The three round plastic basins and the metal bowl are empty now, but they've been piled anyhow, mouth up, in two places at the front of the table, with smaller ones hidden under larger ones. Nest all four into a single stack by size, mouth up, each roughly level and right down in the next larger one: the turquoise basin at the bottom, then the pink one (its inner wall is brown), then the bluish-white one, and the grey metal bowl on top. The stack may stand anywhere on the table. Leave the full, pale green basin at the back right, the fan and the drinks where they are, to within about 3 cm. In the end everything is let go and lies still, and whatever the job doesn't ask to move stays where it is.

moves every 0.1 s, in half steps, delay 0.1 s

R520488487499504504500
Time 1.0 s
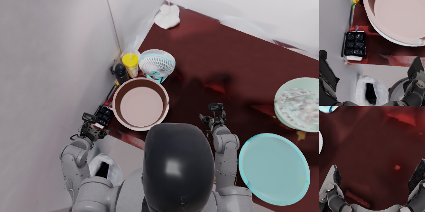C566 R572767359493557582600502508121e575763235 L423762342525557578594504467121e425751221

R542478476499506506500
R559470468500508508493
R562472464498508509493
R561472462498510509491
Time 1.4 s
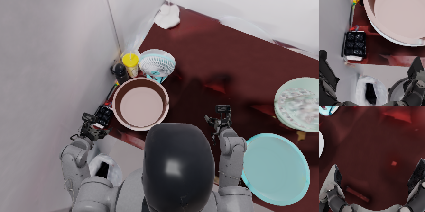C566 R580763355492557581600508504117e576762233 L423762342525557578594504467121e425751221

R561474460500510508495
R560476458500510508493
R562480455498510509500e526490472
R562482455498510509494e534486468
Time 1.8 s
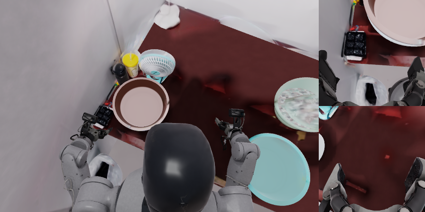C566 R591758347493557582599516498108e578761230 L423762342525557578594504467121e425751221

R563484453497510507500
R561486454497510507494
R561486452498510509495
R561486452498510509493e533478456
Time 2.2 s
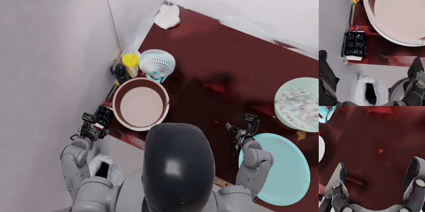C566 R602754338494558581597522492102e582759224 L423762342525557578594504467121e425751221

R560488450498510509495e539472446
R560492448497510505494
R560494448497510507500
R556494447498510509494e518472453
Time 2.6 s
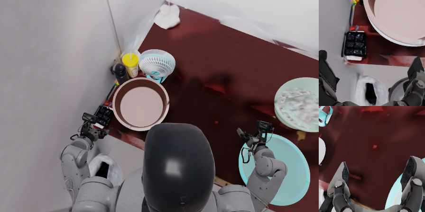C566 R613752328495558581595529486094e586755216 L423762342525557578594504467121e425751221

R558496446498510511495e525464445
R559500444495510507493
R559500444495510507500
R555498445498510509494e513466456
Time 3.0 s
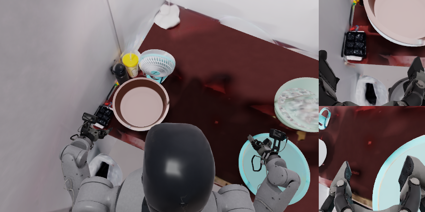C566 R622751319495559581592535480088e589751209 L423762342525557578594504467121e425751221

R555500445498510511500e515458447
R554504441496510509494
R555502443495510507500
R553502443498510509494e509460459
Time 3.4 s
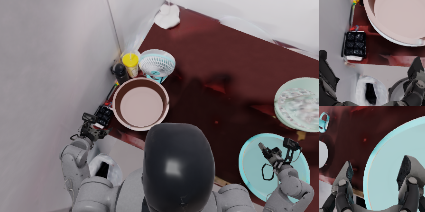C566 R633750307496559580587541474080e590744201 L423762342525557578594504467121e425751221

R553502443498508511500e512452452
R554508439494508510494
R553506443495510507500
R551502445498510509494e509456465
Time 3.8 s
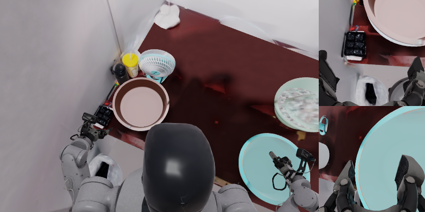C566 R643751296496560580582547468074e592738194 L423762342525557578594504467121e425751221

R551502444498508511500e514446460
R554508439496508509494
R552506441496510509500
R549504442498510509495e513452475
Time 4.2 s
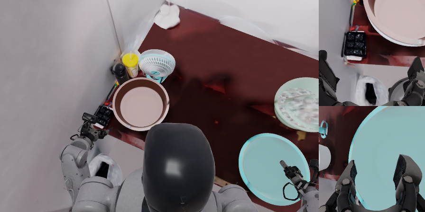C566 R653752285497561579576553463067e594730189 L423762342525557578594504467121e425751221

R549504444498508509500e516442472
R550510438494508510500
R550508442496508509500
R549508444498510509495e517454486
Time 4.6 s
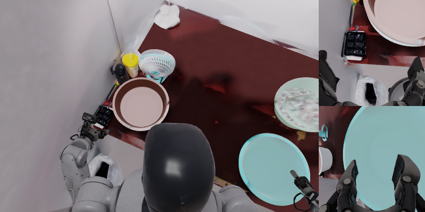C566 R662753274497562579570557458063e596723185 L423762342525557578594504467121e425751221

R547508444498510509495e519444485
R544516439496508509495
R541516446496508509500
R529508465497506507500e518460496
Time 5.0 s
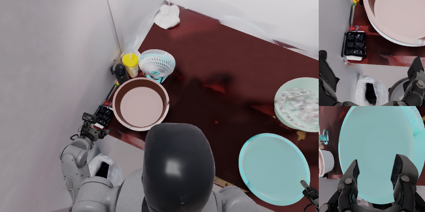C566 R671755262498562578564561453058e599715184 L423762342525557578594504467121e425751221

R523504474499504504500e519452494
R518512471497502505500
R518512471497504505500
R514508480e515466501
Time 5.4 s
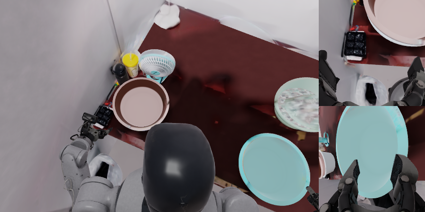C566 R676756257498562578560563451057e602709183 L423762342525557578594504467121e425751221

R510504488500502502500e514462499
R507508486497500503500
R508508488498500502500
R508506490498500502500
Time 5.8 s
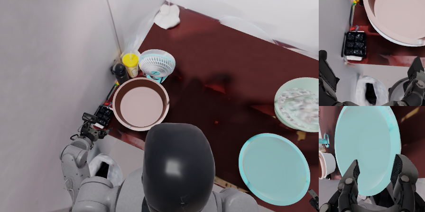C566 R678757254499563578558564450057e604705183 L423762342525557578594504467121e425751221

R506504490499502504500
R506504490e509484502
R505504493e506482501
R503504495
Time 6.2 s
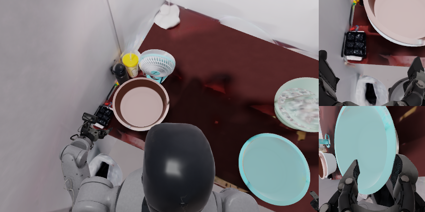C566 R679758252498563578556565449057e605704184 L423762342525557578594504467121e425751221

hold
hold
hold
R500522502
R500544502
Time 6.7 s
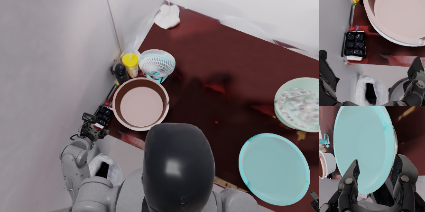C566 R680758251498563578556565449057e606703184 L423762342525557578594504467121e425751221

R498560502
R499564504
R499540504
R500530516
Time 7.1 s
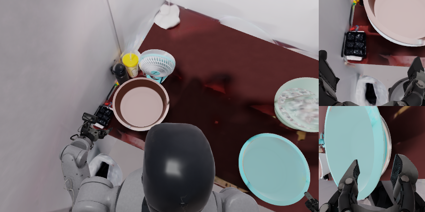C566 R680769251498563577556565449057e607707186 L423762342525557578594504467121e425751221

R501530524
R498534527
R497518515
R499512515
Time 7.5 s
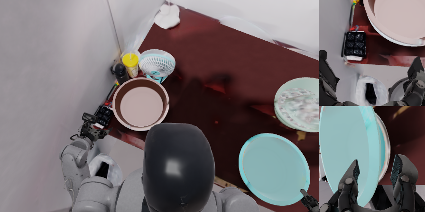C566 R680775255498563578556565449057e608710188 L423762342525557578594504467121e425751221

R500514516
R498514519
R499512515
R499510515
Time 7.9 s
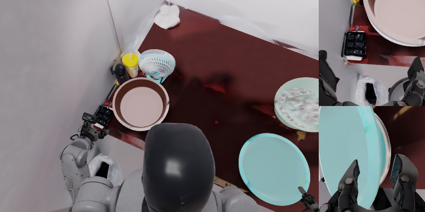C566 R679777258498563578556565449057e609711189 L423762342525557578594504467121e425751221

R501510512
R501510512
R501508512
R500506508502500500460
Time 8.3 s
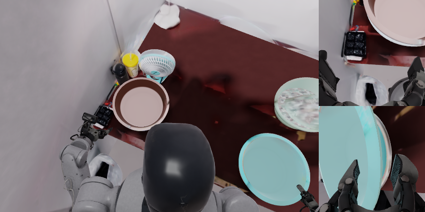C566 R679779260498563578557565449057e610712190 L423762342525557578594504467121e425751221

R499502504502500500460
R500502500500500500460e502490500
R500500500500500500473e503490497
R500500498498500500479
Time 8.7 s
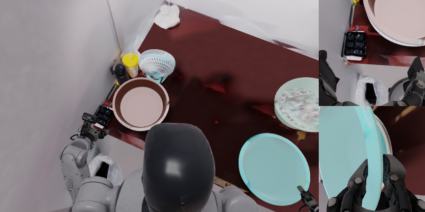C566 R680779261498562578556565450021e610712190 L423762342525557578594504467121e425751221

R500500500500500500479
R500500500500500500480
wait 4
R500482500
R500462500
R502436500
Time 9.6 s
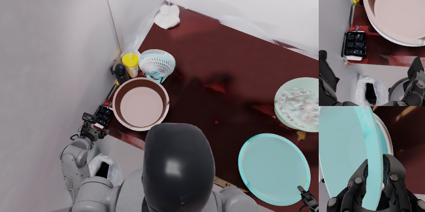C566 R679777261498562578556565449020e610711190 L423762342525557578594504467121e425751221

R502422498500500500481
R501410504502500498481
R499408506502500498481
R492420512e485490487
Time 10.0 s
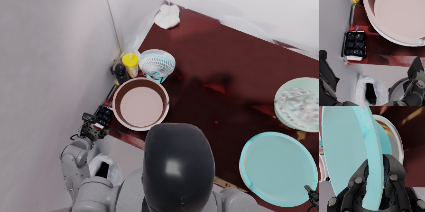C566 R679763261497563578557565449019e608705187 L423762342525557578594504467121e425751221

R490432519e485500489
R493458516
R500480508
R500496500
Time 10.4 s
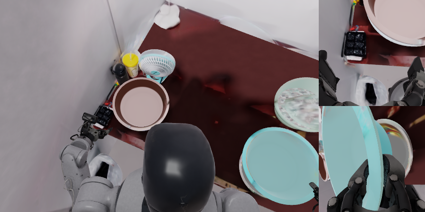C566 R677752264498563578557565450019e607703185 L423762342525557578594504467121e425751221

R500496500
R500496500
R502496500
R502496500
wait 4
R488494521
R475490543500496500490
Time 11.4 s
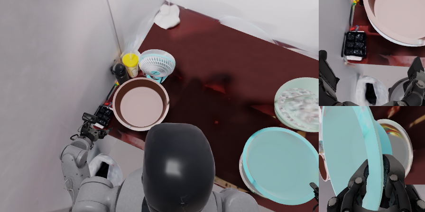C566 R677752264498562578556565449019e606703185 L423762342525557578594504467121e425751221

R466486559500494500490
R466484561500494502490e503518505
R463482566500494500490e504526509
R464480568502494500490
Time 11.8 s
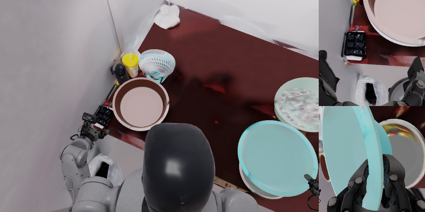C566 R671750274495563578556566450019e607704185 L423762342525557578594504467121e425751221

R464482568502494500490
R463484566502494500490
R462486568502492500490e514524517
R461488566500492502490e517528521
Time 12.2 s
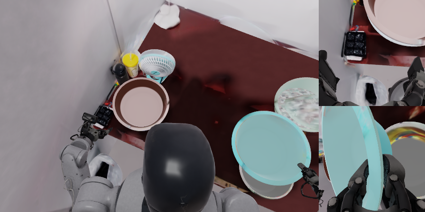C566 R665746286493562578558566452019e608707187 L423762342525557578594504467121e425751221

R462488568502494502490
R462490568502494500490
R460494566500494500490
R460494566500494502490
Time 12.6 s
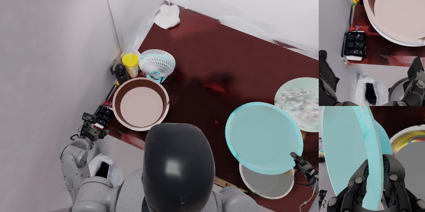C566 R658744299490562578558567454019e612710191 L423762342525557578594504467121e425751221

R460496568500492502490e522528534
R460498568500492500490e522534536
R458500571504494499490
R460504568504494499490
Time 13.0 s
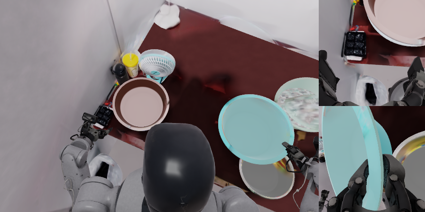C566 R651744311487562578559568456019e616713197 L423762342525557578594504467121e425751221

R461514564500494502490
R461518564500494502490
R461524562500494500490e521520540
R460526560500494500490e519520541
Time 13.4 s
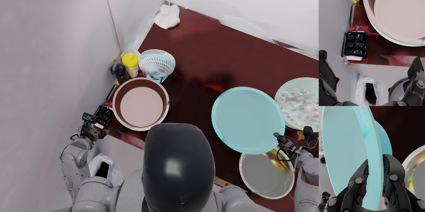C566 R644747323485561578559569457019e621714203 L423762342525557578594504467121e425751221

R463526562502494502490
R464530559502494502490
R467538554500494500490
R465538555500494500490
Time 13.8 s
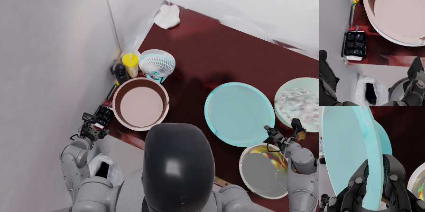C566 R638754334482561577559570459019e625716210 L423762342525557578594504467121e425751221

R467540554500494500490
R467540553500494500490
R468542550500494500490
R468542550500494500490
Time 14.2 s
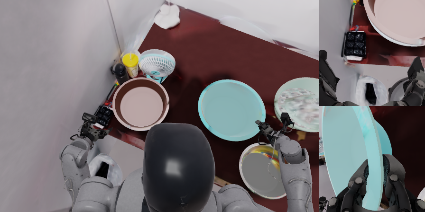C566 R632762345480560577559570461019e629714219 L423762342525557578594504467121e425751221

R470544550e519488555
R470544550502494500490e520484561
R469542552502494500490
R473540551500494498490
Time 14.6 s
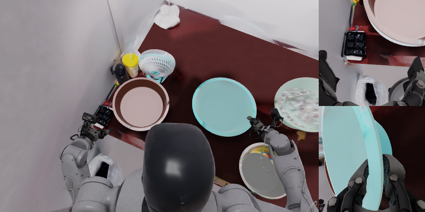C566 R626772354477560577559571462019e633712230 L423762342525557578594504467121e425751221

R474540549500494498490
R479538552502494498490
R474534557
R467526553507498505490
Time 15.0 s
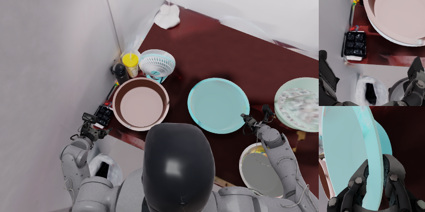C566 R622782362475562575562569463019e633714240 L423762342525557578594504467121e425751221

R478520538
R485522524
R487520517
R489518515
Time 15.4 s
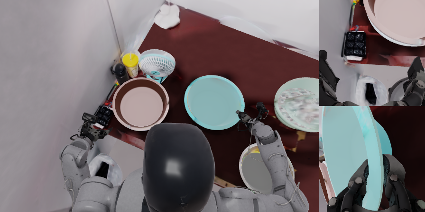C566 R618787368474560576561571464019e629724245 L423762342525557578594504467121e425751221

R490514512
R492508510
R493508506
R495510503
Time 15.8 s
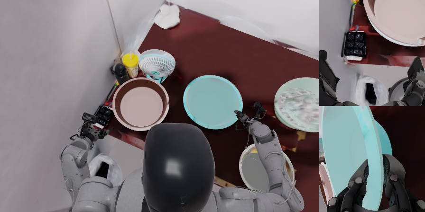C566 R617790370474560576560571464019e627728247 L423762342525557578594504467121e425751221

R497512503
R497512503
R497508503
R495502503
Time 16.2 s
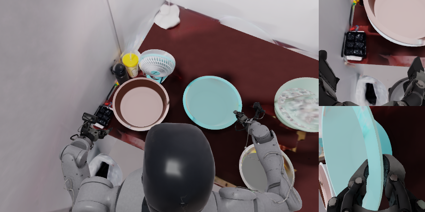C566 R617793370474560576560571464019e626729248 L423762342525557578594504467121e425751221

R497498503
R497498503
hold
hold
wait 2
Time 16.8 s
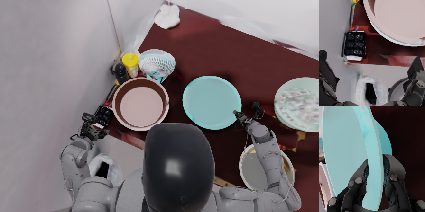C566 R617793370474559576561571465019e626729248 L423762342525557578594504467121e425751221

hold
R500500500500500500515
R502502498500500500515
R502502498500500500528
R502502498498502500518
R503502497498502500510
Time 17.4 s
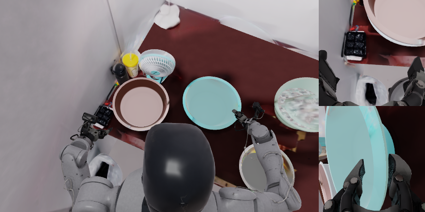C566 R616792371474559576561572466042e626729248 L423762342525557578594504467121e425751221

R503504497
R503504497
R504502499
hold
R508488482
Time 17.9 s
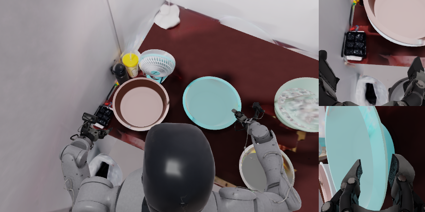C566 R617793370474559576560572465048e627729247 L423762342525557578594504467121e425751221

R511474467
R518458451
R520448442
R518434451
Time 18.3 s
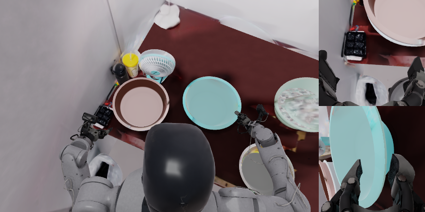C566 R619786364474559577559573465048e630721242 L423762342525557578594504467121e425751221

R512428462
R503458479
R495496487497494495500e504474501
R494508491e499506496
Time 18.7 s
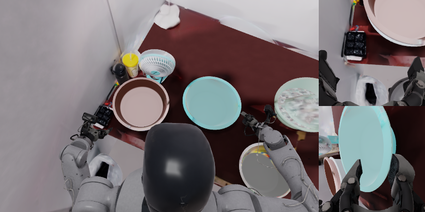C566 R621775358474559577560572465048e636703239 L423762342525557578594504467121e425751221

hold
hold
hold
hold
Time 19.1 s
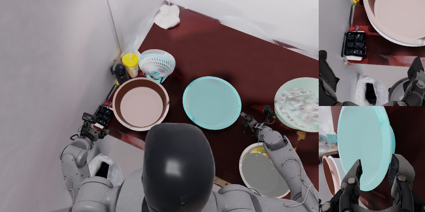C566 R621775358474559576561571465048e636703238 L423762342525557578594504467121e425751221

R475496499498498502500
R452490498498496502500
R436484498499494504500
R432486499497492505500
R430490497497492507500
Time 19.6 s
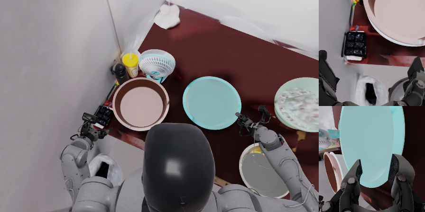C566 R612774357471560575560572466048e636703238 L423762342525557578594504467121e425751221

R430488499497492505500e498516502
R430488499497494505500e493534495
R427486502499494506500
R426488500499492506500
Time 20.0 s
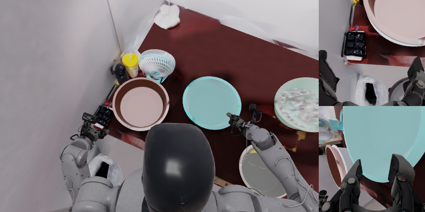C566 R598772357465561571560573466048e635706239 L423762342525557578594504467121e425751221

R426490500497492507500
R426490500497494507500
R424490501499494506500
R424492501499492506496
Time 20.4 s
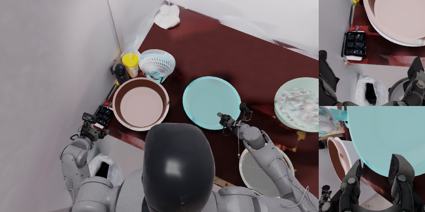C566 R584771356460562568559574467048e633714240 L423762342525557578594504467121e425751221

R426494500499492506500
R426494500497492507500
R424494499497492507500
R424494501500492508500e475552516
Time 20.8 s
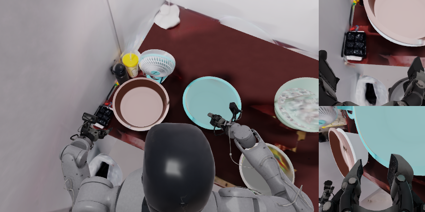C566 R571771356455562565558575468044e630722243 L423762342525557578594504467121e425751221

R424496499497494507500e471550517
R424498499497494507500
R424494499499492506500
R426496498497492507500
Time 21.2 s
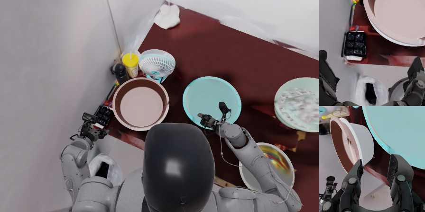C566 R556771355450561561556577470044e625731247 L423762342525557578594504467121e425751221

R426496498497492507500
R424496499497492507500
R424496499497494507500
R424496499497494507500
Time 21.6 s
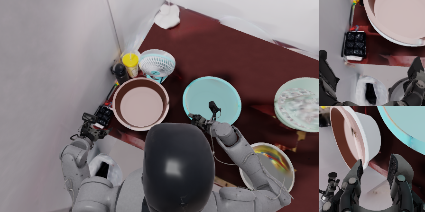C566 R542771354445561557555578470044e620737252 L423762342525557578594504467121e425751221

R426496498497492507500
R428496498497492507495
R436498498499494504495
R453498500499496504500
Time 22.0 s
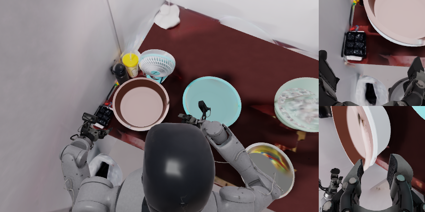C566 R529770354440559553553580471042e614742257 L423762342525557578594504467121e425751221

R463498500498496502500
R467500501
R467500499498496502500
R473500500
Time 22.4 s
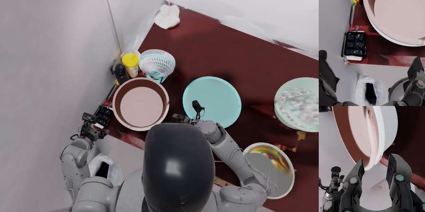C566 R521770354438559551553580472040e610745260 L423762342525557578594504467121e425751221

R484500500
R485500499
R486500501500498502500e503492514
R484500500e505490515
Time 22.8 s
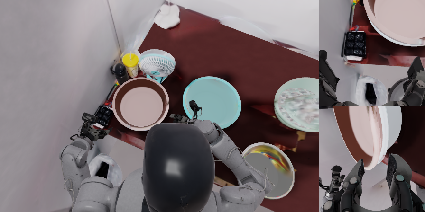C566 R517770353436558550552581472040e608746262 L423762342525557578594504467121e425751221

R490502500
R488502501498498500500
R492500500
R496500501
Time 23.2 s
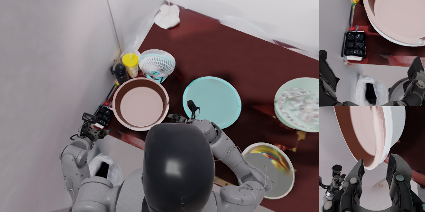C566 R515770354435558550552581472040e608745264 L423762342525557578594504467121e425751221

hold
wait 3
R489516507500500502493
R481532517503498503493
R474542522503498503489
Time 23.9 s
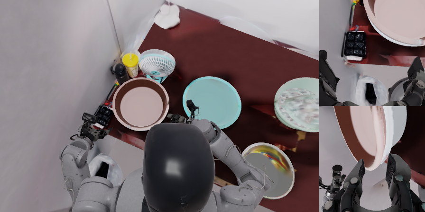C566 R514772355434557549551582473036e607746265 L423762342525557578594504467121e425751221

R476538520500498502493
R478526513
R481518515
R481514515
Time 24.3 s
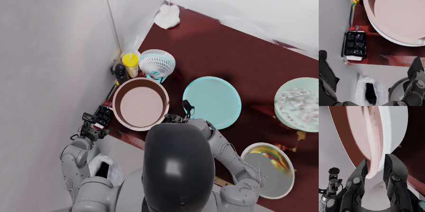C566 R509779358433556549550582473028e603748267 L423762342525557578594504467121e425751221

R482510512
R486506509
R488504509
R488504509
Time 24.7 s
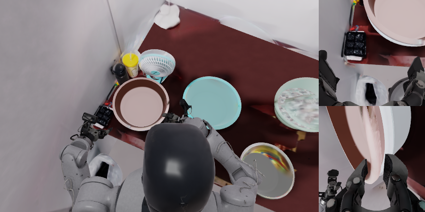C566 R506781360433556548550582473028e600748269 L423762342525557578594504467121e425751221

R491502506
R494500508
R492500508
R492500508
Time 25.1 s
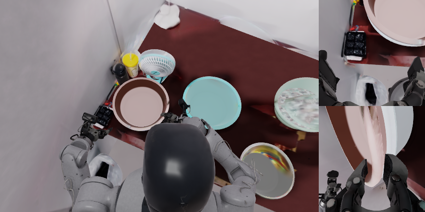C566 R504781361433556548550582473028e599749270 L423762342525557578594504467121e425751221

R495500505502500502472
R499498504502500502472
R498498502500500502481
R498496502500500502481
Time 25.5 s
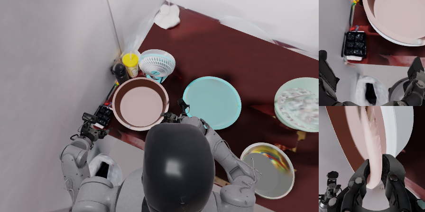C566 R504782362433556548550583474019e598749271 L423762342525557578594504467121e425751221

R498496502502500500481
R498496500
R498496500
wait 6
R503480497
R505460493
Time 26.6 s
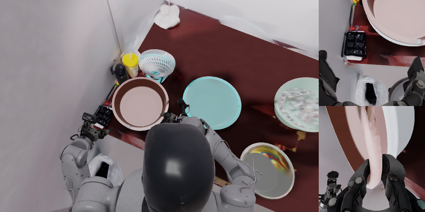C566 R503781361433556549550582474019e598749271 L423762342525557578594504467121e425751221

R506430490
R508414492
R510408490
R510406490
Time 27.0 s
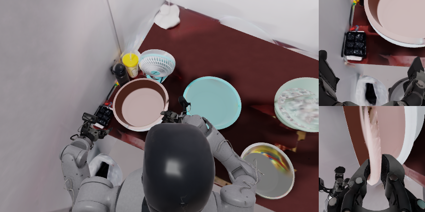C566 R504768359433556548550583474014e599748272 L423762342525557578594504467121e425751221

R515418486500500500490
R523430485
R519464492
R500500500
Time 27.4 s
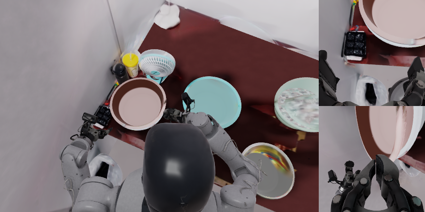C566 R506752356433556549550583474000e601746274 L423762342525557578594504467121e425751221

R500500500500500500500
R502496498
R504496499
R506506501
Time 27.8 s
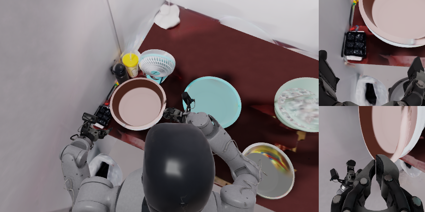C566 R506750356432555549549583475000e601745274 L423762342525557578594504467121e425751221

R506506501
R504518501496502493514
R500530502493504485513
R499546504490506475531e537420565
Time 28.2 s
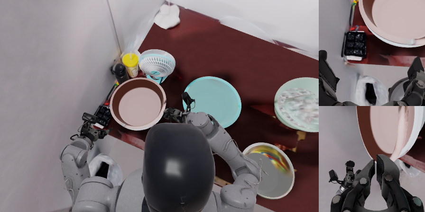C566 R506752356434557549551582473006e602743276 L423762342525557578594504467121e425751221

R504556507489508468522
R505558511490510463526
R500556510490508465515
R492556512492506471509
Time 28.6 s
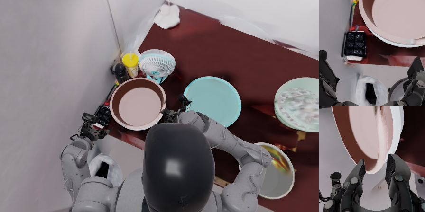C566 R505764357450574546564567462040e605729289 L423762342525557578594504467121e425751221

R491552514493504477500e462458551
R492534508495502485500e475466536
R491524514501500494500
R487522517
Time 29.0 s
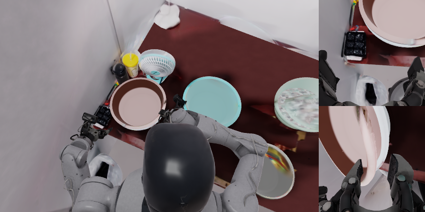C566 R504772359462582544571556457045e600721298 L423762342525557578594504467121e425751221

R488528511
R490524508e488472519
R493518506e493462522
R500512508
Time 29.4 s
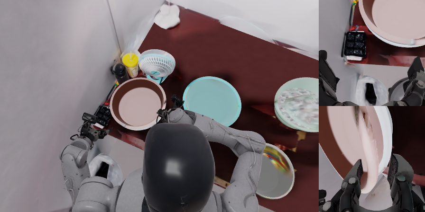C566 R502777361462581544571556457045e598719300 L423762342525557578594504467121e425751221

R496510509
R493514506
R493514506e487472517
R493514504e488466519
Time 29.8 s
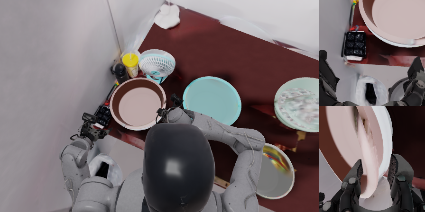C566 R501779362462581544571556457045e597716302 L423762342525557578594504467121e425751221

R501508506
R501502504500500498460
R500502500500500498460
R498502500500500498467
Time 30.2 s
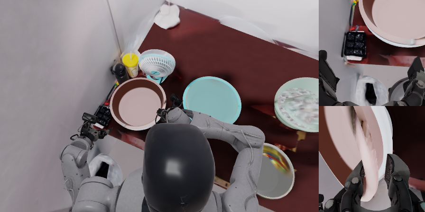C566 R501780363462582544571556457023e596712304 L423762342525557578594504467121e425751221

R500502500500500500486
R500502500500500500487
R500502500500500500487
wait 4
R504496499501500504490
R506490501502500508490
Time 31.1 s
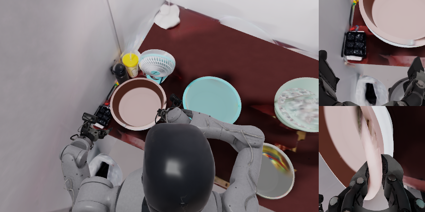C566 R501780363462582544571556457014e596712304 L423762342525557578594504467121e425751221

R504482501504502509490
R502474502507502511490
R498472502507500513490e521482493
R499472504505500513490e520482496
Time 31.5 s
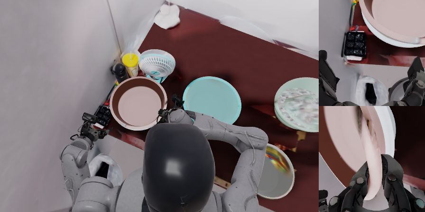C566 R501777362457578546567561459014e599712303 L423762342525557578594504467121e425751221

R503482503503500505490
R501490504
R499492504
R499492504
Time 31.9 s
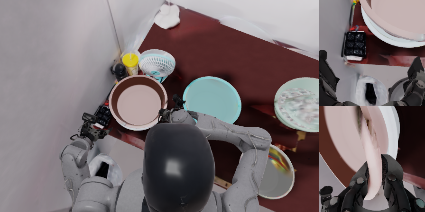C566 R501775362455576547565564459014e601710302 L423762342525557578594504467121e425751221

R499494504
R498494502
R498494502
R498496502
R498496502
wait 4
R502480498
R503460493
R506434490
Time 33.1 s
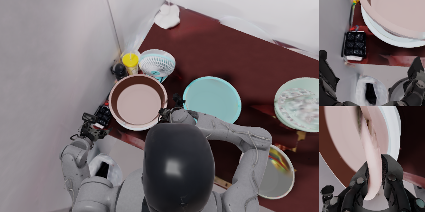C566 R501772362454575547565564460014e601708302 L423762342525557578594504467121e425751221

R510422488
R528426486
R546440484
R564468484
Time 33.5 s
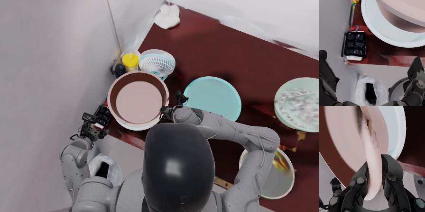C566 R504759359454575547565565460014e606703300 L423762342525557578594504467121e425751221

R570484482498500498490e554464459
R576496481e554464455
R576498483
R576502483
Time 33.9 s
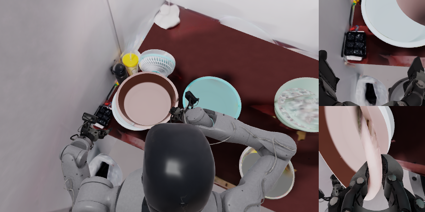C566 R517755356454576547565564460014e617698292 L423762342525557578594504467121e425751221

R575504479498500498490
R576502481
R579502485
R579504488497500497490
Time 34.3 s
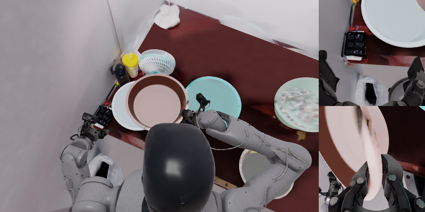C566 R531755352454576546566564461014e626696281 L423762342525557578594504467121e425751221

R577504489
R579502495
R579502497
R578502501
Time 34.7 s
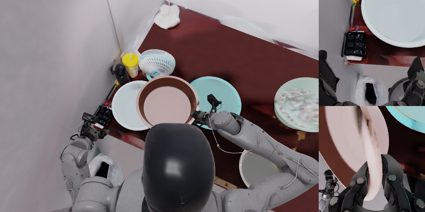C566 R545755351455577545568563461014e631694270 L423762342525557578594504467121e425751221

R579502503498502498490
R577504507
R576502512
R577502514498502498490
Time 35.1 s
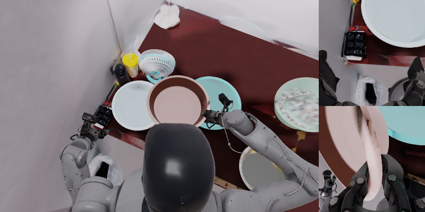C566 R560755352455578544568562461014e634694261 L423762342525557578594504467121e425751221

R577502514
R574502518
R574504518498502498490
R572504521
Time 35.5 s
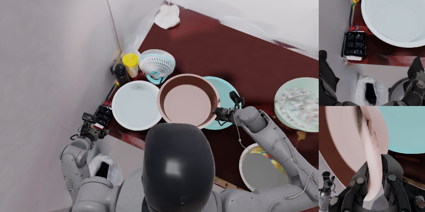C566 R574755355456578544569561461014e635693257 L423762342525557578594504467121e425751221

R572504521
R571504523498500498490
R571504525
R569502526
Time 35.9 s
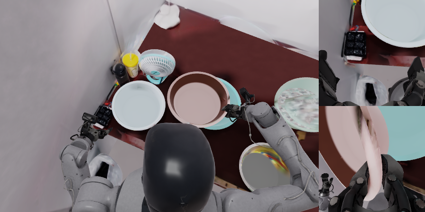C566 R588755360456579543570560461014e635693257 L423762342525557578594504467121e425751221

R567502524
R567506524498500498490
R567510524
R565522524
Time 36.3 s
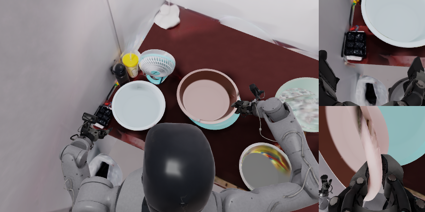C566 R601755365457579543571559461014e635693260 L423762342525557578594504467121e425751221

R561532523496502499490
R549552516
R538562512e490526529
R523574503e491532523
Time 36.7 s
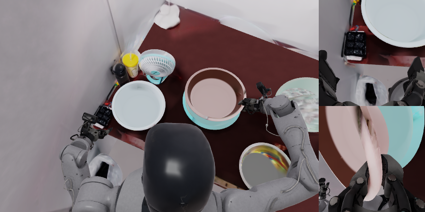C566 R613761370458580543571559461014e633694266 L423762342525557578594504467121e425751221

R513576501
R502574498
R499564496
R497552495
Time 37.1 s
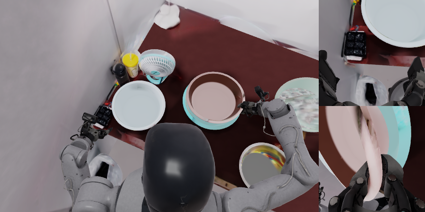C566 R615774371458580542571559461014e631698269 L423762342525557578594504467121e425751221

R497542497
R497534497
R497530497
R499526496
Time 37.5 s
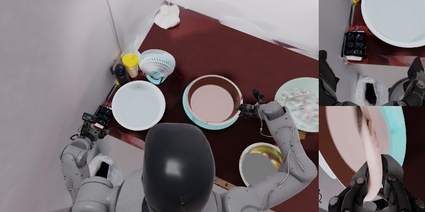C566 R615781370458580542571558460014e630701271 L423762342525557578594504467121e425751221

R499520496
R499518496
R498518498
R497518497
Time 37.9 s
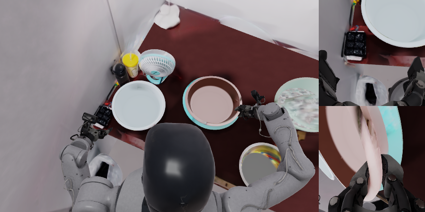C566 R615784370458580542571558460014e630702272 L423762342525557578594504467121e425751221

R497518497
R499514496
R499510496
R499506496
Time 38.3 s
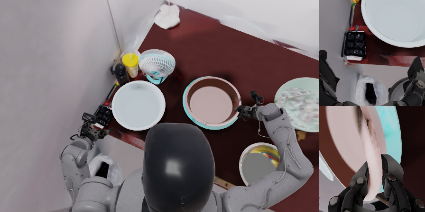C566 R615786370457580542571559461014e629703273 L423762342525557578594504467121e425751221

R499506496
R499506496
R499506496
R500504498
R502504498
hold
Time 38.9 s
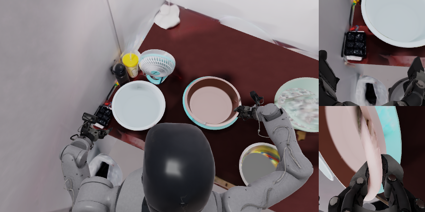C566 R615787370457580542571559460014e629703273 L423762342525557578594504467121e425751221

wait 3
R495496503500500500515
R489490507500500502515
R484486510502500502528
R484486510500500500519
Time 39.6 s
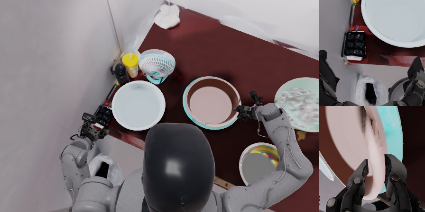C566 R614786370457580542570559460028e629703273 L423762342525557578594504467121e425751221

R496478499500500500511
R510470490
R521458483
R526450480
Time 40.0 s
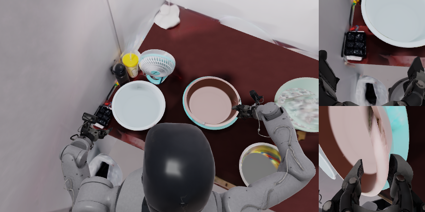C566 R614783369457581541570558459043e630701271 L423762342525557578594504467121e425751221

R525436482
R523426483
R518426488
R515428493
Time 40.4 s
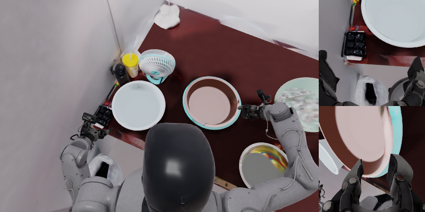C566 R618771365457581541570558459043e633697265 L423762342525557578594504467121e425751221

R508456498
R503480503
R500496500
hold
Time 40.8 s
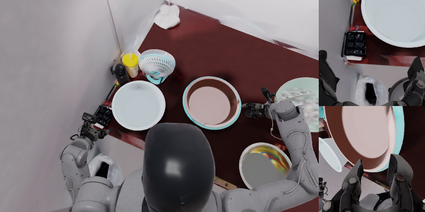C566 R619765364457580542570559460043e634696262 L423762342525557578594504467121e425751221

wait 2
R475500497
R448502495
R429500493502500502500
R427500494
R427500494
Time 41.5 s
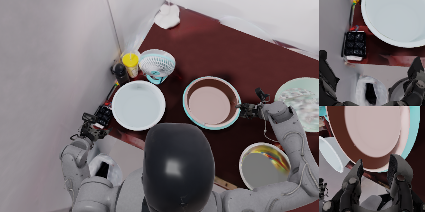C566 R611765364458580543570559459043e635696260 L423762342525557578594504467121e425751221

R425500494
R425498494
R425498494502500502500
R423498495
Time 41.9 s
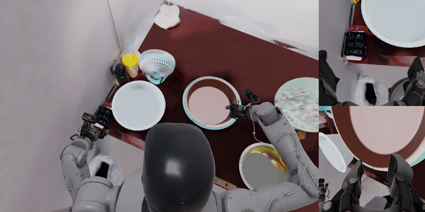C566 R595765363458580543570559459043e635696260 L423762342525557578594504467121e425751221

R423500493
R421500493
R421500495502498502500e495516513
R421500495503498503505e493520516
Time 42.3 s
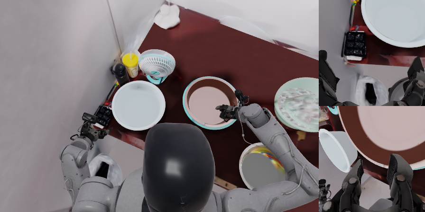C566 R581764362458579545569560459043e634697261 L423762342525557578594504467121e425751221

R421502493501498504505
R420502491500498502505
R419500494
R421500493
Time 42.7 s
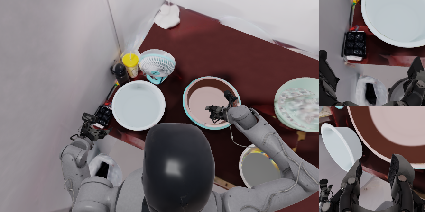C566 R567765361457578546568561460048e633699265 L423762342525557578594504467121e425751221

R421500493
R421500493
R419500494502498502500
R418502492
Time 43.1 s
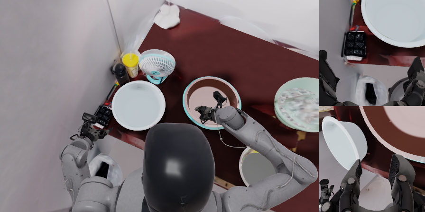C566 R553765360457578546568561460049e630702272 L423762342525557578594504467121e425751221

R418506492
R418508492
R420508491500500502500
R420510491
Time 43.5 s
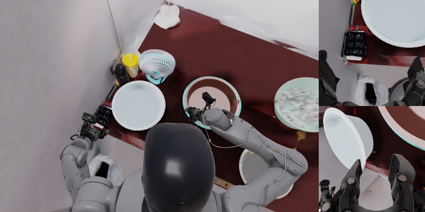C566 R538766360458577547568562460049e625705279 L423762342525557578594504467121e425751221

R420514491
R420518491500498502500
R422520491
R424524490500498502505
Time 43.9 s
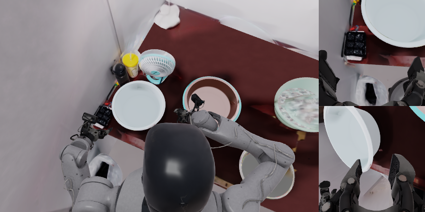C566 R526768359458577548568562460049e619710286 L423762342525557578594504467121e425751221

R431524493500498502505
R452518494e470500529
R462518494e475492526
R469516499
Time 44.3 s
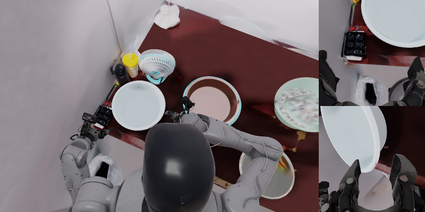C566 R513773357456576548567563461053e611714293 L423762342525557578594504467121e425751221

R469516497502500500500
R472514496
R481512496
R485510497e489488513
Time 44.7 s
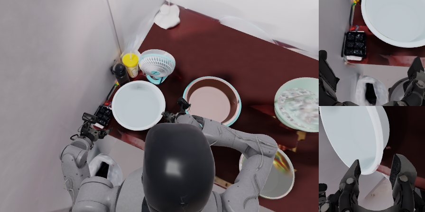C566 R508775357457576549568563462053e608714296 L423762342525557578594504467121e425751221

R487510499e490486512
R487508499
R485508499
R485510497
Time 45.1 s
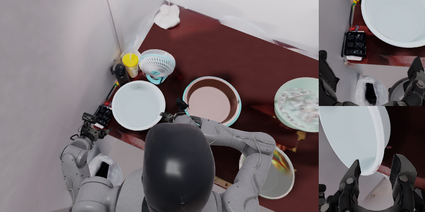C566 R506777357457576549568563462053e606713298 L423762342525557578594504467121e425751221

R489510498
R494504499
Re499492504
hold
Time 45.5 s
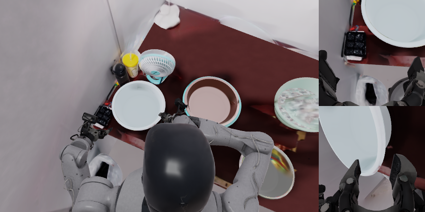C566 R505778357457576549567563461053e604714298 L423762342525557578594504467121e425751221

hold
hold
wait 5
R497522503
R494544508
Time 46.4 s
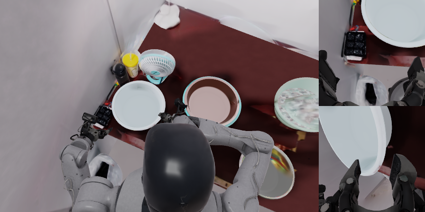C566 R504778357457576549567563462053e604714299 L423762342525557578594504467121e425751221

R488558509
R484552512
R482542512
R489524505
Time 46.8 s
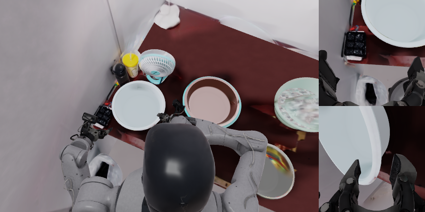C566 R502787360457576549567563461053e600717300 L423762342525557578594504467121e425751221

R491518504
R490518508
R490520508
R491516506
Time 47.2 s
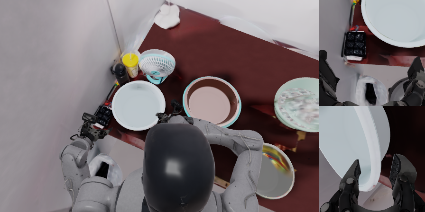C566 R500791362457576549567563461053e597718301 L423762342525557578594504467121e425751221

R493512504
R493512504
R493514504
R493514504
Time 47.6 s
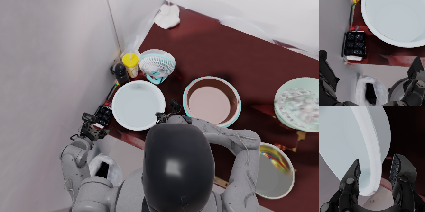C566 R499793364457576549567563461053e595719302 L423762342525557578594504467121e425751221

R495510503
R496504501500500500460
R500502498500500500460e501510496
R500502498500500500460
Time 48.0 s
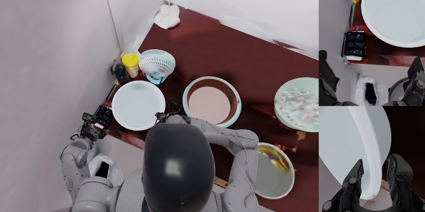C566 R498795364457576549567563461033e593720302 L423762342525557578594504467121e425751221

R500500498500500500477
R500498500500500500489
R500498500500500500489
R500498500500500500489
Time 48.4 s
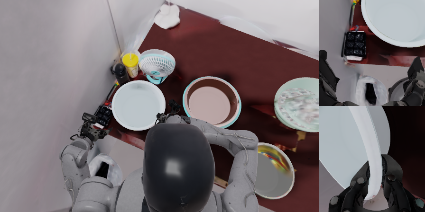C566 R498795364457576549567563461011e593721302 L423762342525557578594504467121e425751221

hold
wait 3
R496480493
R493462485
R493432479
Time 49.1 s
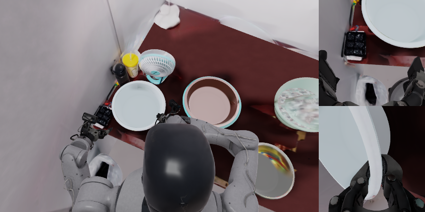C566 R498793363458576549568562461011e594720302 L423762342525557578594504467121e425751221

R499416476
R514404479
R527400482
R543404492
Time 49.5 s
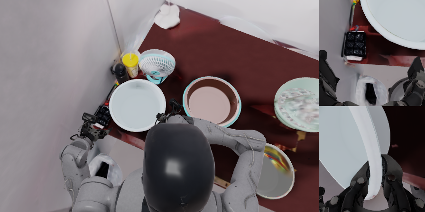C566 R499777357457577548568562461011e600716301 L423762342525557578594504467121e425751221

R551412497
R551426499
R545436498
R525464501e523462491
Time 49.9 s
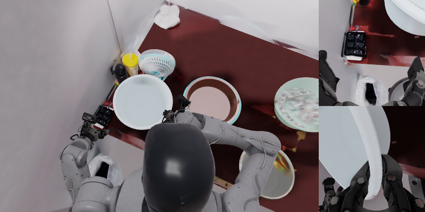C566 R508762355457576548568563461011e608709297 L423762342525557578594504467121e425751221

R509486504e508474500
hold
hold
hold
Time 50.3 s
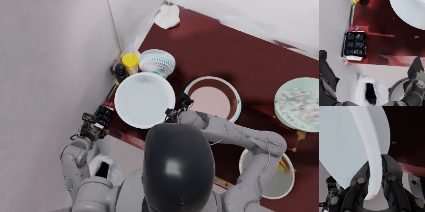C566 R510758356457576549568563461011e611704296 L423762342525557578594504467121e425751221

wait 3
R525496494
R551490489
R569490489500500498490
R575490489e551464452
R578492493500500498490e548462448
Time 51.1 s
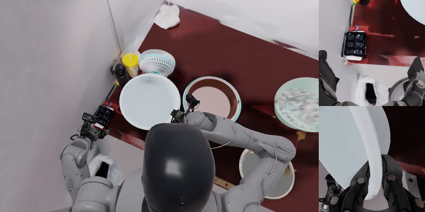C566 R519757353456576548568563462011e618702290 L423762342525557578594504467121e425751221

R579490497500500498490
R580490499
R580492499499500496490
R580494503
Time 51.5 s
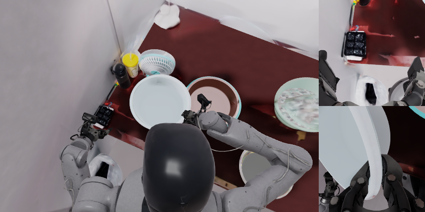C566 R533755352456577546569562462011e626697279 L423762342525557578594504467121e425751221

R579494505
R580494509498502498490
R579494513
R578494517500500498490
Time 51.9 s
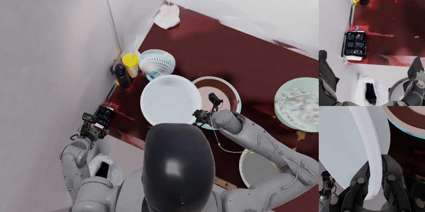C566 R548754352457578545570560462011e632694270 L423762342525557578594504467121e425751221

R578496517
R578496517
R576496520498502498490
R575498522
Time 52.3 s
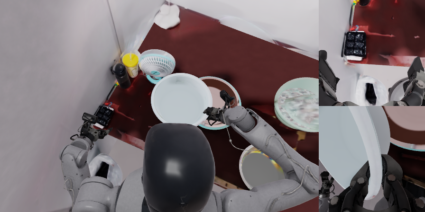C566 R562753355457579544571559462011e634693263 L423762342525557578594504467121e425751221

R576498526500500498490
R575498524
R573498525498500498490
R573498525
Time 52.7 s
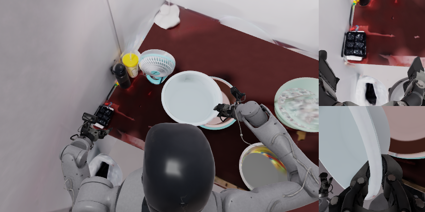C566 R575753359457580542572559463011e635693261 L423762342525557578594504467121e425751221

R574498527
R571498525498500498490
R569498524
R569498526
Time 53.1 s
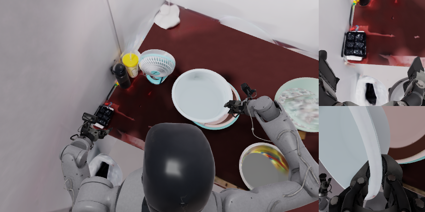C566 R591753364457581541573557462011e634692262 L423762342525557578594504467121e425751221

R569498526500500498490
R569510524
R565518524498500498490
R555538518
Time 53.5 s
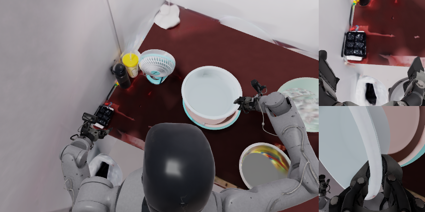C566 R604753368458581540574557463011e633692265 L423762342525557578594504467121e425751221

R545552517e490522529
R526568508e491528523
R513574505
R502572502
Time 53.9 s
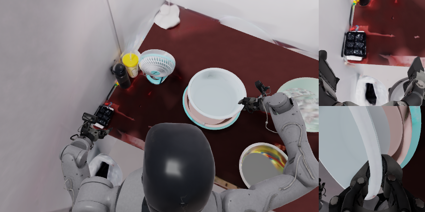C566 R613763371458582540574556463011e632695269 L423762342525557578594504467121e425751221

R500562500
R498550498
R496540499
R496534499
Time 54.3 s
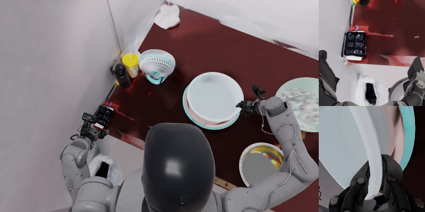C566 R613774371458582540574556462011e630698272 L423762342525557578594504467121e425751221

R496528499
R498524500
R498516500
R498514500
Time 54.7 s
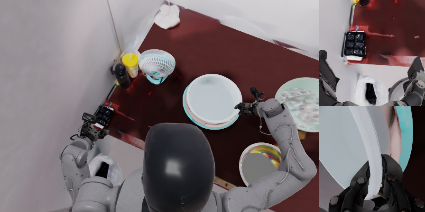C566 R613779371458582539574556462011e630700273 L423762342525557578594504467121e425751221

R496514501
R496516501
R496518501
R498512500
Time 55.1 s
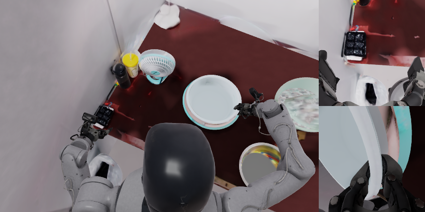C566 R613781371458582539574556462011e629701274 L423762342525557578594504467121e425751221

R498506500
hold
hold
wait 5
R496498501500500500515
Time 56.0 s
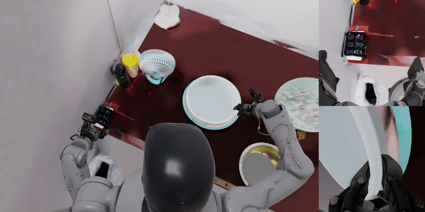C566 R613783371458582539574556462011e629701274 L423762342525557578594504467121e425751221

R490494502500500500515
R487490505500500500528
R489488507500500500518
R500480500500500500510
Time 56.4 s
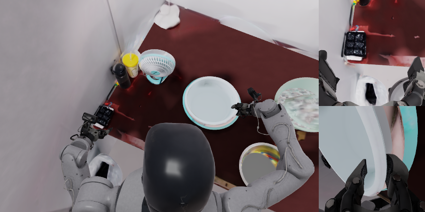C566 R611782372458582539574556462034e629701274 L423762342525557578594504467121e425751221

R510470490
R522458481
R530452477
R528440479
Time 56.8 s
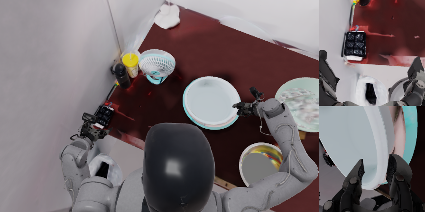C566 R612776370457582539574556463040e631699271 L423762342525557578594504467121e425751221

R524432480
R521432485
R518434490
R511460495
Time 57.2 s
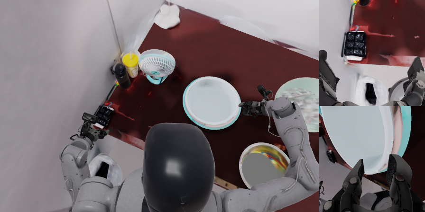C566 R616763366457582539574556462040e633695265 L423762342525557578594504467121e425751221

R506486499
R503502495
R505502495
R505502497
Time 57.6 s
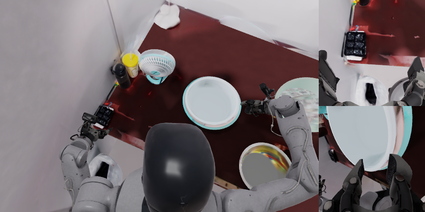C566 R617759366457581540573557463040e633694264 L423762342525557578594504467121e425751221

R505502497
R503502497
hold
hold
hold
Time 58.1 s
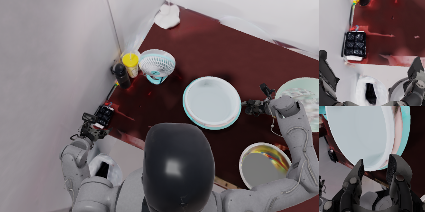C566 R617760366458582539574556462040e634694263 L423762342525557578594504467121e425751221

hold
R509502477500502500500
R521502454500504500500
R532502440500508500500
R535500437502508500500
R535500435502508500500
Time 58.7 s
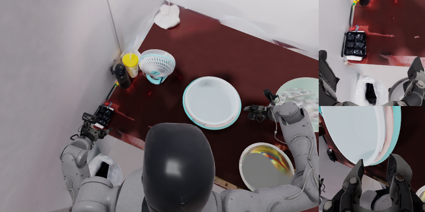C566 R620760359459582540573556461040e635694257 L423762342525557578594504467121e425751221

R533500435502508500500
R533498437500506500500
R533498437500506500500
R533498437502508502500
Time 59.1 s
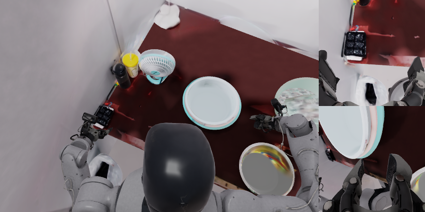C566 R627760344461582542571556457040e637695241 L423762342525557578594504467121e425751221

R531498436502508502500
R533498435502506500500
R531496438502506500500
R533498437502508500500
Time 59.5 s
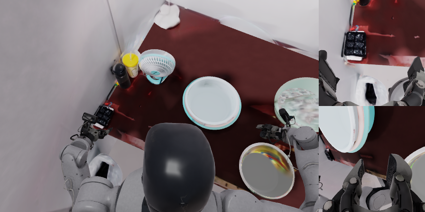C566 R634760332463581545569556454040e636695229 L423762342525557578594504467121e425751221

R533498435502508500500e485484444
R533500435500506500500e484482448
R532502433500506498500
R533500435500508500505
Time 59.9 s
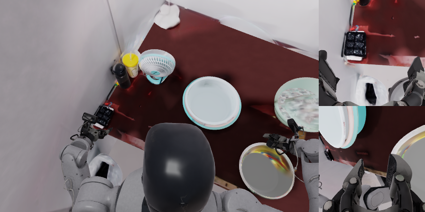C566 R640760319465581547567557452040e633693218 L423762342525557578594504467121e425751221

R533498435500508500505
R533500435500506500500
R531500436502506500500
R533502435502508500500
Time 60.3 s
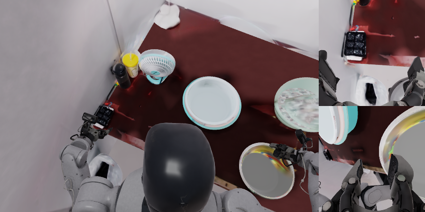C566 R646760307467581548565557449045e629693209 L423762342525557578594504467121e425751221

R532504433500508500500
R532506433500508500500
R534508433500508498500e479484470
R534510433500508498500e480482474
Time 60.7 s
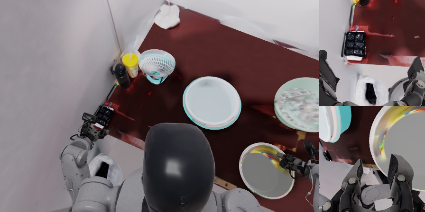C566 R652761294469581551562557447045e624692202 L423762342525557578594504467121e425751221

R533512435500508500500
R531516436500508500500
R531518436500508500500
R531520438500508500500
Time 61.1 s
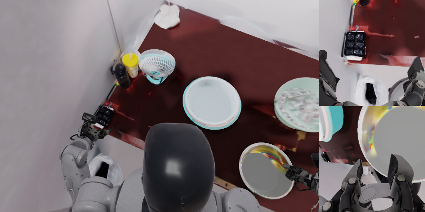C566 R658763282472581552560557444045e621690197 L423762342525557578594504467121e425751221

R531524438500508500500
R530528440500508500500
R528532441500508500500
R527536445500508500500
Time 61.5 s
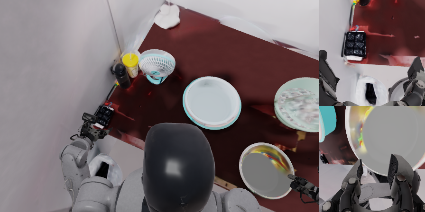C566 R664768270475581553557557441045e618691194 L423762342525557578594504467121e425751221

R527538447500508500500
R526542451500508500500
R523540456500508500500
R514528472
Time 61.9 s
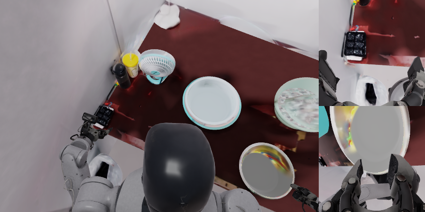C566 R669776259478581554554557438045e618693193 L423762342525557578594504467121e425751221

R513524483502504500500
R511524485
R509524486e506502507
R508518490500502498500e506500507
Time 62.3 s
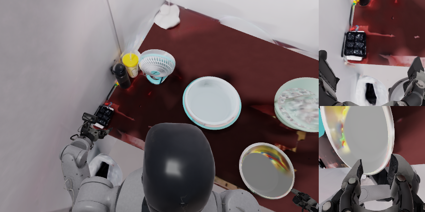C566 R671781254479581555552557437045e618696194 L423762342525557578594504467121e425751221

R505512495
R503510493
R505512495502502500500
R505512495
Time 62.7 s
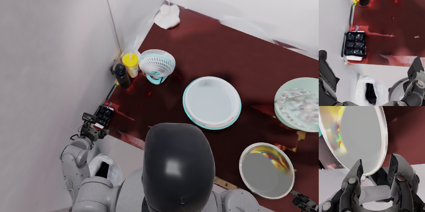C566 R672784252480581555552557436045e618696194 L423762342525557578594504467121e425751221

R505510497
R505510497
R504506499
R500502502
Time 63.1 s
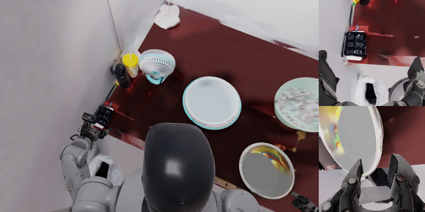C566 R673786251481581556551557436045e619697195 L423762342525557578594504467121e425751221

R501500504
R501500504
R501500504
R501500504
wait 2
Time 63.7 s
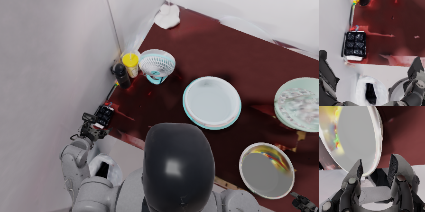C566 R673786251481581556551557436045e619698195 L423762342525557578594504467121e425751221

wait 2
R497522507
R494544512
R490550519
R493542522
R493534522
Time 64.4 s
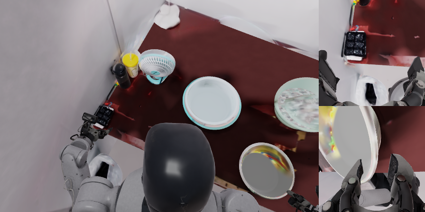C566 R672794253481581556551557436045e620701197 L423762342525557578594504467121e425751221

R497520513
R496516511
R496518511
R494518512
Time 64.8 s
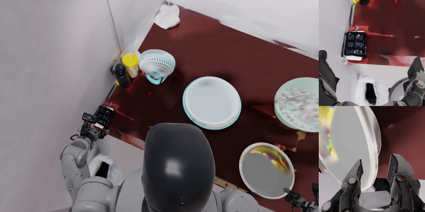C566 R671798256481580556552557436045e621703199 L423762342525557578594504467121e425751221

R498514509
R497512507
R497512507
R497512507
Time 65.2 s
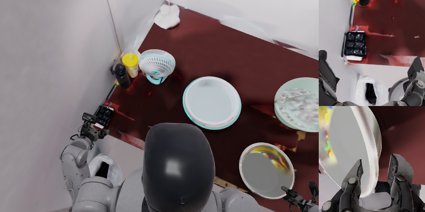C566 R670800258481580556552557436045e622705200 L423762342525557578594504467121e425751221

R498512509
R499508504498502500460
R500504500498502500460
R500500500500500500467
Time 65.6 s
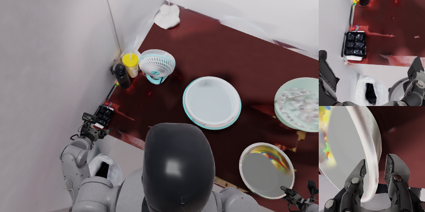C566 R670803260481581556551557436023e622706201 L423762342525557578594504467121e425751221

R500500498500500500487
R500500500500500500493
R500500500500500500493
R500498500500500500493
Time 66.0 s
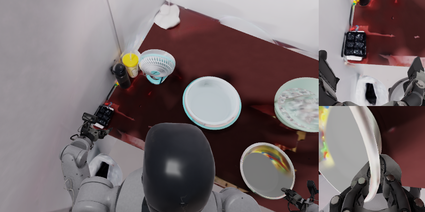C566 R670803259481581556551557435008e622705201 L423762342525557578594504467121e425751221

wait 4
R498480500
R496460499
R493430504
R492410510
R485398524
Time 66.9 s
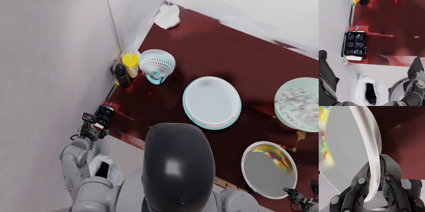C566 R669793260481581555551556435008e620700197 L423762342525557578594504467121e425751221

R478396531
R472402541
R471410545
R470424541
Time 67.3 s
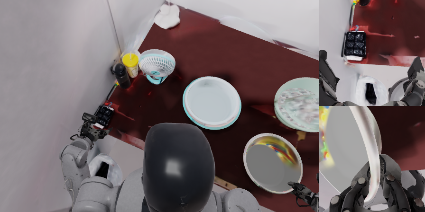C566 R664774267481581555551556435008e616692192 L423762342525557578594504467121e425751221

R475434534
R485462518
R495486507
hold
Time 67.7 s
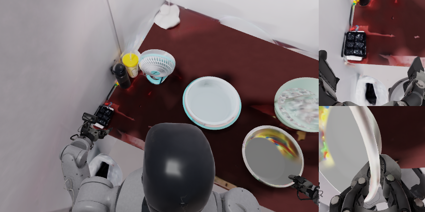C566 R660763273481581556552557436008e615688190 L423762342525557578594504467121e425751221

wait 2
R488492521500498500493
R477486542498494500493
R469478562500490498493
R468476567500490498493
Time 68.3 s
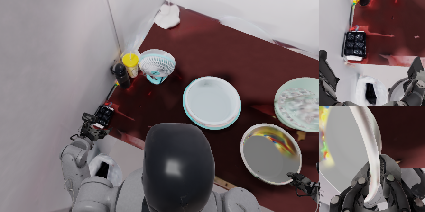C566 R658762277480582554553556436008e616687191 L423762342525557578594504467121e425751221

R468474567500490498493
R468476569500488498493
R466478569500488498493
R466480569500490498493
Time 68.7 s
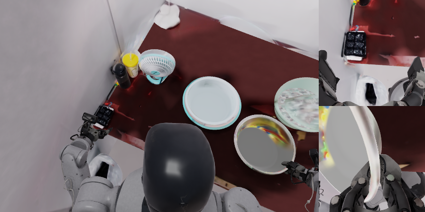C566 R652757290477583552557554438008e620687196 L423762342525557578594504467121e425751221

R466480569500490498493
R465482571500488498493
R465484571501488496493
R464486569499490496493
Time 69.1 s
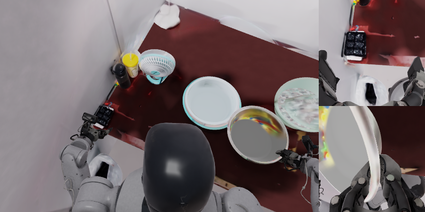C566 R645754303475583549562553442008e625687203 L423762342525557578594504467121e425751221

R464486569500490498493
R465488571500488498493
R464490569500490498493
R464490569500490498493
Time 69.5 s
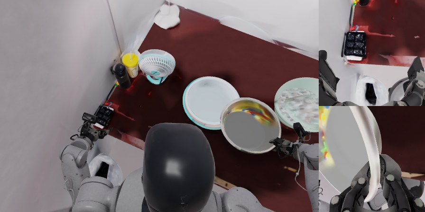C566 R639752316474584547566551445008e630689212 L423762342525557578594504467121e425751221

R464492569500490498493
R465492571500490498493
R464494569500488498493
R463494572500488498493
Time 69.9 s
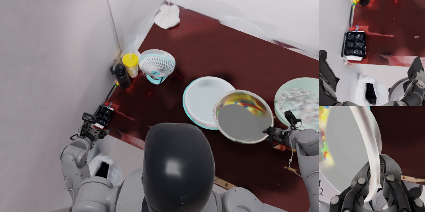C566 R632751329472585544570550448008e634691223 L423762342525557578594504467121e425751221

R463494572500490498493
R463494572500490498493
R462492570500490498493
R463492572500490498493
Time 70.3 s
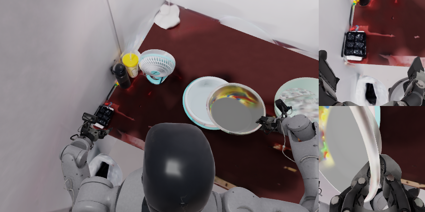C566 R626750341471586541574548452008e637693237 L423762342525557578594504467121e425751221

R461492572500490498493
R461492572500490498493
R460492570502490498493
R461494572502492498493
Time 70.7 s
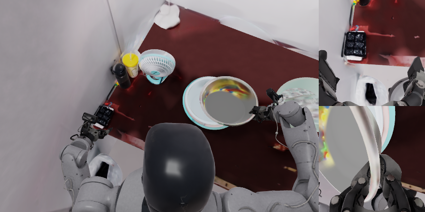C566 R619750354470587538577546456008e636696252 L423762342525557578594504467121e425751221

R462504570500492500493e480522576
R462514568500490500493e476526577
R465536555498492500493
R469552546498492498493
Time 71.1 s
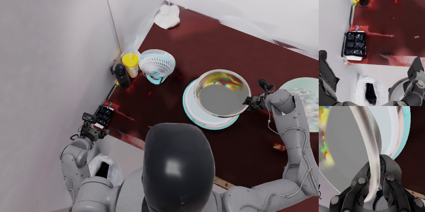C566 R613752367469588537580545460008e633699265 L423762342525557578594504467121e425751221

R480564529
R487572517
R493570506
R496562501
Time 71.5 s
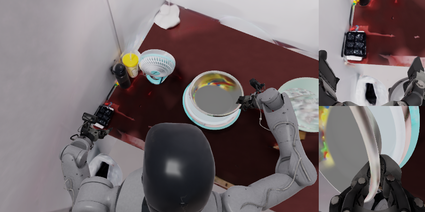C566 R610764373469588535581544462008e630703271 L423762342525557578594504467121e425751221

R496548499
R498538498
R496530501
R497526503
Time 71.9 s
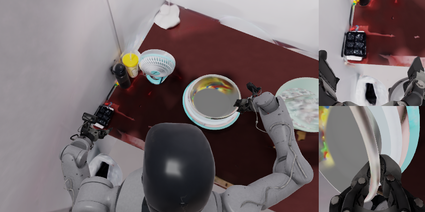C566 R610773372469588535581544462008e629706272 L423762342525557578594504467121e425751221

R497522503
R496514501
R496512501
R497512503
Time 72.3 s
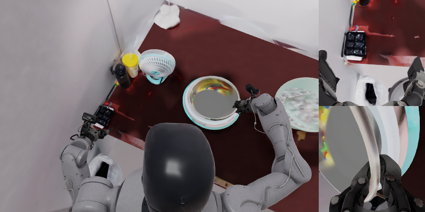C566 R610777372469588535581544462008e628707273 L423762342525557578594504467121e425751221

R497514503
R497514503
R496510501
R496504501
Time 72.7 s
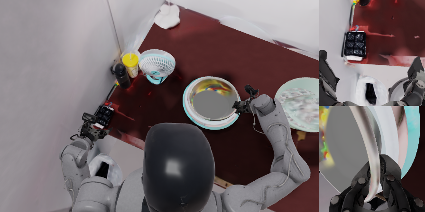C566 R610779372469588535581544462008e628708273 L423762342525557578594504467121e425751221

hold
hold
hold
R493498504500500500515
R489496505500500500515
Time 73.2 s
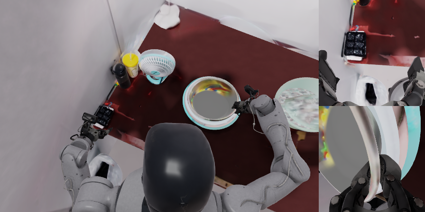C566 R610780372468588535581544462008e628708273 L423762342525557578594504467121e425751221

R487492505500500500527
R487494505500500500518
R497482497500500500511
R509468486
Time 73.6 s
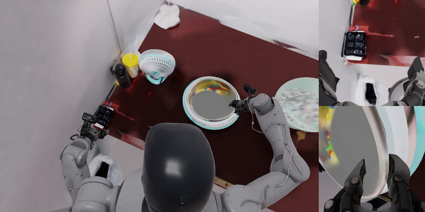C566 R607778373468588535581545462036e628707273 L423762342525557578594504467121e425751221

R520448479
R528438479
R529420481500502498530
R523406483500502498529
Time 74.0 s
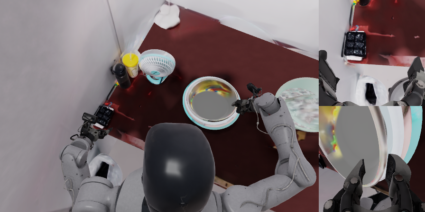C566 R609770370467588535581545462037e630704270 L423762342525557578594504467121e425751221

R522396487502502500540
R522398487502502500535
R520410489502502498540
R517420492502502498532
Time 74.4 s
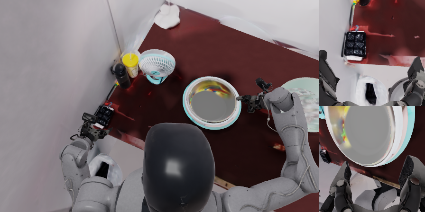C566 R612749366467588534581545462094e633699266 L423762342525557578594504467121e425751221

R509454496502502500519
R508484498502502500507
R505502497
R505504497
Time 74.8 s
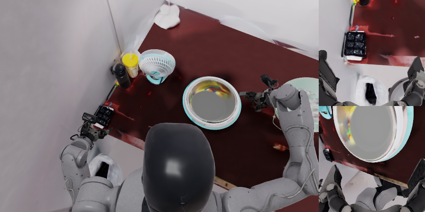C566 R613741366468588536581545462119e633697265 L423762342525557578594504467121e425751221

R504504499
R504504499
R504502499
R504502499
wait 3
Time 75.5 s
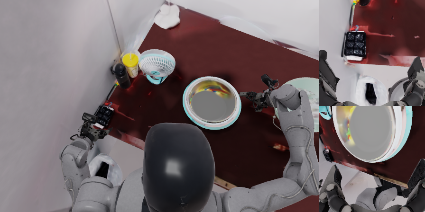C566 R614741366468588536581545462119e633697265 L423762342525557578594504467121e425751221

hold
hold
hold
hold
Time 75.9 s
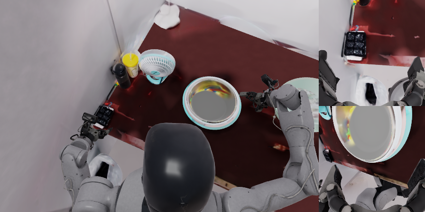C566 R614741366468588536581545462119e633697265 L423762342525557578594504467121e425751221

hold
hold
hold
hold
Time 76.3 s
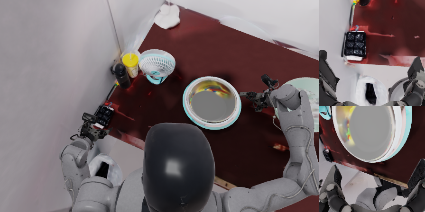C566 R614741366468588536581545462119e633697265 L423762342525557578594504467121e425751221

hold
hold
hold
hold
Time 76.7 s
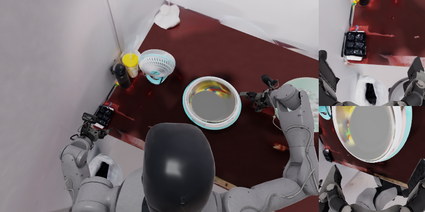C566 R614741366468588536581545462119e633697265 L423762342525557578594504467121e425751221

done
